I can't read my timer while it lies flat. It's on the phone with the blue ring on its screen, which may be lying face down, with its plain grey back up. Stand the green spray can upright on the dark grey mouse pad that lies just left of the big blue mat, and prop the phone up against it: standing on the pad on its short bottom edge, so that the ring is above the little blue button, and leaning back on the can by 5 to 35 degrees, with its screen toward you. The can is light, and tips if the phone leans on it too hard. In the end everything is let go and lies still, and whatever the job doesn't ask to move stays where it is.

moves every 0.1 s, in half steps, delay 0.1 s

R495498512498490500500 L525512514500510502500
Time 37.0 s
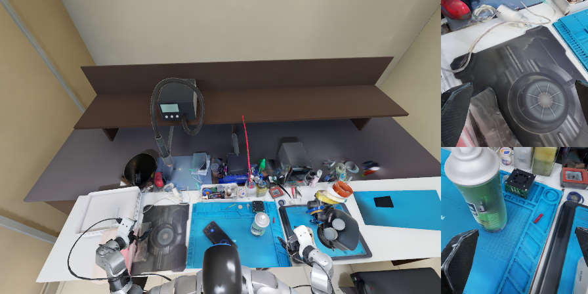C549 R569704307463557574589499545082e583701243 L414709314537557573590496458082e422702250

R493496522496478502500 L548522527502520506500
R492496530494474500500 L564530534501526508500
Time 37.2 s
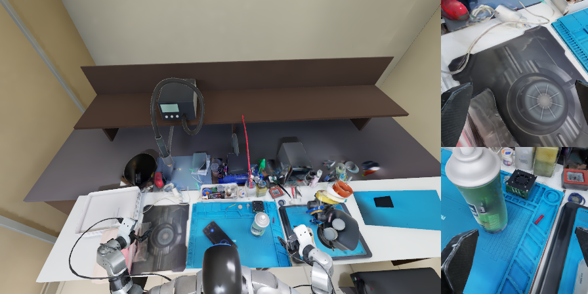C549 R568703309459557571587501550082e584700244 L417711316540557572588497453082e422703251

R494502530496474502500 L570532532499528508500
R492504530498472502500 L572532531499528510500
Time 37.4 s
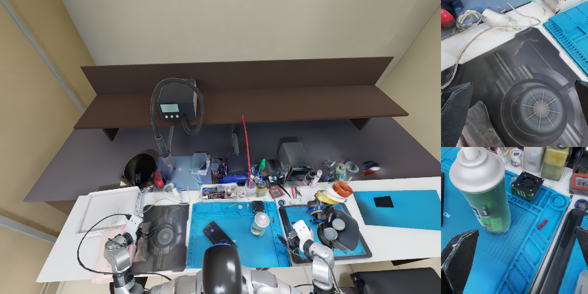C549 R568703311453558566582502557082e585698246 L423713319544558569584499446082e422704252

R492506528500472504500 L570530528499528510500e499490512
R490512525502472504500 L574528527499528510500e499484512
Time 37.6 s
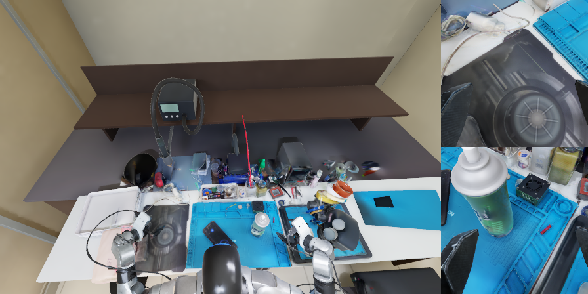C549 R567704314447558561577504563082e585696248 L429716322548559565580502439082e422703253

R489516521505472508500 L579526523499530510500
R489514521508474506500 L571522521501526508500
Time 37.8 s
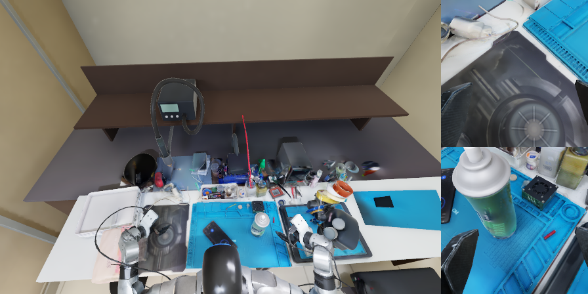C549 R566706315440556557572506569082e586696250 L436718324551561560574504433082e421702254

R487520515509472509500 L571522515501528510500
R500500500500500500500 L500500500500500500500
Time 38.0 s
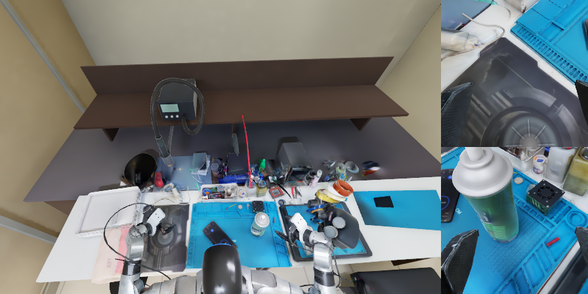C549 R566708316435553555568508573082e586697251 L442720326554563556568507427082e421701256

R500500500500500500500 L500500500500500500500
R502498494 L494494504
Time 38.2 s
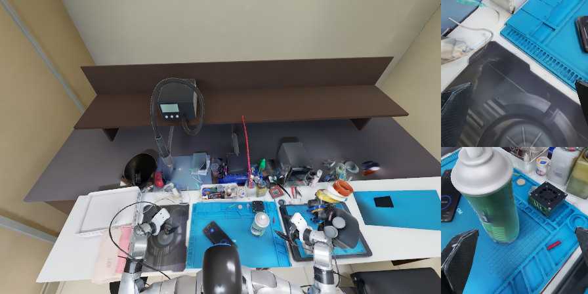C549 R566708316436554554569509572082e586697251 L441721325554563556569505428082e421701256

R498494500 L506494506
R496494500 L502496502
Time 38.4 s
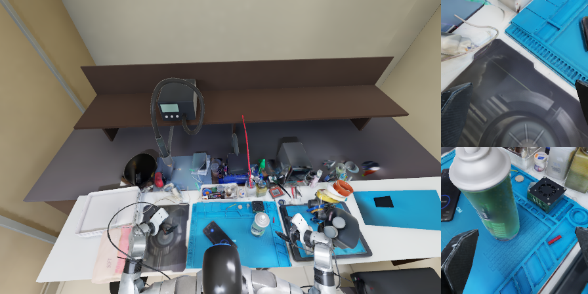C549 R566708316436554555569509572082e586697250 L442721326554563555568506427082e421701256

R496494500 L500494502
R498494502 L500494502
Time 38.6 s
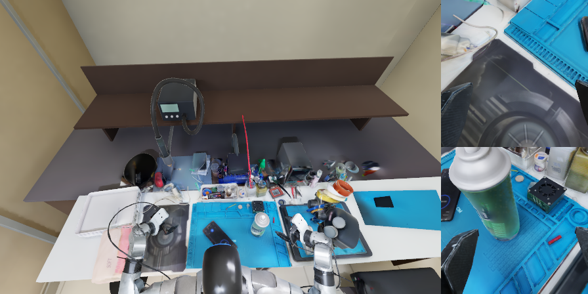C549 R566708316436554555569509572082e586698250 L442721326554563555568506427082e421701256

R474512492508502495500 L526502506504510504500
R453530485515506489500 L550510509503522508500
R439536480517506487500 L562518506501526508500
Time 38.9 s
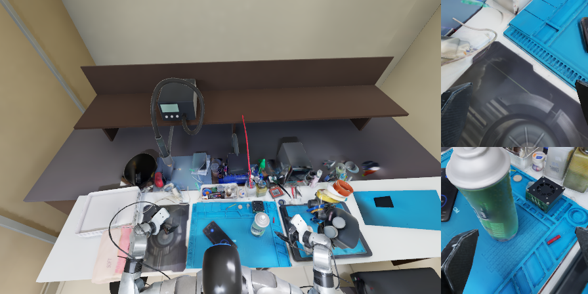C549 R564711315439553559571505570082e585701247 L445721327555564554564509423082e421700257

R447540485518508493500 L568524498499528510500
R455544489522512501500 L575526493501530512500
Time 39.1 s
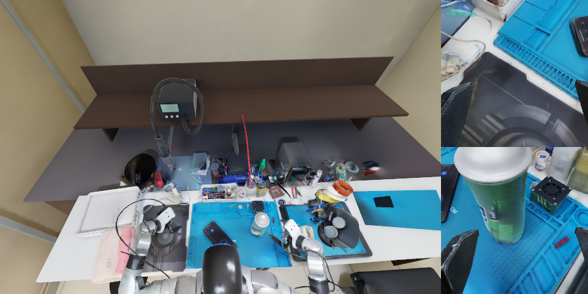C549 R559714313442551564573498568082e582706243 L451722327558565549557512418082e422698259

R466534492516510505500 L559520492499524510500
R476518496517504509500 L559522486499526510500
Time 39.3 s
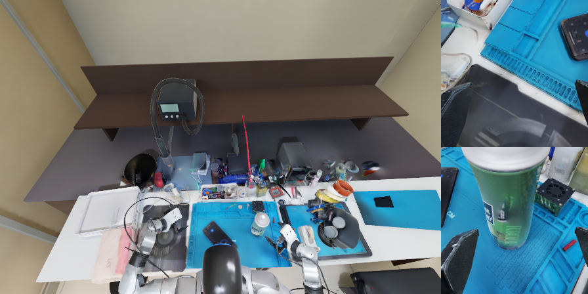C549 R556718312443545569576498565082e579711240 L458723326559567544547515413082e422696261

R488508497521504515500 L565522480499530514500
R492506497517502515500 L549520483499522512500
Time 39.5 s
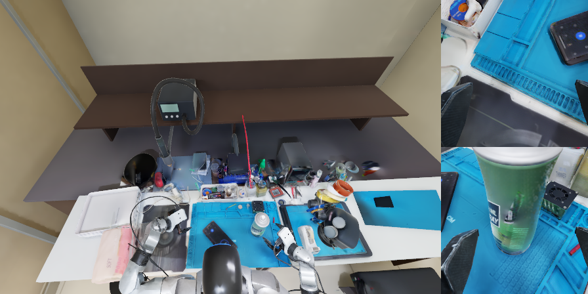C549 R556718312444537574579497562082e576716238 L464723326561568540539518410082e422695263

R496496498513488515500 L545528479497522516500
R500484500513478517500e503506512 L552528477499526518500
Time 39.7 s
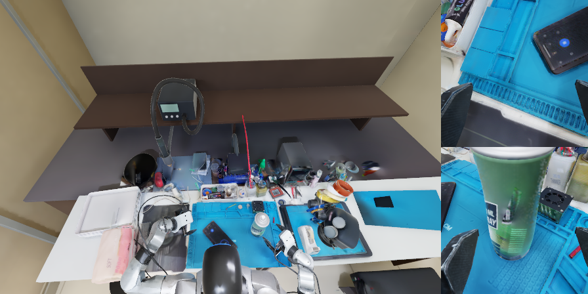C549 R555718312440532574577497563082e574718237 L468725324561570536533519408082e422696266

R506490500509484515500e505502508 L566522476503534522500
R500498498504490506500 L560528472498534524500
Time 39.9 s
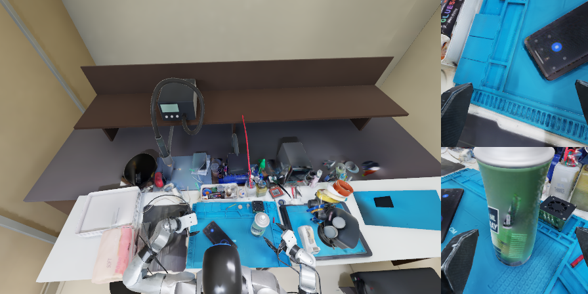C549 R556717313436525572574499567082e574719238 L475725322561573531520523405082e423698270

R494500498 L552528473498532526500
R494500498 L548528475498532528500
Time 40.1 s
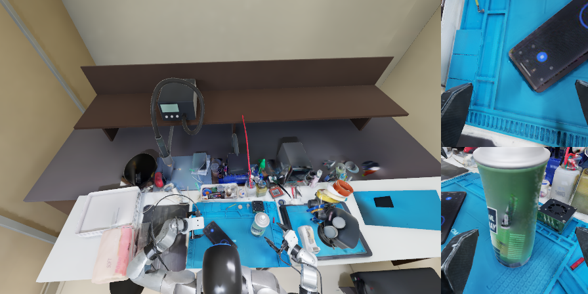C549 R556717313435524572574499568082e575719238 L480727319559577524507525403082e424700275

R494502498 L543526479500532528500
R494502498 L539526478500532528500
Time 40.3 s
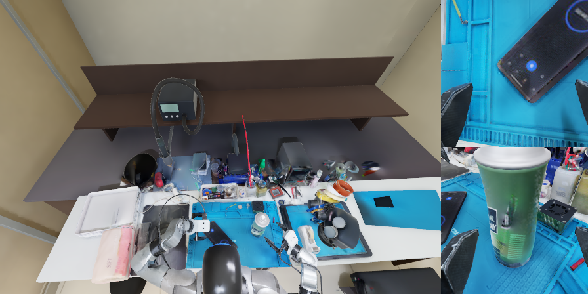C549 R556717312434525571573499568082e575719238 L485728317555581519494526404082e427700281

R496502498 L533524480500532526500
L531522482500532526500
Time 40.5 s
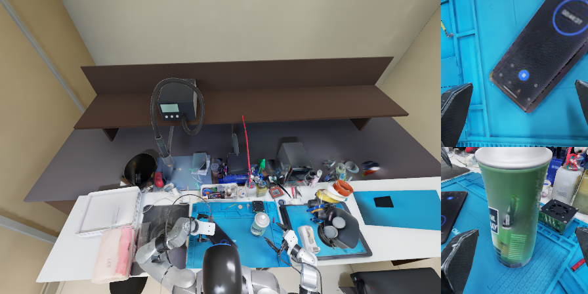C549 R556717312434524571573499568082e575719238 L489730315551585513482526405082e429699286

L527520486500534526500
L525520488502534526500
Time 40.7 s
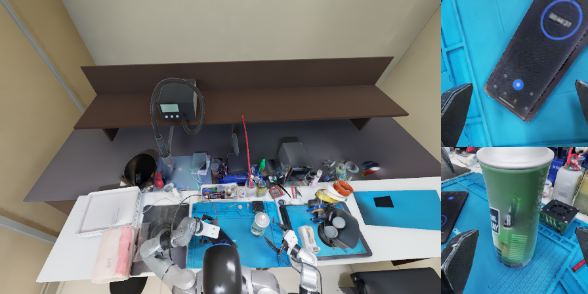C549 R556717312434524571573499569082e575719238 L492731313546589508470524408082e432698290

L519518489502534526500
L517516491503532522500
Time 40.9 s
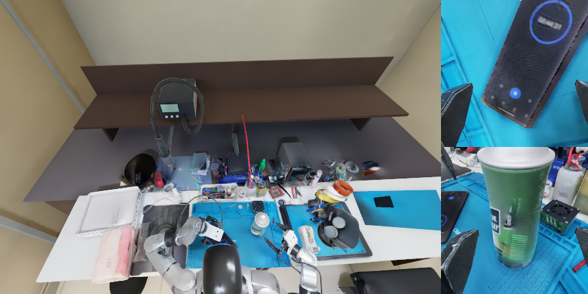C549 R556717312434524571573499569082e575719238 L494733312539592504458522412082e435697294

L510512497503522516500
L508510499503520514500
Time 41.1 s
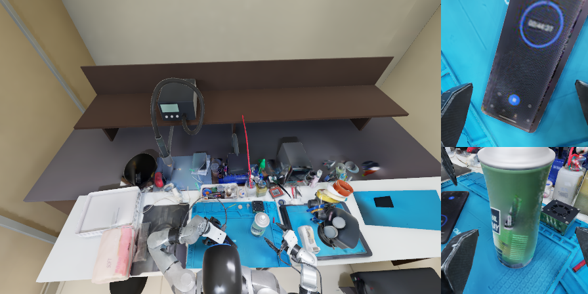C549 R556717312433524571573499569082e575719238 L495734311535594501450519416082e438696296

L508508499503522514500
L510508499503524514500
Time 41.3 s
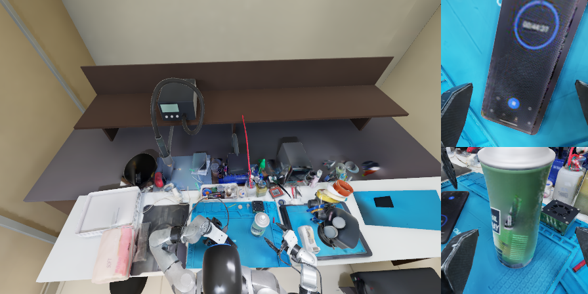C549 R556717312433524571573499569082e575719238 L495735310531595499444517419082e439696297

L508508499503524516500e523472515
L508508499503526518500e525468516
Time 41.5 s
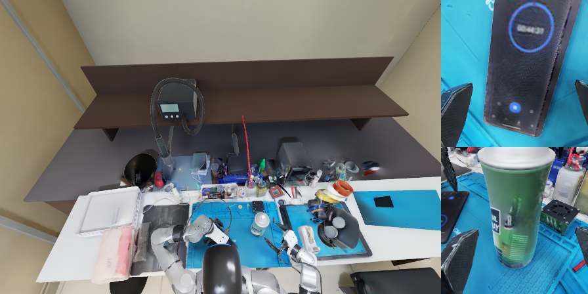C549 R556717312433524571573499569082e575719238 L496735310527596498437516424082e441694298

L506510494501524516500
L504510496499514508500
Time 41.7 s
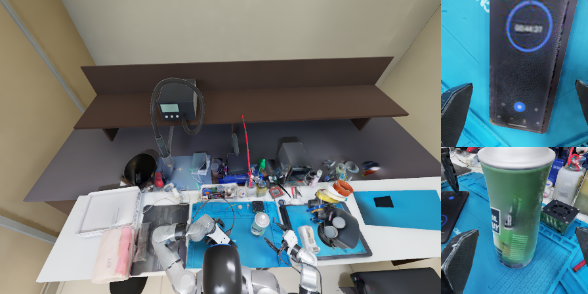C549 R556717312433524571573499569082e575719238 L497736309522597496431513429082e443692299

L500502500500506504500
L502498506
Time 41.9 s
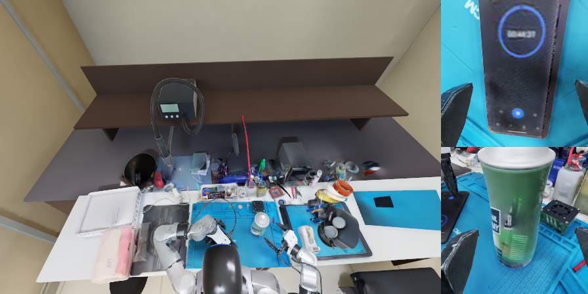C549 R556717312433524571573499569082e575719238 L497737309521598495429511430082e443692300

L502498506
L502498506
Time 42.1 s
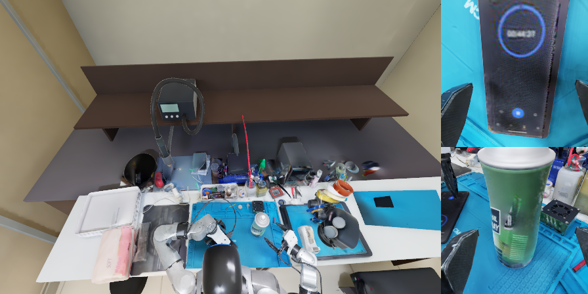C549 R556717312433524571573499569082e575719238 L497737309521598494429511430082e443692300

L504498506
L502498504
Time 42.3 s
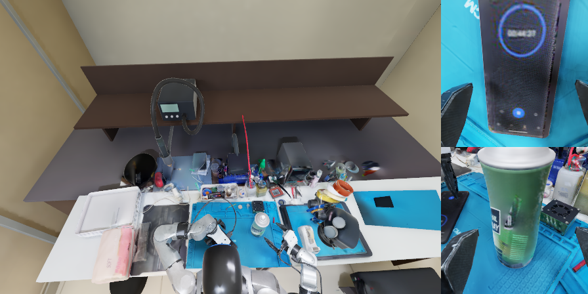C549 R556717312433524571573499569082e575719238 L497737309520598495429511431082e444692300

hold
hold
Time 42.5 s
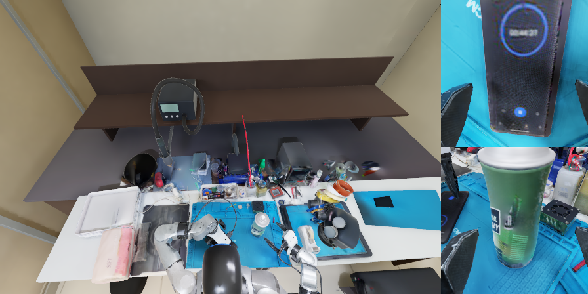C549 R556717312433524571573499569082e575719238 L497737309520598495429511431082e444692300

hold
R496500502 L502504500
R492500503 L504510498
R490502503 L504514496500502500500
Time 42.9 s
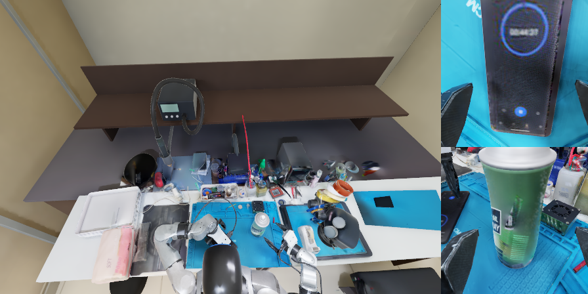C549 R555717312433525570572499569082e575719238 L497737309520598495429511431082e444692300

R492504503 L504514496
R490504503 L502514496e500494500
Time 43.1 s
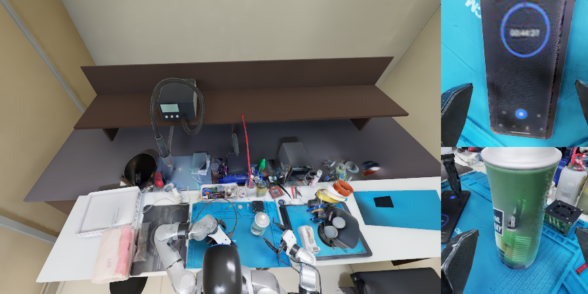C549 R554717312433525570572499569082e575719238 L497738310520598496429511431082e444692301

R488504505 L502512498e500492500
R488502505 L500512494
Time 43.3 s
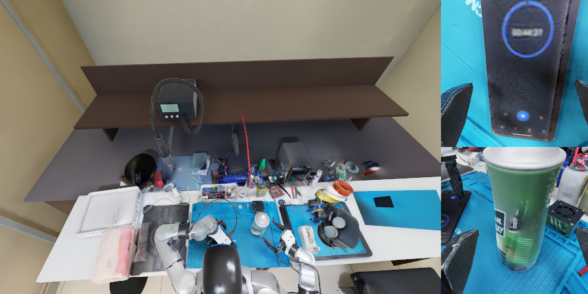C549 R553717313433525570572499570082e575719238 L497739310520598497428512431082e444692301

R488502505 L500514494
R488504505 L500512496
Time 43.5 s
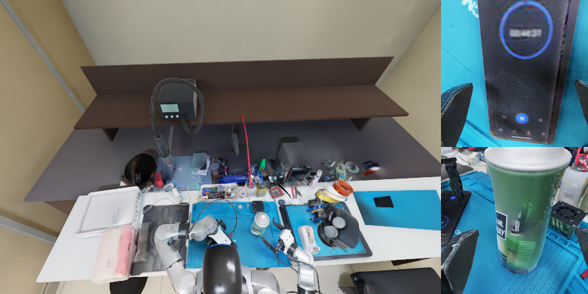C549 R552718313433526570572499569082e575719239 L497740310520598496429512431082e444691300

R488504505 L500512496
R490504507 L502512496
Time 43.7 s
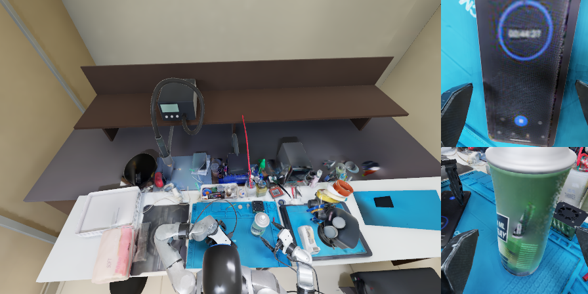C549 R551718314433526570572498569082e575719239 L497741309520598496428511431082e444692301

R491504509 L502514496
R491504509 L502514496
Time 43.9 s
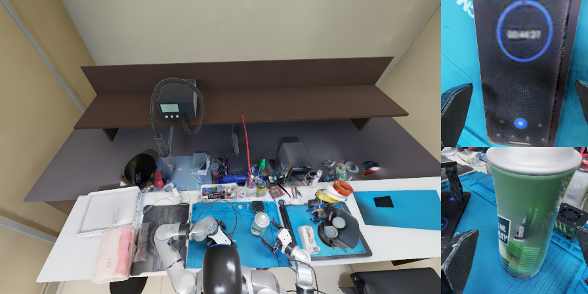C549 R550718314433525570572499569082e575720239 L497742309520598496428511431082e444692301

R491506509 L500512498
R489506509e506494504 L500512498
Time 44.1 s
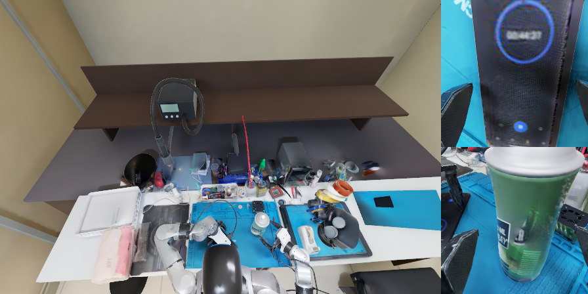C549 R549718315433525570572499569082e575720240 L497743309520598496428511431082e444693301

R491506509e508492503 L500512496
R489504511 L502512496
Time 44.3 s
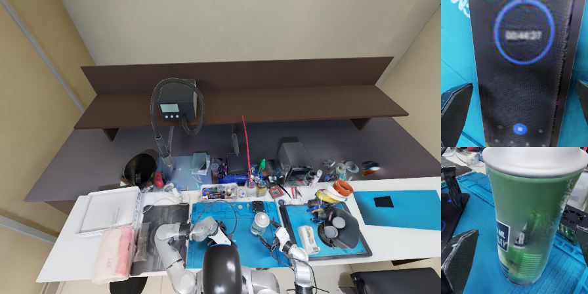C549 R548719316434526570572498569082e576720241 L497743309520598496429511431082e444693301

R489502511 L502512496
R500500500500500500500 L500500500
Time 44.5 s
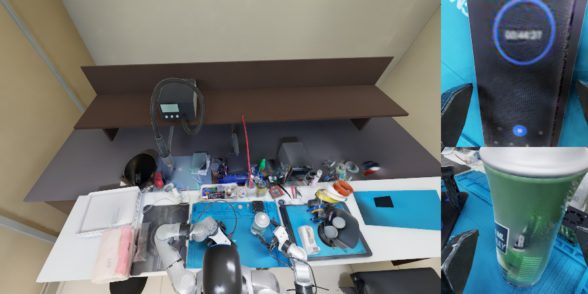C549 R548719317434526570572498569082e576719241 L497744309519598496428511431082e444693301

R500500500
hold
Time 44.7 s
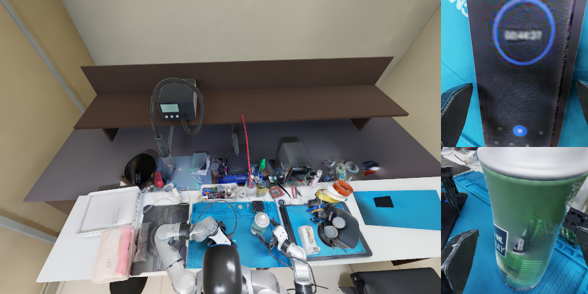C549 R548719317434526570572498569082e576719241 L497744309520598496428511431082e444693301

hold
hold
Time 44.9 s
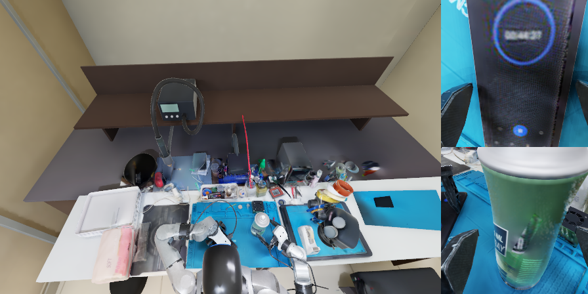C549 R548719317434526570572498569082e576719241 L497744309520598496428511431082e444693301

R493502510500502502500 L504500498
R487506515 L508498501
R485508515 L510498501496500500500
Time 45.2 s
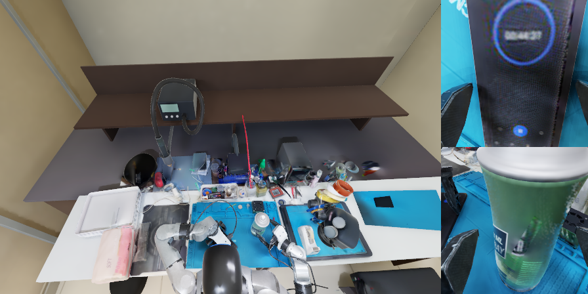C549 R547719318434525571573498569082e576720242 L498744310519598495428511431082e445693301

R487510513496502502500 L506500500496500502500
R489508511 L504502500496500504500
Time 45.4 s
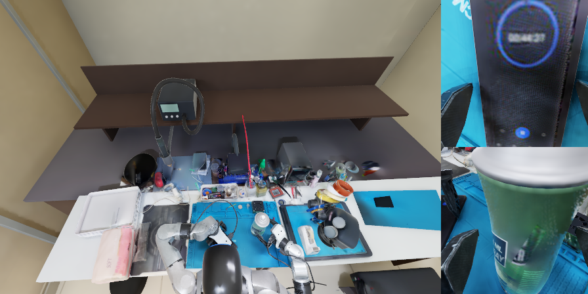C549 R546720320434525571573499569082e577720244 L498744310519598494428510431082e445694301

R489508511 L502502498494500506500
R489506509 L500504498494500506500
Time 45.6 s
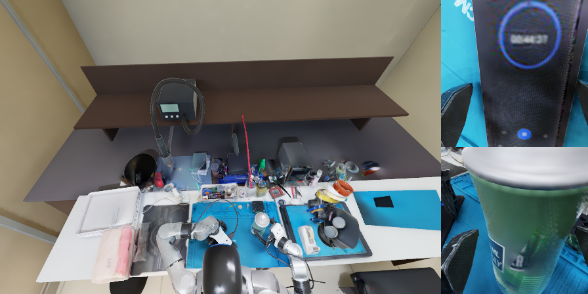C549 R545721321434526571573499568082e577721245 L498744310518598493428508431082e446694302

R491506509498500502500 L500504498494500506500
R494504506 L500506498491500509500
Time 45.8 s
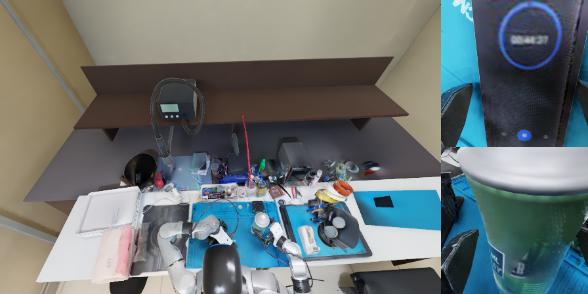C549 R544721321434526571573500568082e577721246 L499744310517598491428506431082e447694302

R498504502e504490498 L498508498489500513500
Re504490496 L498506498491500509500
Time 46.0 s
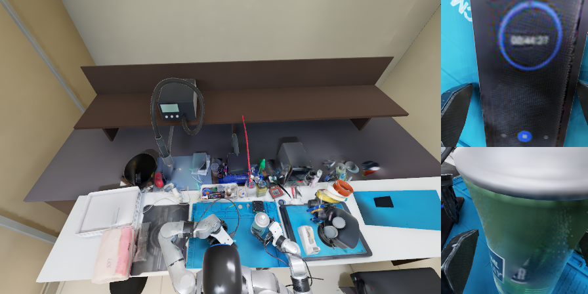C549 R544722322434527571573500568082e577720246 L499745310513598488428501431082e449694303

L498504498496500504500e506490502
R498496502500502504460 L498502500498500502460e502490500
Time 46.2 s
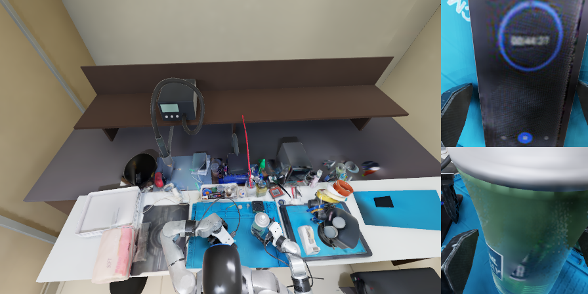C549 R544722322434527570573500568082e578720245 L499745310512598487428500431082e450693304

R498498500500502502460 L498504498498500502460
R498498500500500502460 L500504498498500500460
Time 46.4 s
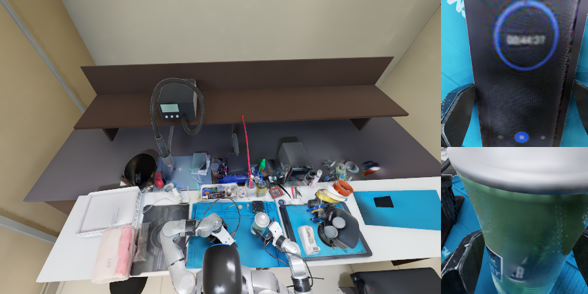C549 R544722322435526571574500568066e578720245 L499745310512599487428500431076e450692304

R498500500500500500460 L500502498498500500460
R500500500500500500460 L500502498498500500460
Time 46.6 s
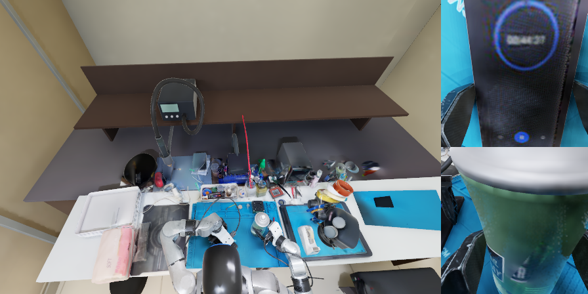C549 R544722322435526571574500568066e578720245 L499745310512599487428500431076e450692304

R500500500500500500460 L498502496
L498502496
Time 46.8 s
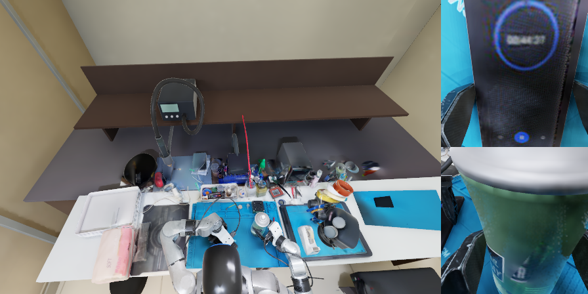C549 R544722322435526571574500568066e578720245 L499745310512598487428499431076e450692304

L498502496
L498502498
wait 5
L498472500500498500490
L498442504500496498490
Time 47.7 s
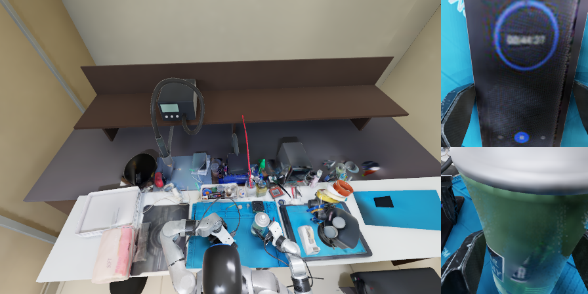C549 R544722322435526571574500568066e578720245 L498744310511598486428499430076e449691303

L499432508
L498440526509484489490
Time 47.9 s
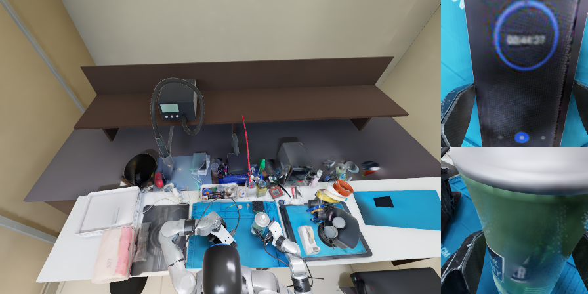C549 R544722322435526571574500568066e578720245 L498739310511598486429498429076e449689303

L489452543511472485490
L482448559515462481490e470472474
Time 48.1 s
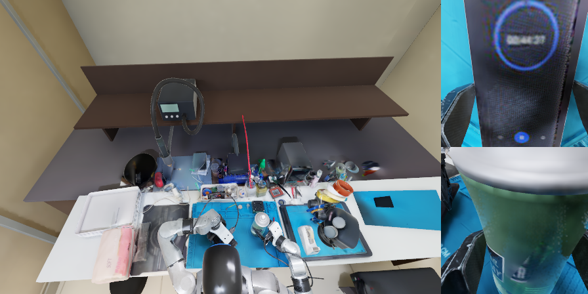C549 R544722322435526571574500568066e578720245 L496735313515598489435501424076e447687301

L482444563517462481490e472470474
L478442563515462481490
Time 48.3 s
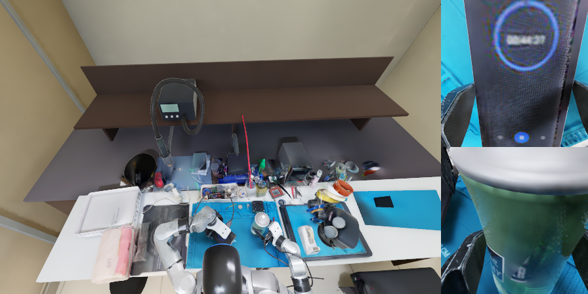C549 R544722322435526571574500568066e578720245 L494731318521598496445509417076e444686299

L474444560513462481490
R492464501502498502490 L474436562515462479490
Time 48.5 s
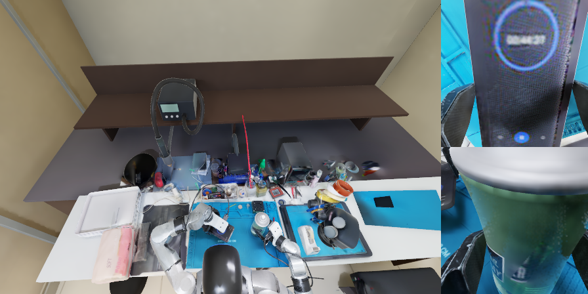C549 R544722322435526571574500568066e578720246 L491728323526597500456512411076e442684297

R484430505502494502490e530460528 L472432564517462479490
R457436515508488506490e527470544 L474436556515466481490
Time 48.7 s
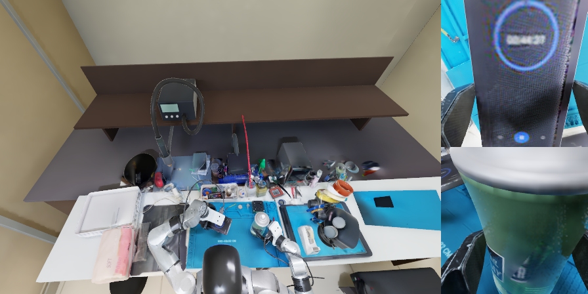C549 R543718322433528569572502569066e580717248 L488723328530595507468517407076e440683295

R436462524509482511490 L477440551515470485490
R428490526509480513490 L479444545513474485490
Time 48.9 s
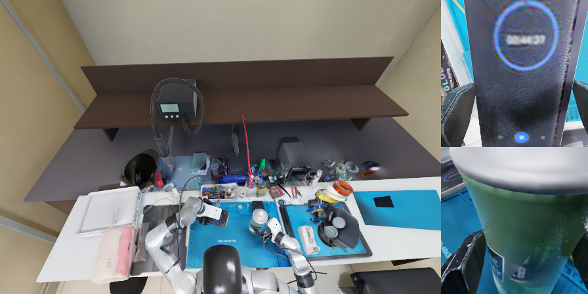C549 R537714324429524566569501573066e582716252 L486719332533593512478521405076e439682294

R424498525507480510490 L477444543513474485490
R424500525507482508490 L475444543513472485490
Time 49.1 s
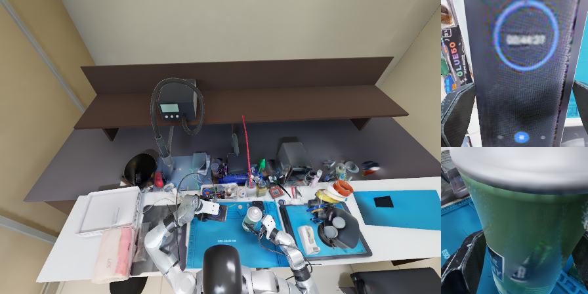C549 R530713326423519561563503578066e582717258 L484716335536592517486523404076e439682293

R426500525505484508490 L475444541515474487490
R427502521506484506490 L473444540515474485490
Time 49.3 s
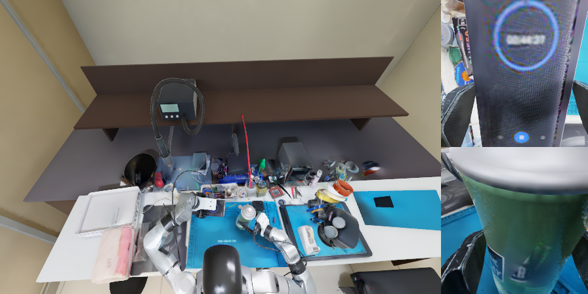C549 R523713328419516556558503582066e581719264 L481713338537590522495525403076e438681293

R425502521504484504490 L471444540515474485490
R425500519506486504490 L473444540515474485490
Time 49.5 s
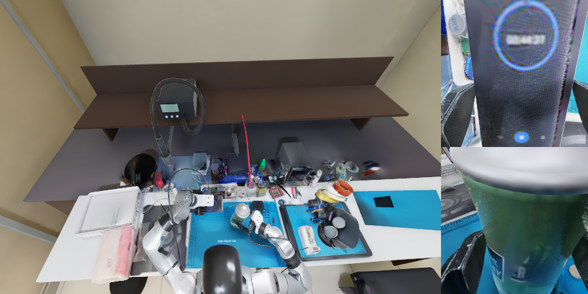C549 R516713329416514552553504585066e579721270 L479710341538588527504527404076e438681292

R423500517504488502490 L473442540515474485490
R421500515504488502490 L469442540515472485490
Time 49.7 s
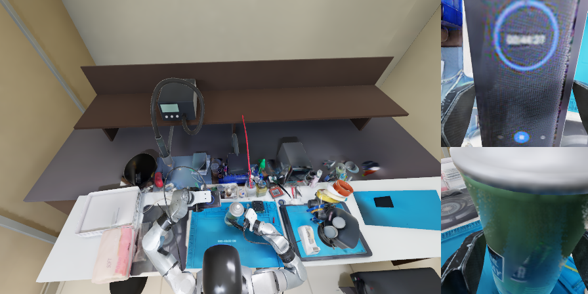C549 R509713331413513548549505587066e576722276 L476707344539586532512529405076e438680292

R421498515504488500490 L470442538517474485490e503480490
R421498513504490500490 L470442536517474487490
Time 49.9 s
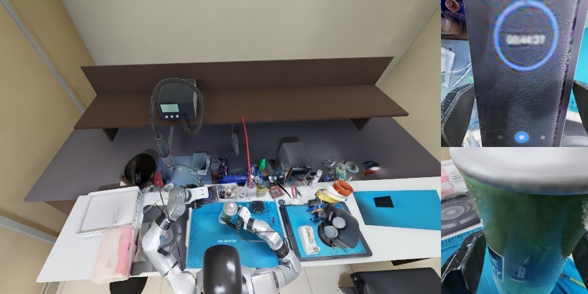C549 R502713331411512544545505589066e572724282 L474703348540584538522532408076e438679291

R421498513504492498490 L470446534515474485490
R421496511504492498490 L470452534513474487490
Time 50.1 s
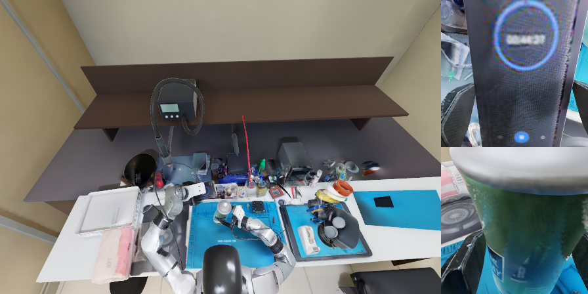C549 R494714332410512541542505591066e568725287 L471699350540581543530533411076e438678291

R421494509504492496490 L468448534513474487490
R419492509504494496490 L470444532515474487490
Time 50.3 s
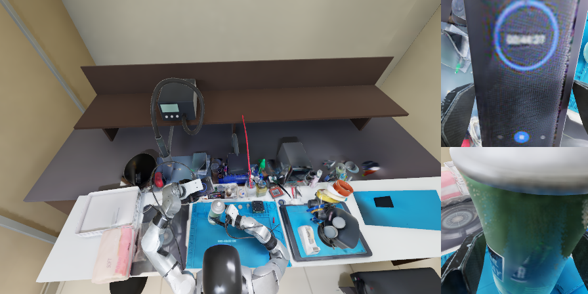C549 R487714333409513539540506592066e563725291 L469697353539579547538533414076e439677291

R419492507504494496490 L468444532517474487490
R420490505504496496490 L466444530517474487490
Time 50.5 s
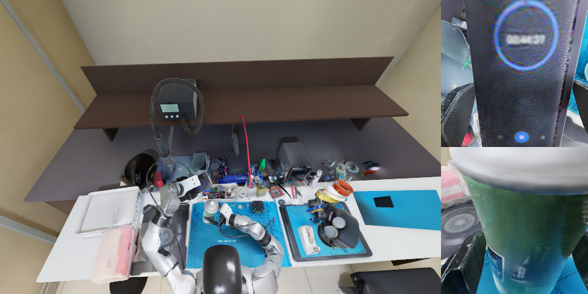C549 R480715333408515536537506593066e557725295 L466694355538576553546533418076e440676292

R420490503506498496490 L466444530517474487490
R420486501506498496490 L466444528517474487490
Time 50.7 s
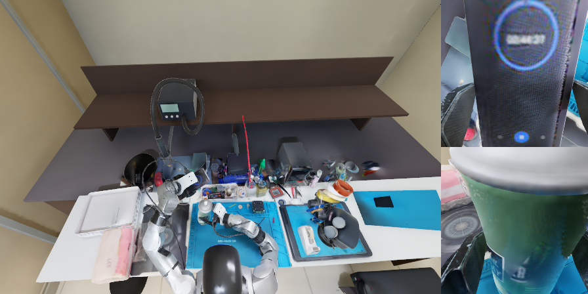C549 R473715333408516535536506593066e552725298 L463691358537573558554534423076e440676292

R420484499506498496490 L466446526517474487490
R418482499506498496490 L466446524517474487490
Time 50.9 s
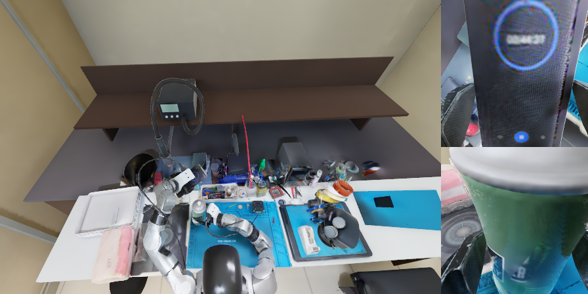C549 R466715332408518534535506593066e546724300 L460688360535570563561533428076e441675292

R420484497506500496490 L466446524517474489490
R420482495506502494490 L479458515512484493490
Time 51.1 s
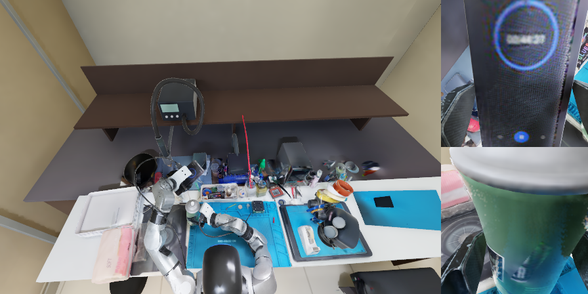C549 R459715332408520533535506594066e540723302 L457685362533566567568533435076e442674292

R418480491506502494490 L490472507510492499490
R421478489506502496490 L496480502508498501490
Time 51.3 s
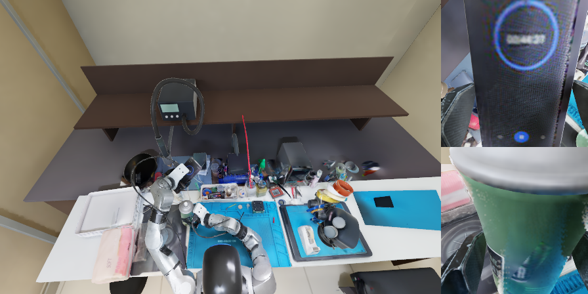C549 R452715331408522533535506594066e533721303 L456683363531565569571532437076e443674293

R421480487506502494490 L500480500508500503490
R429480487508504495490 L500482500506500502490
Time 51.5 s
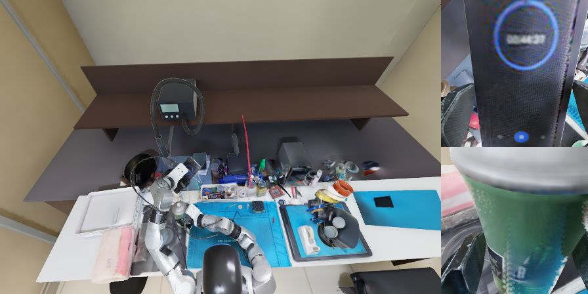C549 R445715329409525533535505593066e527719303 L456683363531565570571532438076e442674293

R435478486508502497490e437476488 L500482500506500502490
R449478489508504499490 L500486502
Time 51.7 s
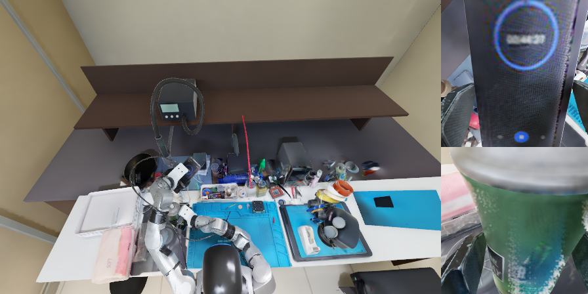C549 R439715328410527533536504593066e521717302 L456682363531564570571533438076e443673292

R468476496508502501490 L502492500
R478484499510502503490 L500494500
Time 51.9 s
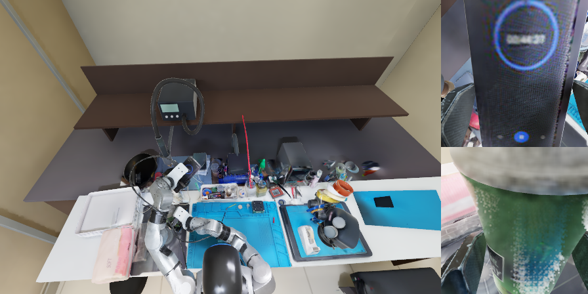C549 R436715327410528534536504593066e518717301 L456681363531564571571534438076e443673292

R478490495510502503490
R475490490510500505490
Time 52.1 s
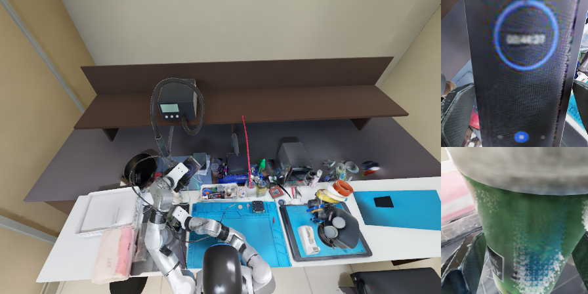C549 R435717327411529535538504592066e517716300 L456681363531563571571535439076e443673292

R477490489508498503490
R481488491508498503490
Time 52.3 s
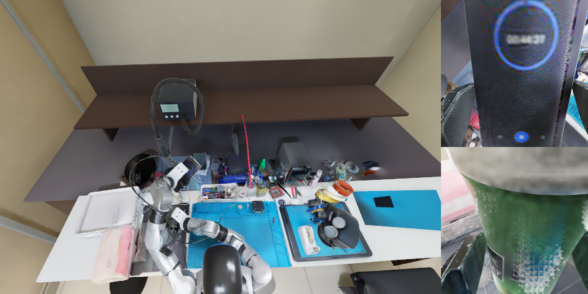C549 R434718327411529536538504592066e516716300 L456681363531563571571535439076e443673292

R481486489508498503490
R479484487510498505490
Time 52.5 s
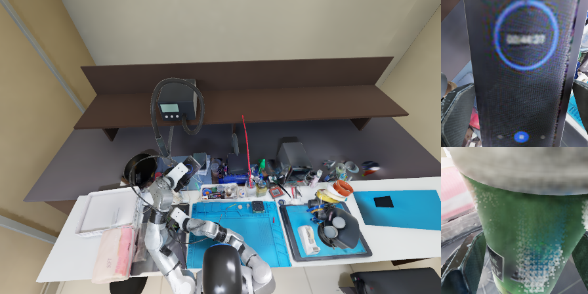C549 R433719327412530536539504592066e516716299 L456681363531563571571535439076e443673292

R479484487510498505490
R481482489510498505490
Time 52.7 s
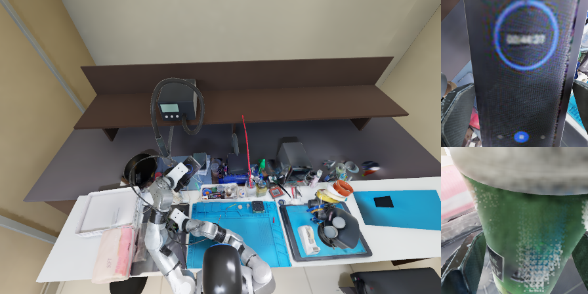C549 R432720326412530536538504592066e515717299 L456681363531563571571535439076e443673292

R487480491510498505490
R489478491510498505490
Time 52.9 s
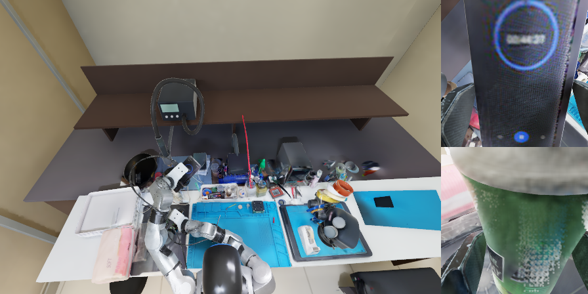C549 R432721326412530536539503592066e515717298 L456681363531563571571535439076e443673292

R489474491510498505490
R489474491508498504490
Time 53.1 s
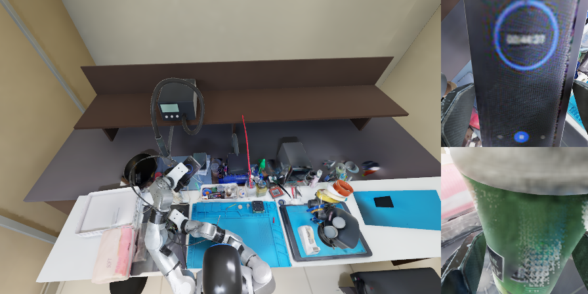C549 R432721326412530536539503592066e514717298 L456681363531563571571535439076e443673292

R489474491508496504490
R492478494508496504490
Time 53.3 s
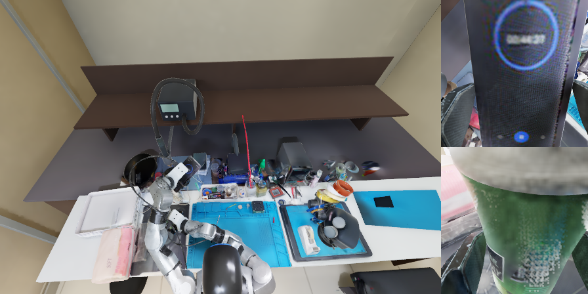C549 R431720326412529537539502592066e514716298 L456681363531563571571535439076e443673292

R496484496506498504490
R498490498
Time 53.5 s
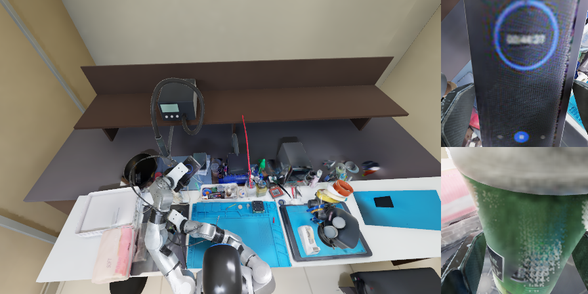C549 R431718325411527537538501592066e514716298 L456681363531563571571535439076e443673292

R498496498
hold
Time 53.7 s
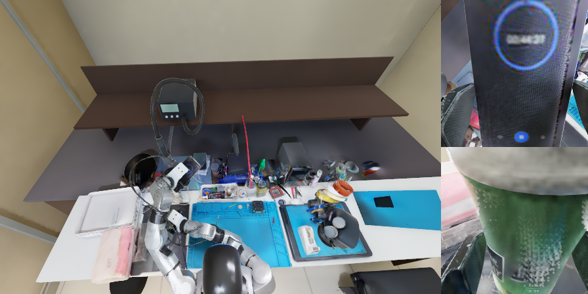C549 R430718325411527537538500592066e514716298 L456681363531563571571535439076e443673292

hold
R500506500
R500512500
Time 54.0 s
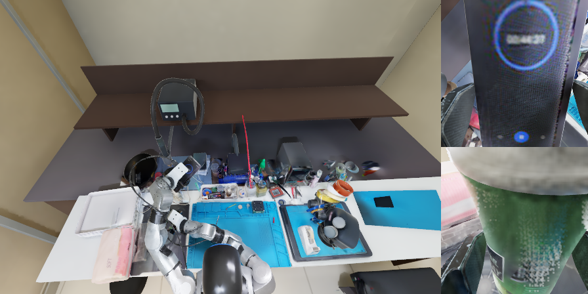C549 R430718325411527537538500592066e514716298 L456681363531563571571535439076e443673292

R500512500
R502518502
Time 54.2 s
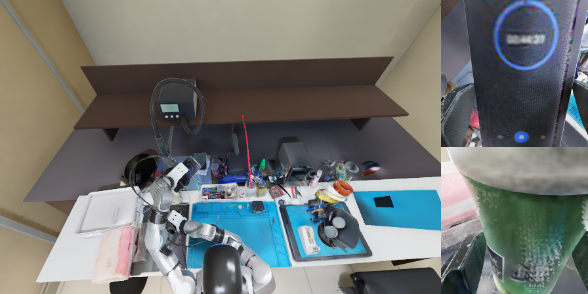C549 R430718325411526537538499593066e514716298 L456681363531563571571535439076e443673292

R502518502
R502518502
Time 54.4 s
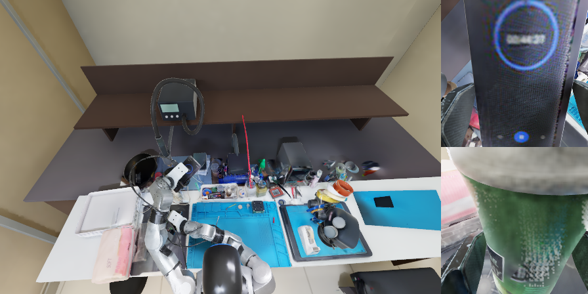C549 R430719325411526536538500593066e514717298 L456681363531563571571535439076e443673292

R502518502
R502518502
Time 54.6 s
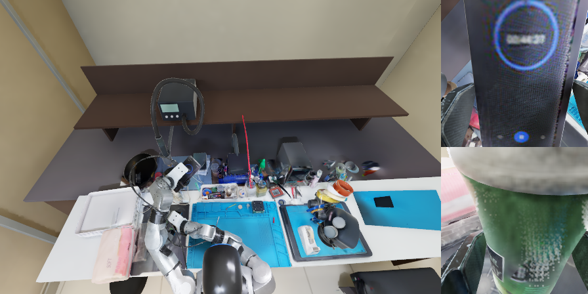C549 R430720325411526537538500593066e514717298 L456681363531563571571535439076e443673292

R502516502
R502518502
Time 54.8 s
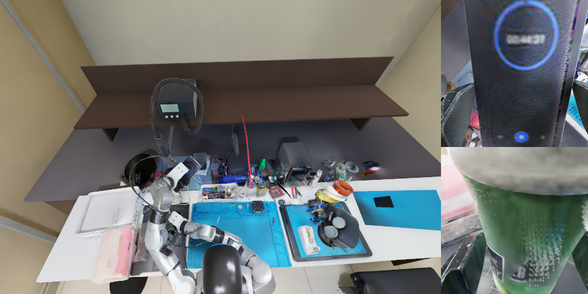C549 R430721325411526537538500593066e514718297 L456681363531563571571535439076e443673292

R502520502
R502520500
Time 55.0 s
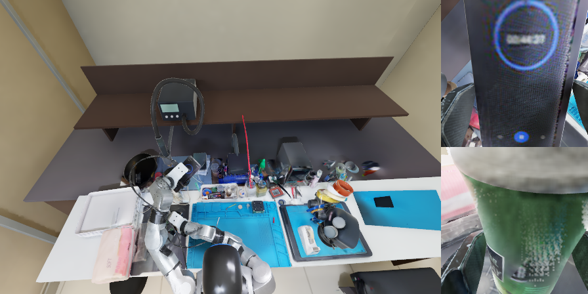C549 R430721325410525537538500593066e515718297 L456681363531563571571535439076e443673292

R500500500500500500490
hold
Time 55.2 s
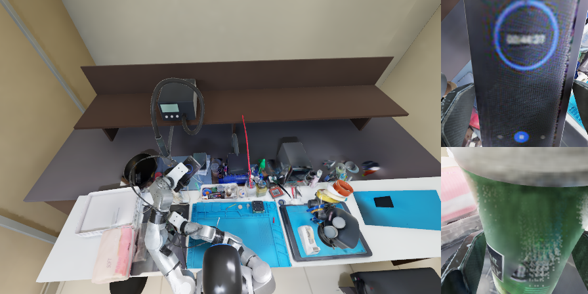C549 R430721325410524537538499593066e515718297 L456681363531563571571535439076e443673292

hold
hold
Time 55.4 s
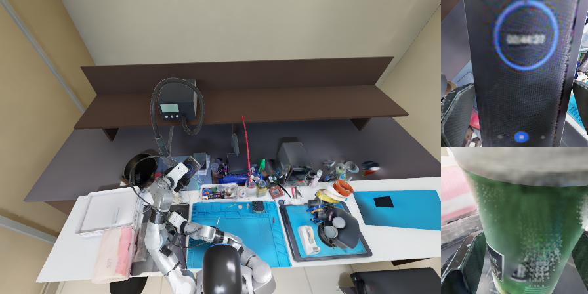C549 R430721325410524537538499593066e515718297 L456681363531563571571535439076e443673292

hold
R500502500500500500517
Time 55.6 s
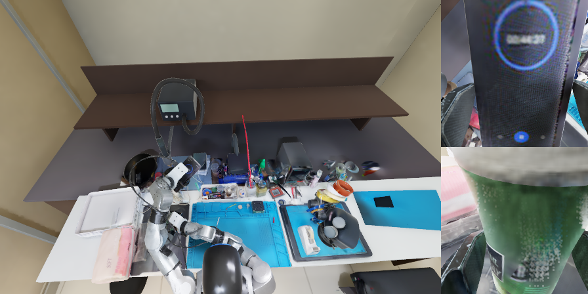C549 R430721325410524537538499593066e515718297 L456681363531563571571535439076e443673292

R500502500500500500517
R500502500500500500514
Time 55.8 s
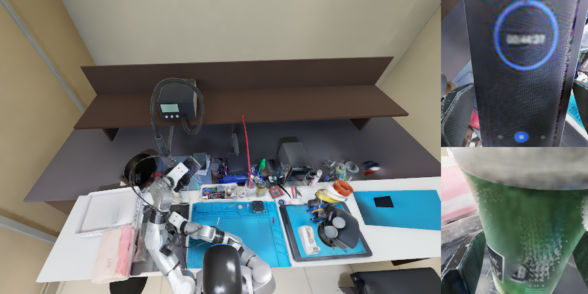C549 R430721325410523537538499593079e515718297 L456681363531563571571535439076e443673292

R502506500
R502506500
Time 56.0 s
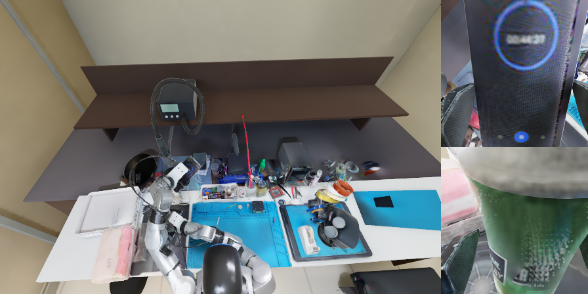C549 R430721325410523537538499593081e515718297 L456681363531563571571535439076e443673292

R502506500
R502506502
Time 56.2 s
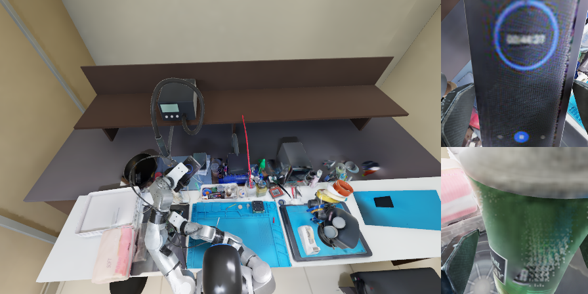C549 R430721325410524537538499593081e515718297 L456681363531563571571535439076e443673292

R527496490 L498512502503498488490
R553488479 L496522502503498478490
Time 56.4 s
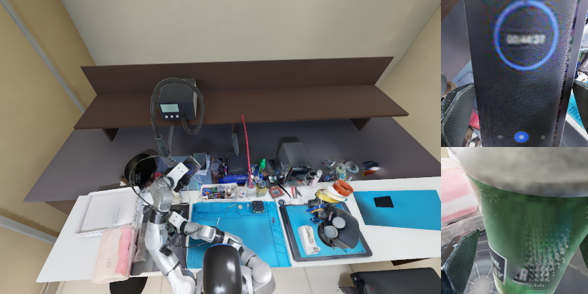C549 R431721325410524536537499593081e516720297 L455681363531562572571535439076e441674292

R570476466 L500528500504498470490
R566462474496498508500 L506526498504498468490
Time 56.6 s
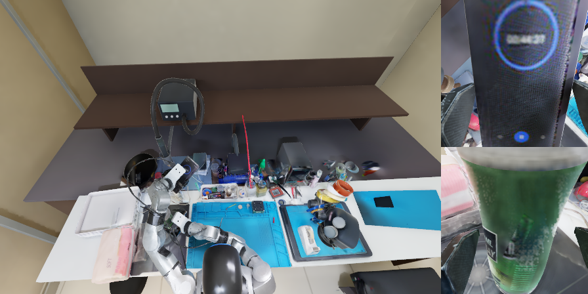C549 R438720324411524538539498592081e520722298 L453685364534560573576529441076e439677291

R565452492491498515500 L508524497506498466490
R556454506489500517500 L508520497506498470490
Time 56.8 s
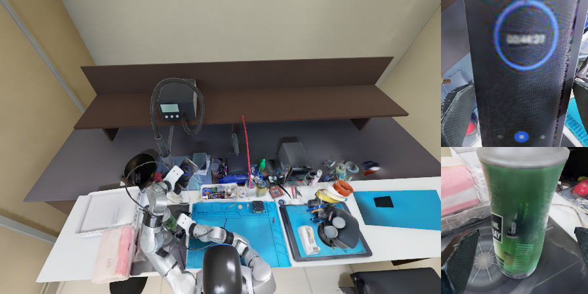C549 R444716323410522538539501592081e524724298 L453688363538556574579522443076e436680290

R551454521487502519500 L510514495508498470490
R546450533485504523500 L510512493508498470490
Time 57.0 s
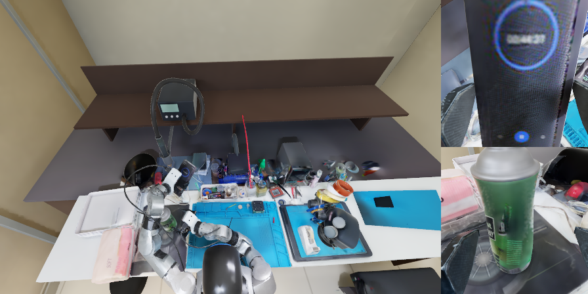C549 R448712324409518538539506592081e527725299 L453691363541552575582516445076e434684289

R547450543482506525500 L509514491506498468490
R547448543482506527465 L510500495507500478490
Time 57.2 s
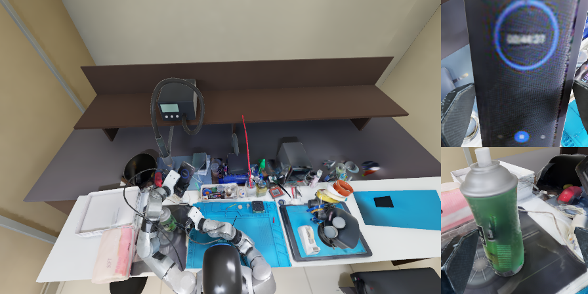C549 R452708329409513540542513590081e529725299 L453695363543549576584509446076e432687287

R549450545482506527465 L512488497507502486490
R549450545484506527479 L508484499506502494490
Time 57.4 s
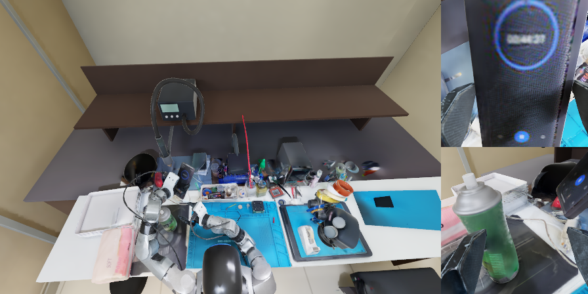C549 R457703333410508542543520588051e531725300 L454694362545546577584507446076e431688287

R549450545484506529500 L502492498
R549450547482506529500 L500496498
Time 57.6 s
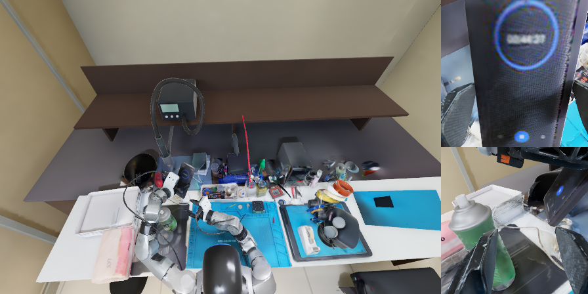C549 R461699337410502544543527586047e532725300 L454694362545545577584507446076e431688287

R547454547482506527500 L502496498
R545454553482508527500 L502496498
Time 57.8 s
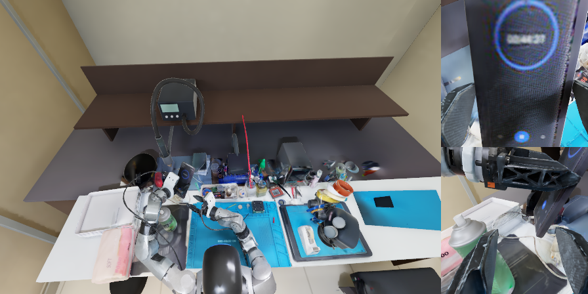C549 R466695341411497546543535583047e533724301 L454693362546544577584507446076e431688286

R541452555482510529500
R533458550484508525500e488488507
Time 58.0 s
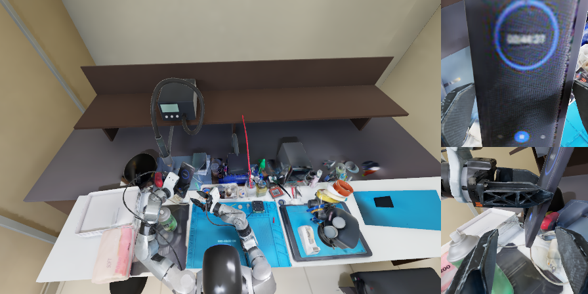C549 R469691346414493550542542580047e533724301 L454693362546544577584506446076e431688286

R516466559482512525500
R502476564481514521500
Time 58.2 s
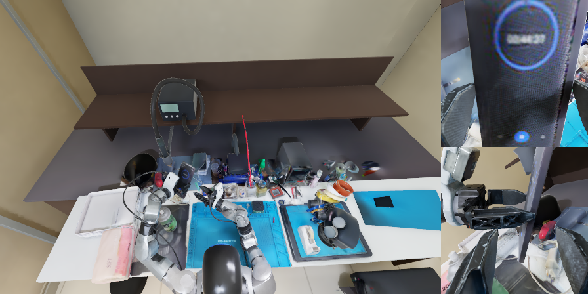C549 R471688351416488552540550577047e531722302 L454693362546544577584506446076e431688286

R498486560481514515500
R495492540490508507500
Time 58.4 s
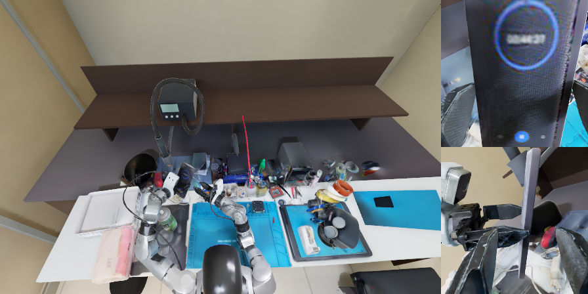C549 R471686356419487557541557571047e529720303 L454693362546544577584506446076e431688286

R489496521
R479496515
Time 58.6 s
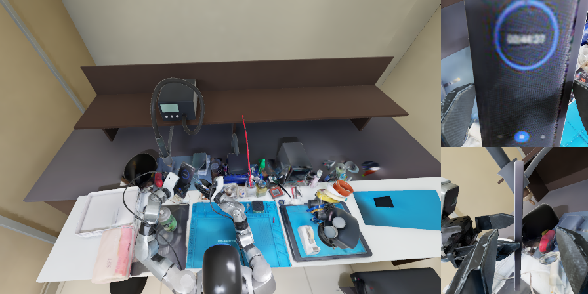C549 R471686359420487559542559569047e528719303 L454693362546544577584506446076e431688286

R471492512
R469492514
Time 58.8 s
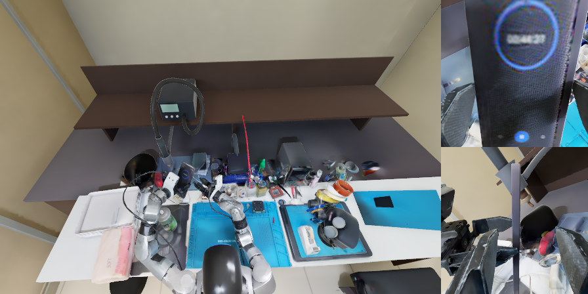C549 R469686361420487559541559569047e527718304 L454693362546544577584506446076e431688286

R469494512
R475496510
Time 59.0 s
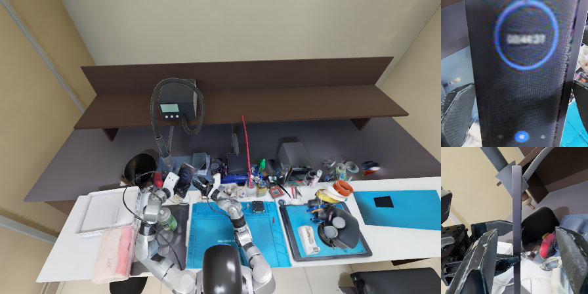C549 R467685362420487559541560569047e526716305 L454693362546544577584506446076e431688286

R482496505
R484494503
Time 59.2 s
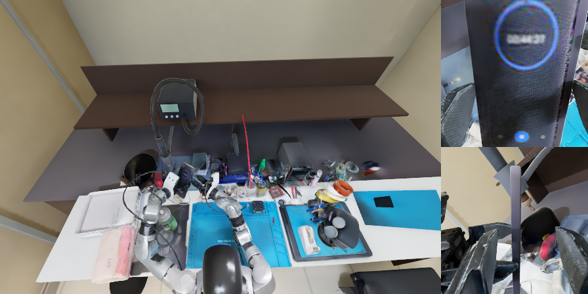C549 R466686363420487559541560569047e525715305 L454693362546544577584506446076e431688286

R482494501
R480492503
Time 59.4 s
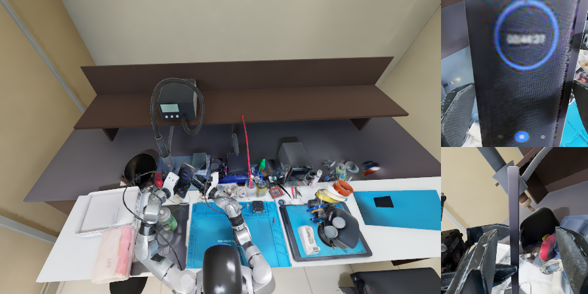C549 R465685364420487559541560569047e525714305 L454693362546544577584506446076e431688286

R480492503
R482492503
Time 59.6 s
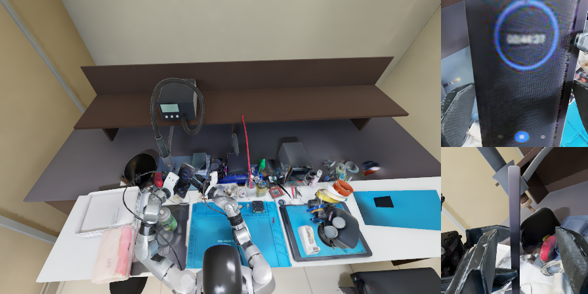C549 R464685365420487559541560569047e524713305 L454693362546544577584506446076e431688286

R486494499502498500460
R490494497502498500460
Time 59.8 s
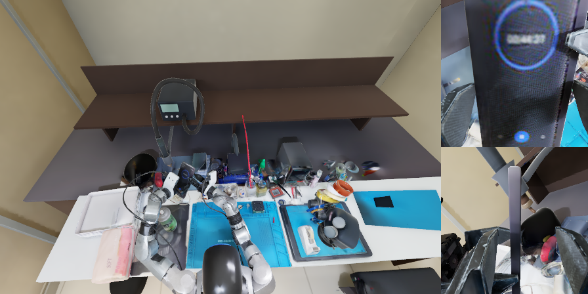C549 R463685365420487559541560568033e523712306 L454693362546544577584506446076e431688286

R492492496504498498467
R500496500502502496486
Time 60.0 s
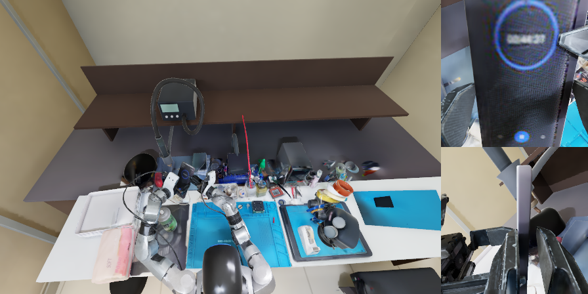C549 R461684364419486557539560570008e523712306 L454693362546544577584507447076e430688286

R502500504500502496493
R502500504500502498493
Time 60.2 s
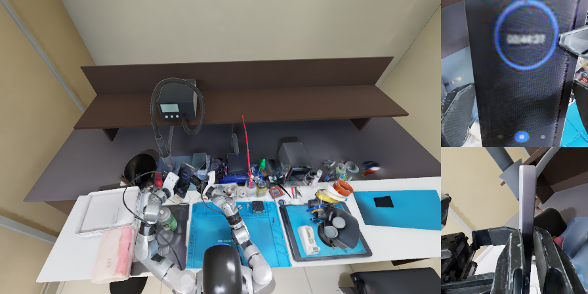C549 R461684364419486557539559571008e523712306 L454693362546544577584507447076e430688286

R502500504500502498492
R502500504
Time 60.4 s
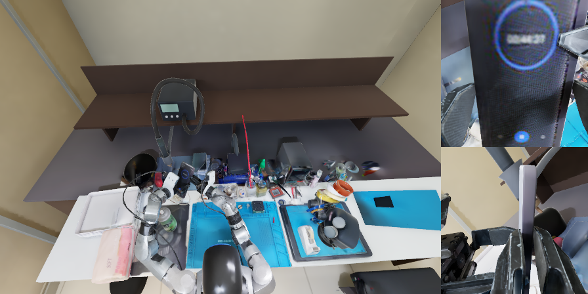C549 R461684364419486557539559571008e523712306 L454693362546544578584507447076e430688286

R502502504
hold
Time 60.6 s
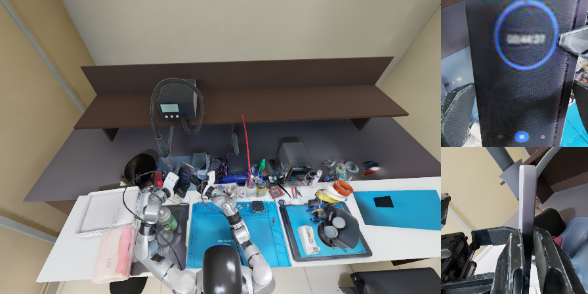C549 R461684364419486557539559571008e523711306 L454693362546544578584507447076e430688286

hold
L500500500498502500514
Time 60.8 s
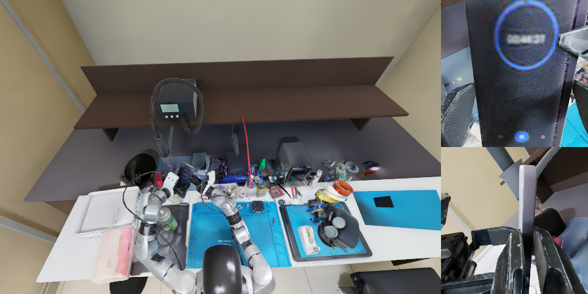C549 R461684364419486557539559571008e523711306 L454693362545544578584507447076e431688286

L502500500498502500507
L502500500500502500505
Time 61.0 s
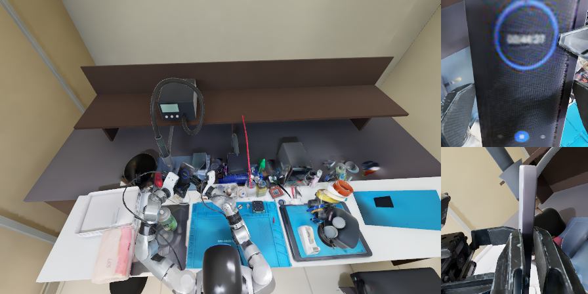C549 R463686366421490561544559567008e523711306 L455692362547543577583506445081e431688286

R495488488504494504493 L496508502
R493484486504494504492 L496510502
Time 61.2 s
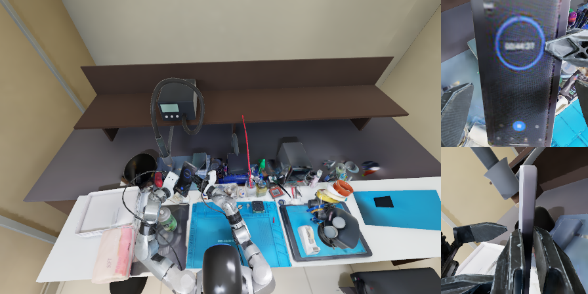C549 R463686366421490560544559568008e523711306 L455692362548543577583506445081e431688286

R495488490504496504492 L496506502
R496494494 L483492479
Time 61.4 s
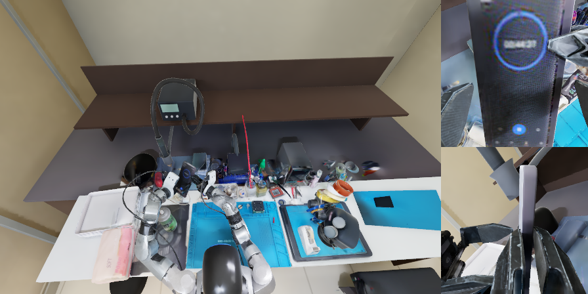C549 R462685365420489559543558569008e523711306 L455692362547543577583507445081e430688286

R498496498 L473476454
L473470448
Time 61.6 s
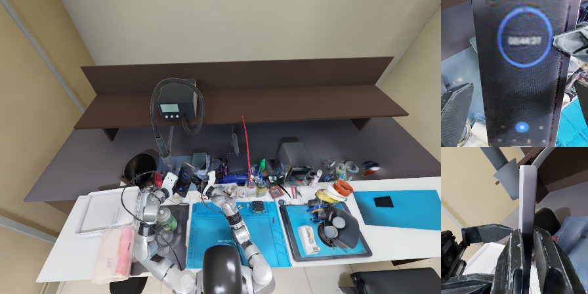C549 R462685365420488559542558570008e523712306 L450691359544544578585507448081e429687284

R501510484508488501492 L466470470506494502500
R502522468516476497492 L444478490510482505500
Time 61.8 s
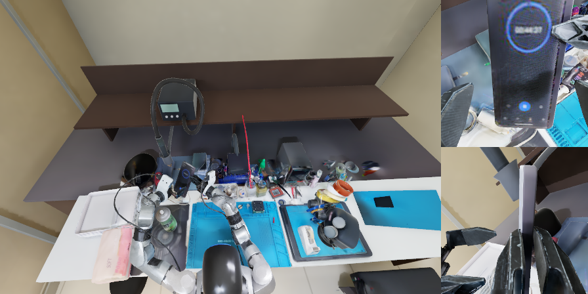C549 R462685364419486557540558571008e524713306 L448688356544543579585508448081e428686280

R500518470514478497492 L454484499510484505500
R500518462516476495492 L446486503512482507500
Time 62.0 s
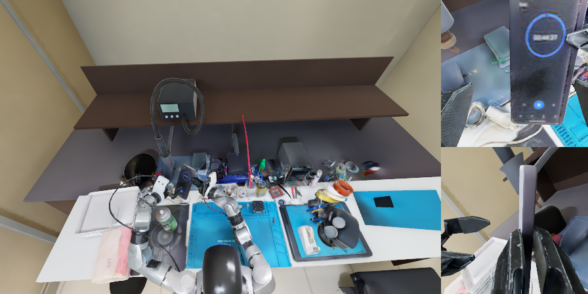C549 R463687361415484550535554577008e526714306 L443687355539542582588511453081e427686279

R503522456518472495492 L434484504515476509500
R504522466514478495492 L444486502512480507500
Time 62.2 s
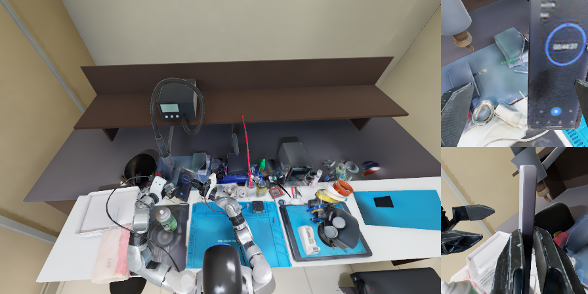C549 R463689358411482542529550582008e528715305 L438686355532539586590515460081e426686277

R503522460516476495492 L444484502514480507500
R505524450518472495492 L432482502516476507500
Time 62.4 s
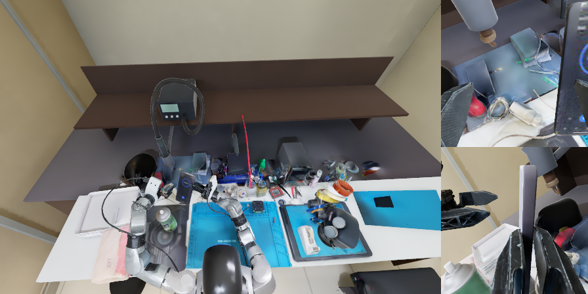C549 R463690354408481534523546586008e530717305 L434685356527537589592518465081e426686275

R508520464514480495493 L444484500512480507500
R507518456514476495492 L474488502508490503500
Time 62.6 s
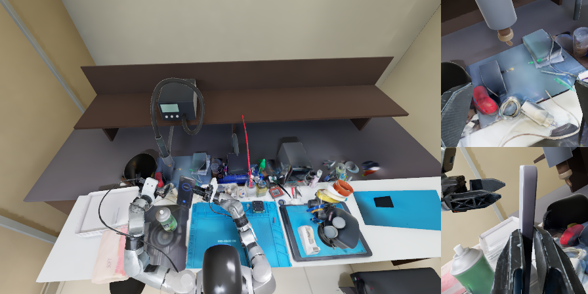C549 R464693350405481526516542589008e532718305 L427683356519534592594521473081e425686274

R509522446516470495492 L490496501
R510530433518464493492
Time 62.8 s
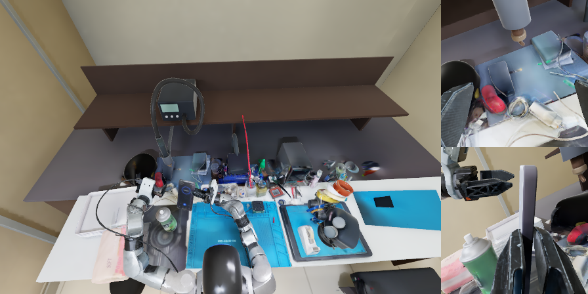C549 R465694346403481517509537592008e534719305 L426683356517533593594522475081e425686274

R505528426518462493492
R495524422516464493492
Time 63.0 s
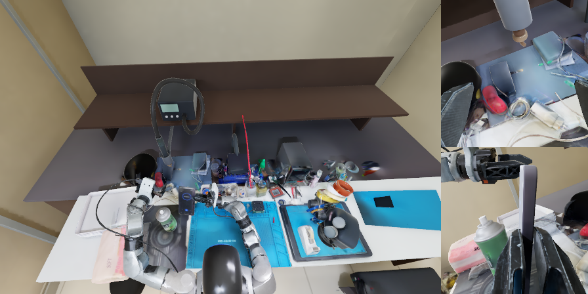C549 R465697339402483503498532595008e536720304 L426683356517533593594522475081e425686274

R489522421516464495492
R489516447510476497492
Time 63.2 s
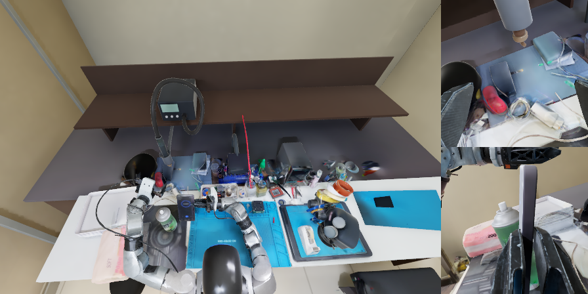C549 R464698331402484491486527595008e537721304 L426683356517533593594522475081e425686274

R481516455508480497492
R471516450508478497492
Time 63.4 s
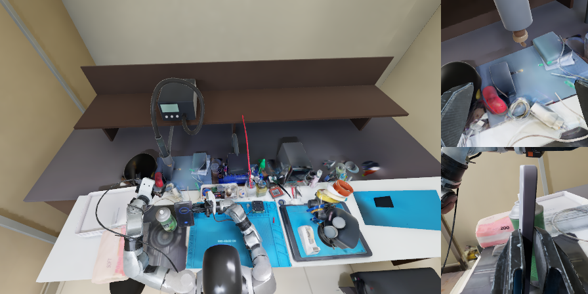C549 R463699327402486484481525595008e537721304 L426683356517533593594522475081e425686274

R469514450510478499492
R459514455510480497492
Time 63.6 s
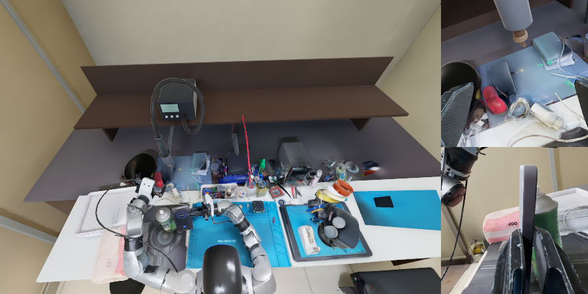C549 R460701321404487474472522593008e535721303 L426683356517532593594522475081e425686274

R452514463508486497492
R452514467508488497492
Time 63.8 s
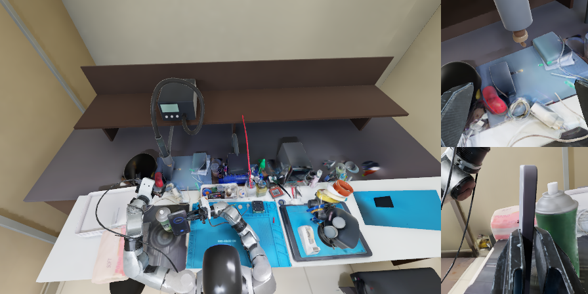C549 R455701317406488468467519592008e532720303 L426683356517532593594522475081e425686274

R461512478506492496492
R470516494504496496492
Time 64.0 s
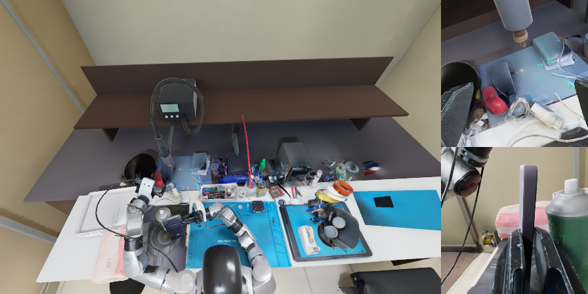C549 R452702314407490464463517591008e529720303 L426683356517532593594522475081e425686274

R476520506
R481522513502500498492
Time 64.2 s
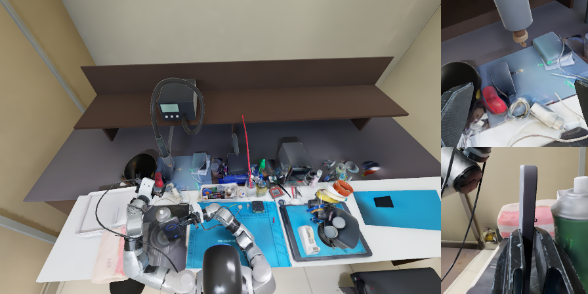C549 R449704313408491462461517591008e527719303 L426683356517532593594522475081e425686274

R485518511
R487516511
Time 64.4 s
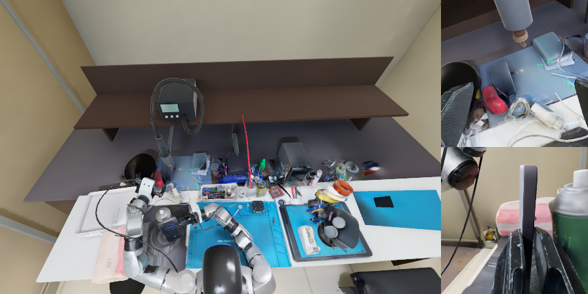C549 R448706314408492462461516591008e526718303 L426683356517532593594522475081e425686274

R487512509
R487512509500500500492
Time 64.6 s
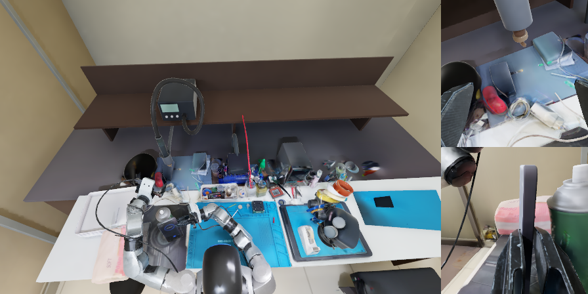C549 R447707314408492462461516591008e525718303 L426683356517532593594522475081e425686274

R490512507
R490512507
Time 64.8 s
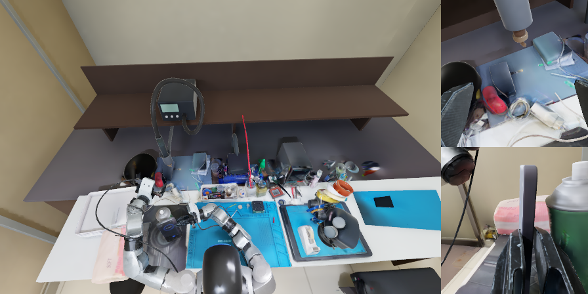C549 R446708314408492461460516590008e524718303 L426683356517532593594522475081e425686274

R494508508
R496504506
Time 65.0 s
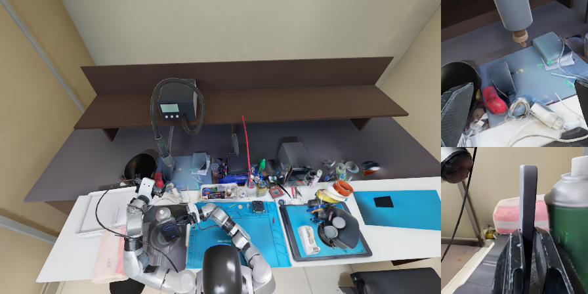C549 R446708314408492461460516590008e523717303 L426683356517532593594522475081e425686274

R498502506
R498500504
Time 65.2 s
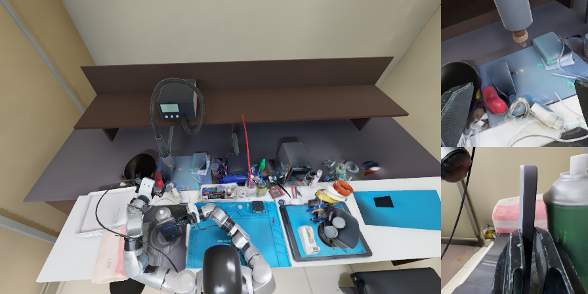C549 R446708314408492461460516590008e523717303 L426683356517532593594522475081e425686274

R498500504
hold
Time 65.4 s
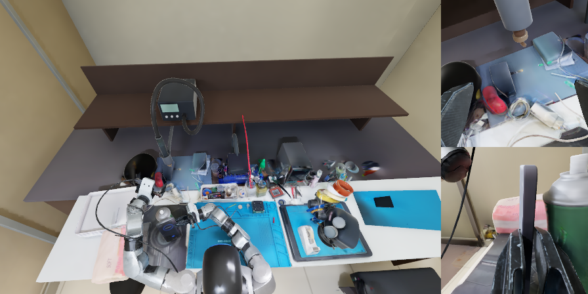C549 R445709314408492461460516590008e523717303 L426683356517532593594522475081e425686274

R500500504
R500500504
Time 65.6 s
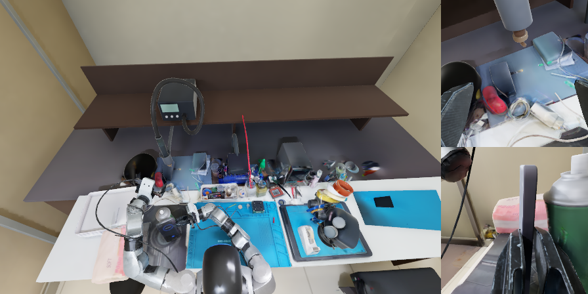C549 R445709314408492461460515590008e523717303 L426683356517532593594522475081e425686274

R500498504
hold
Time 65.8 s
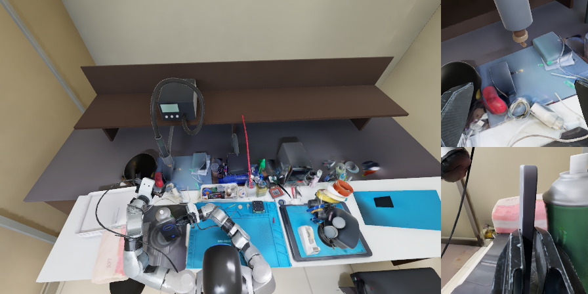C549 R445709315408492461460516590008e523717303 L426683356517532593594522475081e425686274

hold
hold
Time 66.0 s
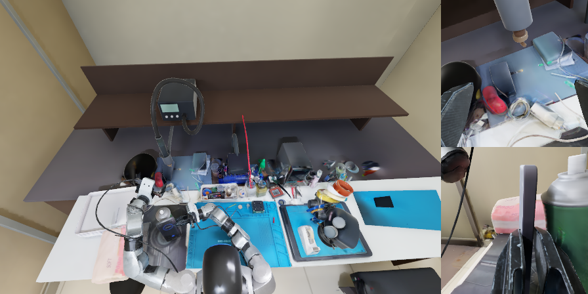C549 R445709315408492462461516591008e523717303 L426683356517532593594522475081e425686274

hold
R500506500
R500510500
R500512500
R502516498
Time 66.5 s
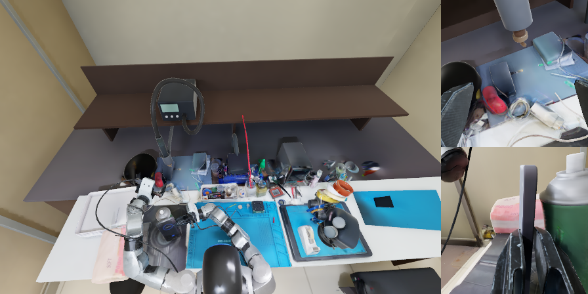C549 R445709315408492462461516591008e522717303 L426683356517532593594522475081e425686274

R502518498
R500518496
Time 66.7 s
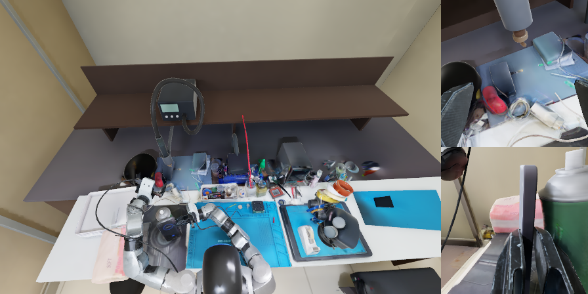C549 R445710315408492462461516591008e522718302 L426683356517532593594522475081e425686274

R500518496
R500520496
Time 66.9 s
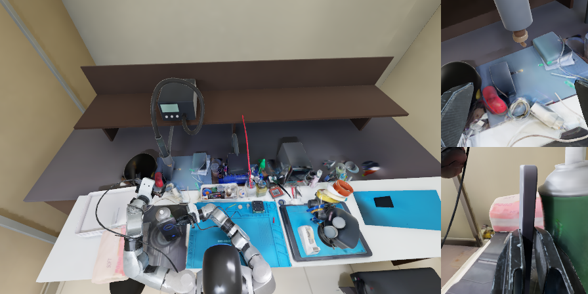C549 R445711315408492462461516591008e522718302 L426683356517532593594522475081e425686274

R502518496
R502518496
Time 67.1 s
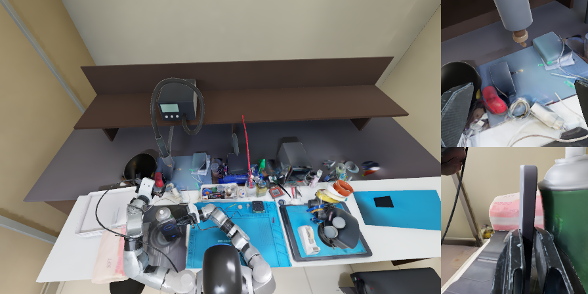C549 R445712315408492462461516591008e522718302 L426683356517532593594522475081e425686274

R502518496
R500520496
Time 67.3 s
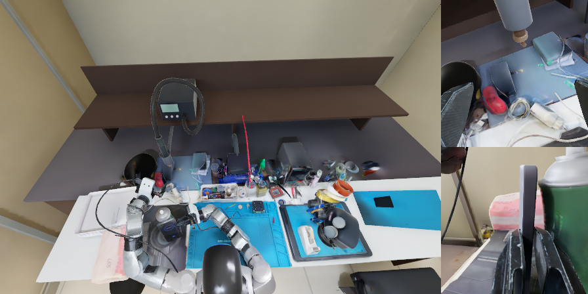C549 R446713315408491462461515591008e522718302 L426683356517532593594522475081e425686274

R498524496
R498528496
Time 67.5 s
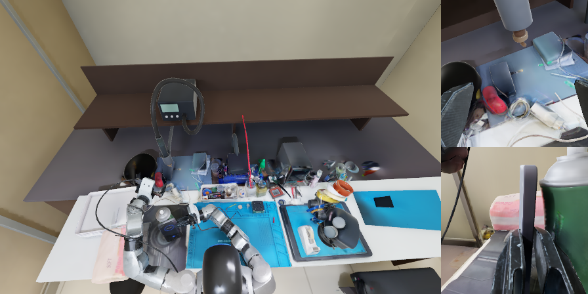C549 R446713315408490461460514591008e522719301 L426683356517532593594522475081e425686274

R500500500500500500492
hold
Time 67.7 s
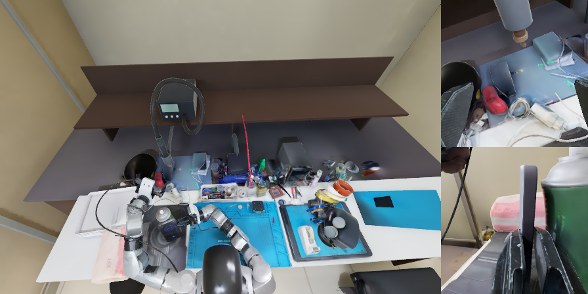C549 R446713315409489461459513590008e522719301 L426683356517532593594522475081e425686274

hold
R502504500
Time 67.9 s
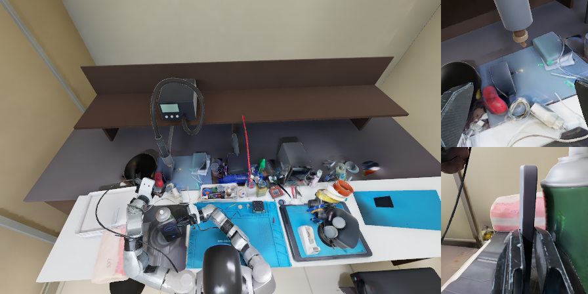C549 R445713315409489461460514591008e522719301 L426683356517532593594522475081e425686274

R502506500
R500506500
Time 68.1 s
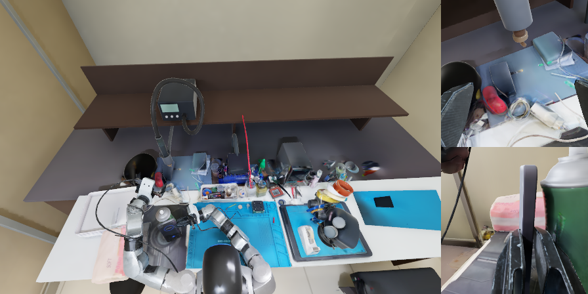C549 R445712315409490461460514591008e522719301 L426683356517532593594522475081e425686274

R500506500
R500504500
R500504504498500500492
R498506506494500498492
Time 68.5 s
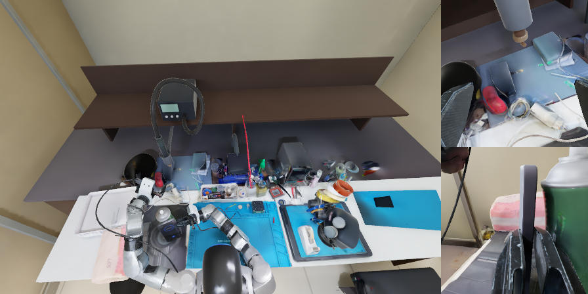C549 R445712315409489461460513590008e522718301 L426683356517532593594522475081e425686274

R495506510492500496492
R495506512490500495492
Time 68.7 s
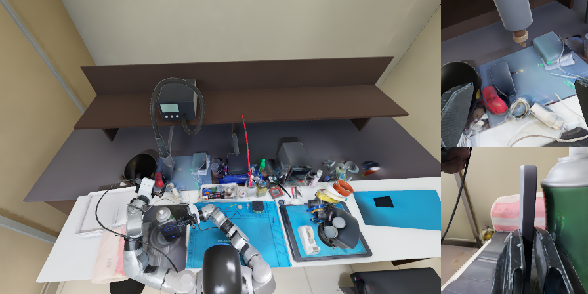C549 R445713315409489460459514590008e521718302 L426683356517532593594522475081e425686274

R497506510492502496518
R500506506494502498518
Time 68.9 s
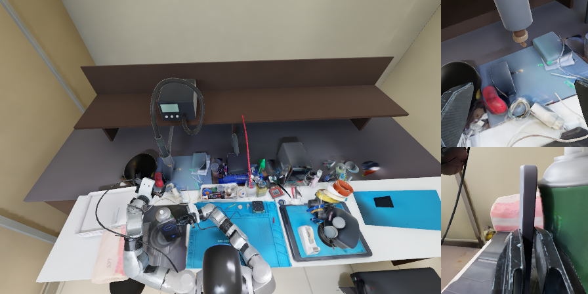C549 R445713316409489461460517590012e520717302 L426683356517532593594522475081e425686274

R500502500498500498513
hold
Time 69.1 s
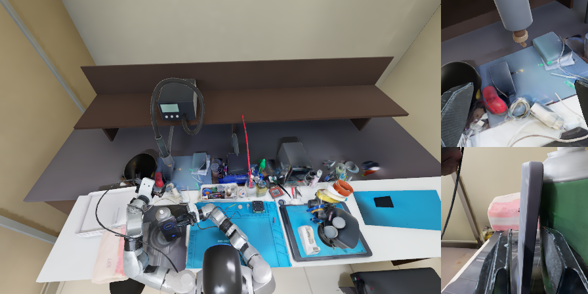C549 R445713317408490462461518590024e520717302 L426683356517532593594522475081e425686274

hold
hold
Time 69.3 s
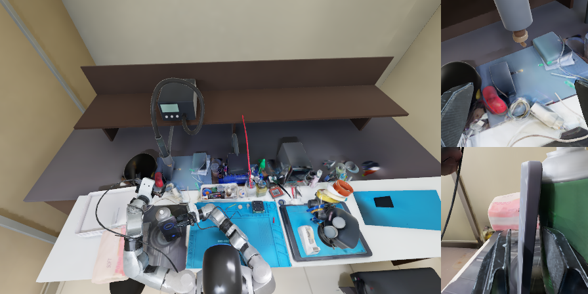C549 R445713316408490462461518590025e520717302 L426683356517532593594522475081e425686274

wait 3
R527498510
R555498518
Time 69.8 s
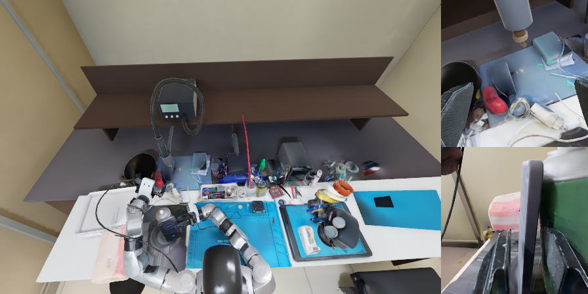C549 R446714317408490462461518590025e522717302 L426683356517532593594522475081e425686274

R565498518
R540494507
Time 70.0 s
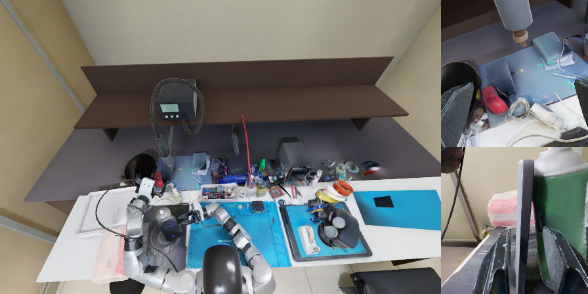C549 R453714320407491463462518591025e526719303 L426683356517532593594522475081e425686274

R530484498
R532480498
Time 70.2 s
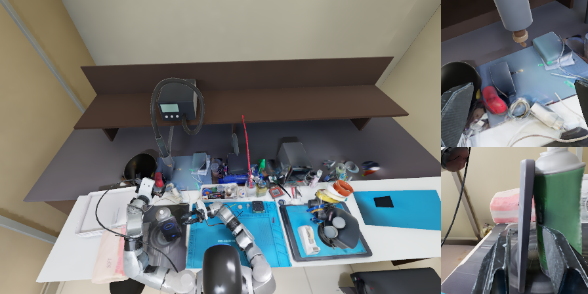C549 R455714320408491462461518590025e529720303 L426683356517532593594522475081e425686274

R534476498
R526478498
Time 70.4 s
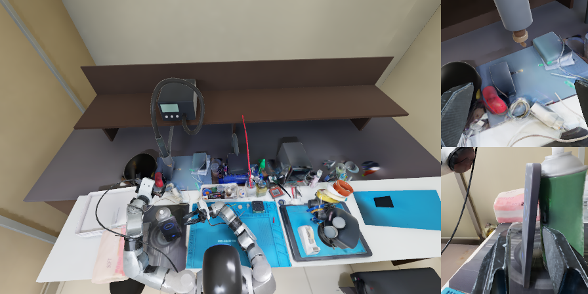C549 R458712319408491461460518590025e531720303 L426683356517532593594522475081e425686274

R520480497
R518484501
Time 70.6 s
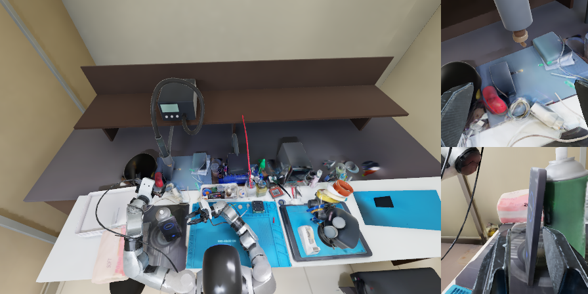C549 R460711319409491461460518590025e533720303 L426683356517532593594522475081e425686274

R516486503
R516488503
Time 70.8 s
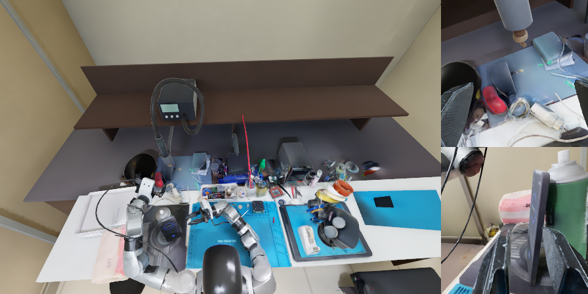C549 R461710319409491460459518590025e534721304 L426683356517532593594522475081e425686274

R516488503
R516488503
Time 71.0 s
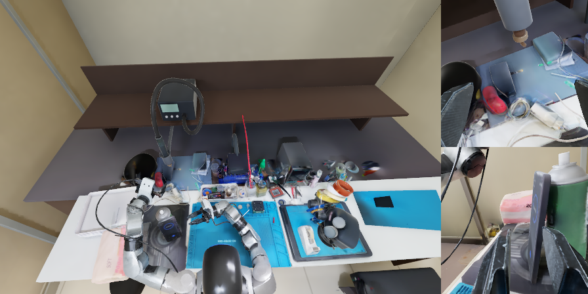C549 R462709318409491460459518590025e535721304 L426683356517532593594522475081e425686274

R512490505
R506492504
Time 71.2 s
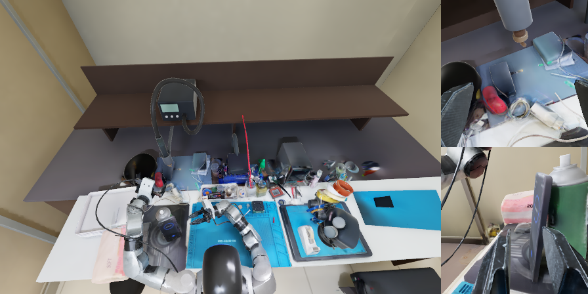C549 R463708318409491460459518589025e536721304 L426683356517532593594522475081e425686274

R504494506
R504494506
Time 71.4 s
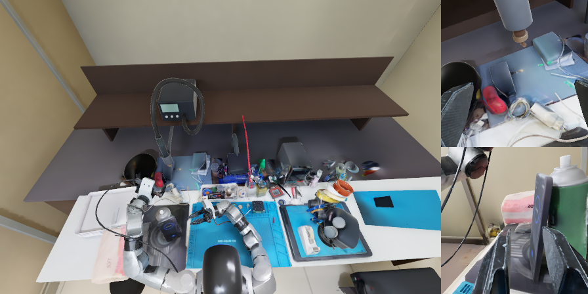C549 R463708318409491460459518589025e536721304 L426683356517532593594522475081e425686274

R504496506
R504496506
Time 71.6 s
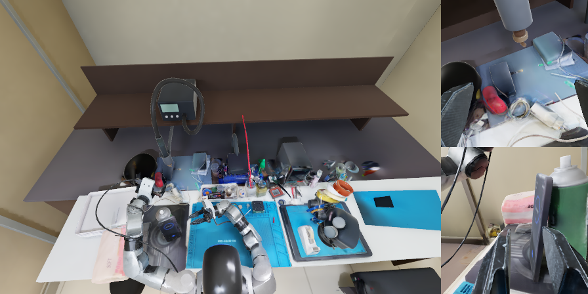C549 R464708318409491460459518590025e536721304 L426683356517532593594522475081e425686274

R502496504
hold
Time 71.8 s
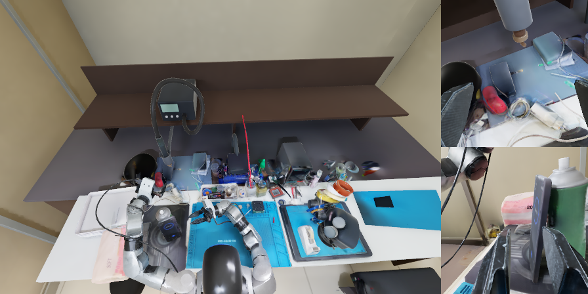C549 R464708319409490461460518590025e536721304 L426683356517532593594522475081e425686274

hold
hold
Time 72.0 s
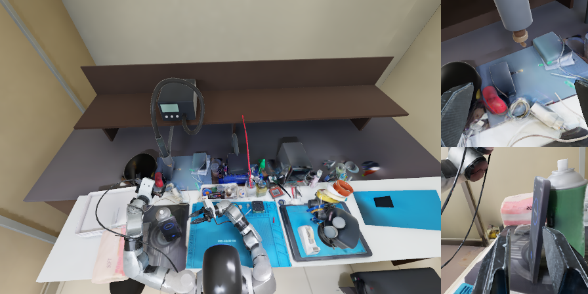C549 R464708319408490461460518590025e536721304 L426683356517532593594522475081e425686274

hold
hold
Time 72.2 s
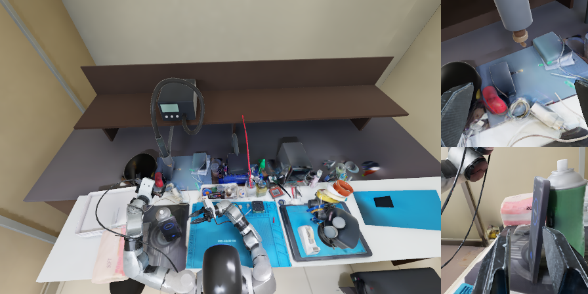C549 R464708319408490461460518590025e536721304 L426683356517532593594522475081e425686274

hold
hold
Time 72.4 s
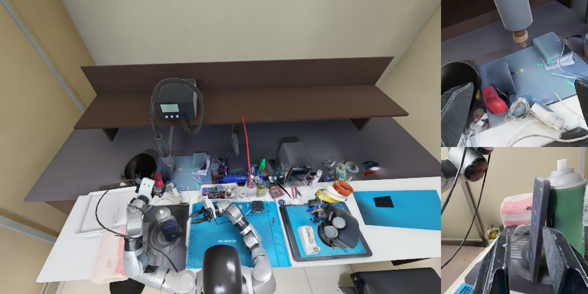C549 R464708319408490461460518590025e536721304 L426683356517532593594522475081e425686274

hold
hold
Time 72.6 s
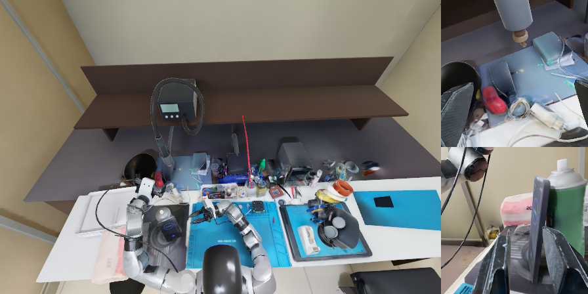C549 R464708319408490461460518590025e536721304 L426683356517532593594522475081e425686274

hold
hold
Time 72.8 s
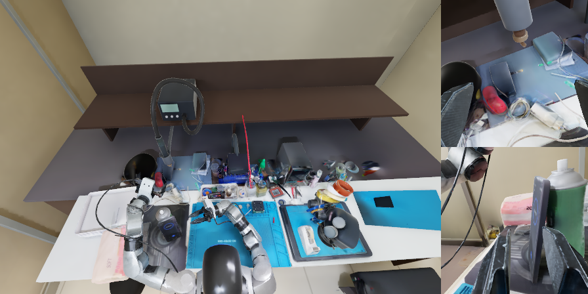C549 R464708319408490461460518590025e536721304 L426683356517532593594522475081e425686274

hold
hold
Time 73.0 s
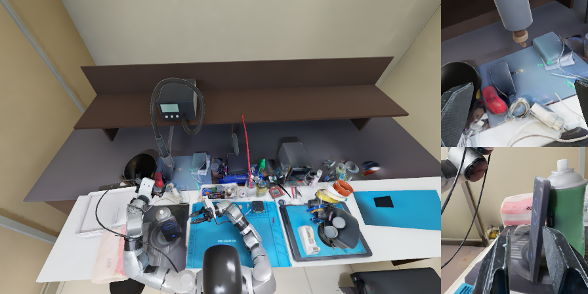C549 R464708319408490461460518590025e536721304 L426683356517532593594522475081e425686274

done
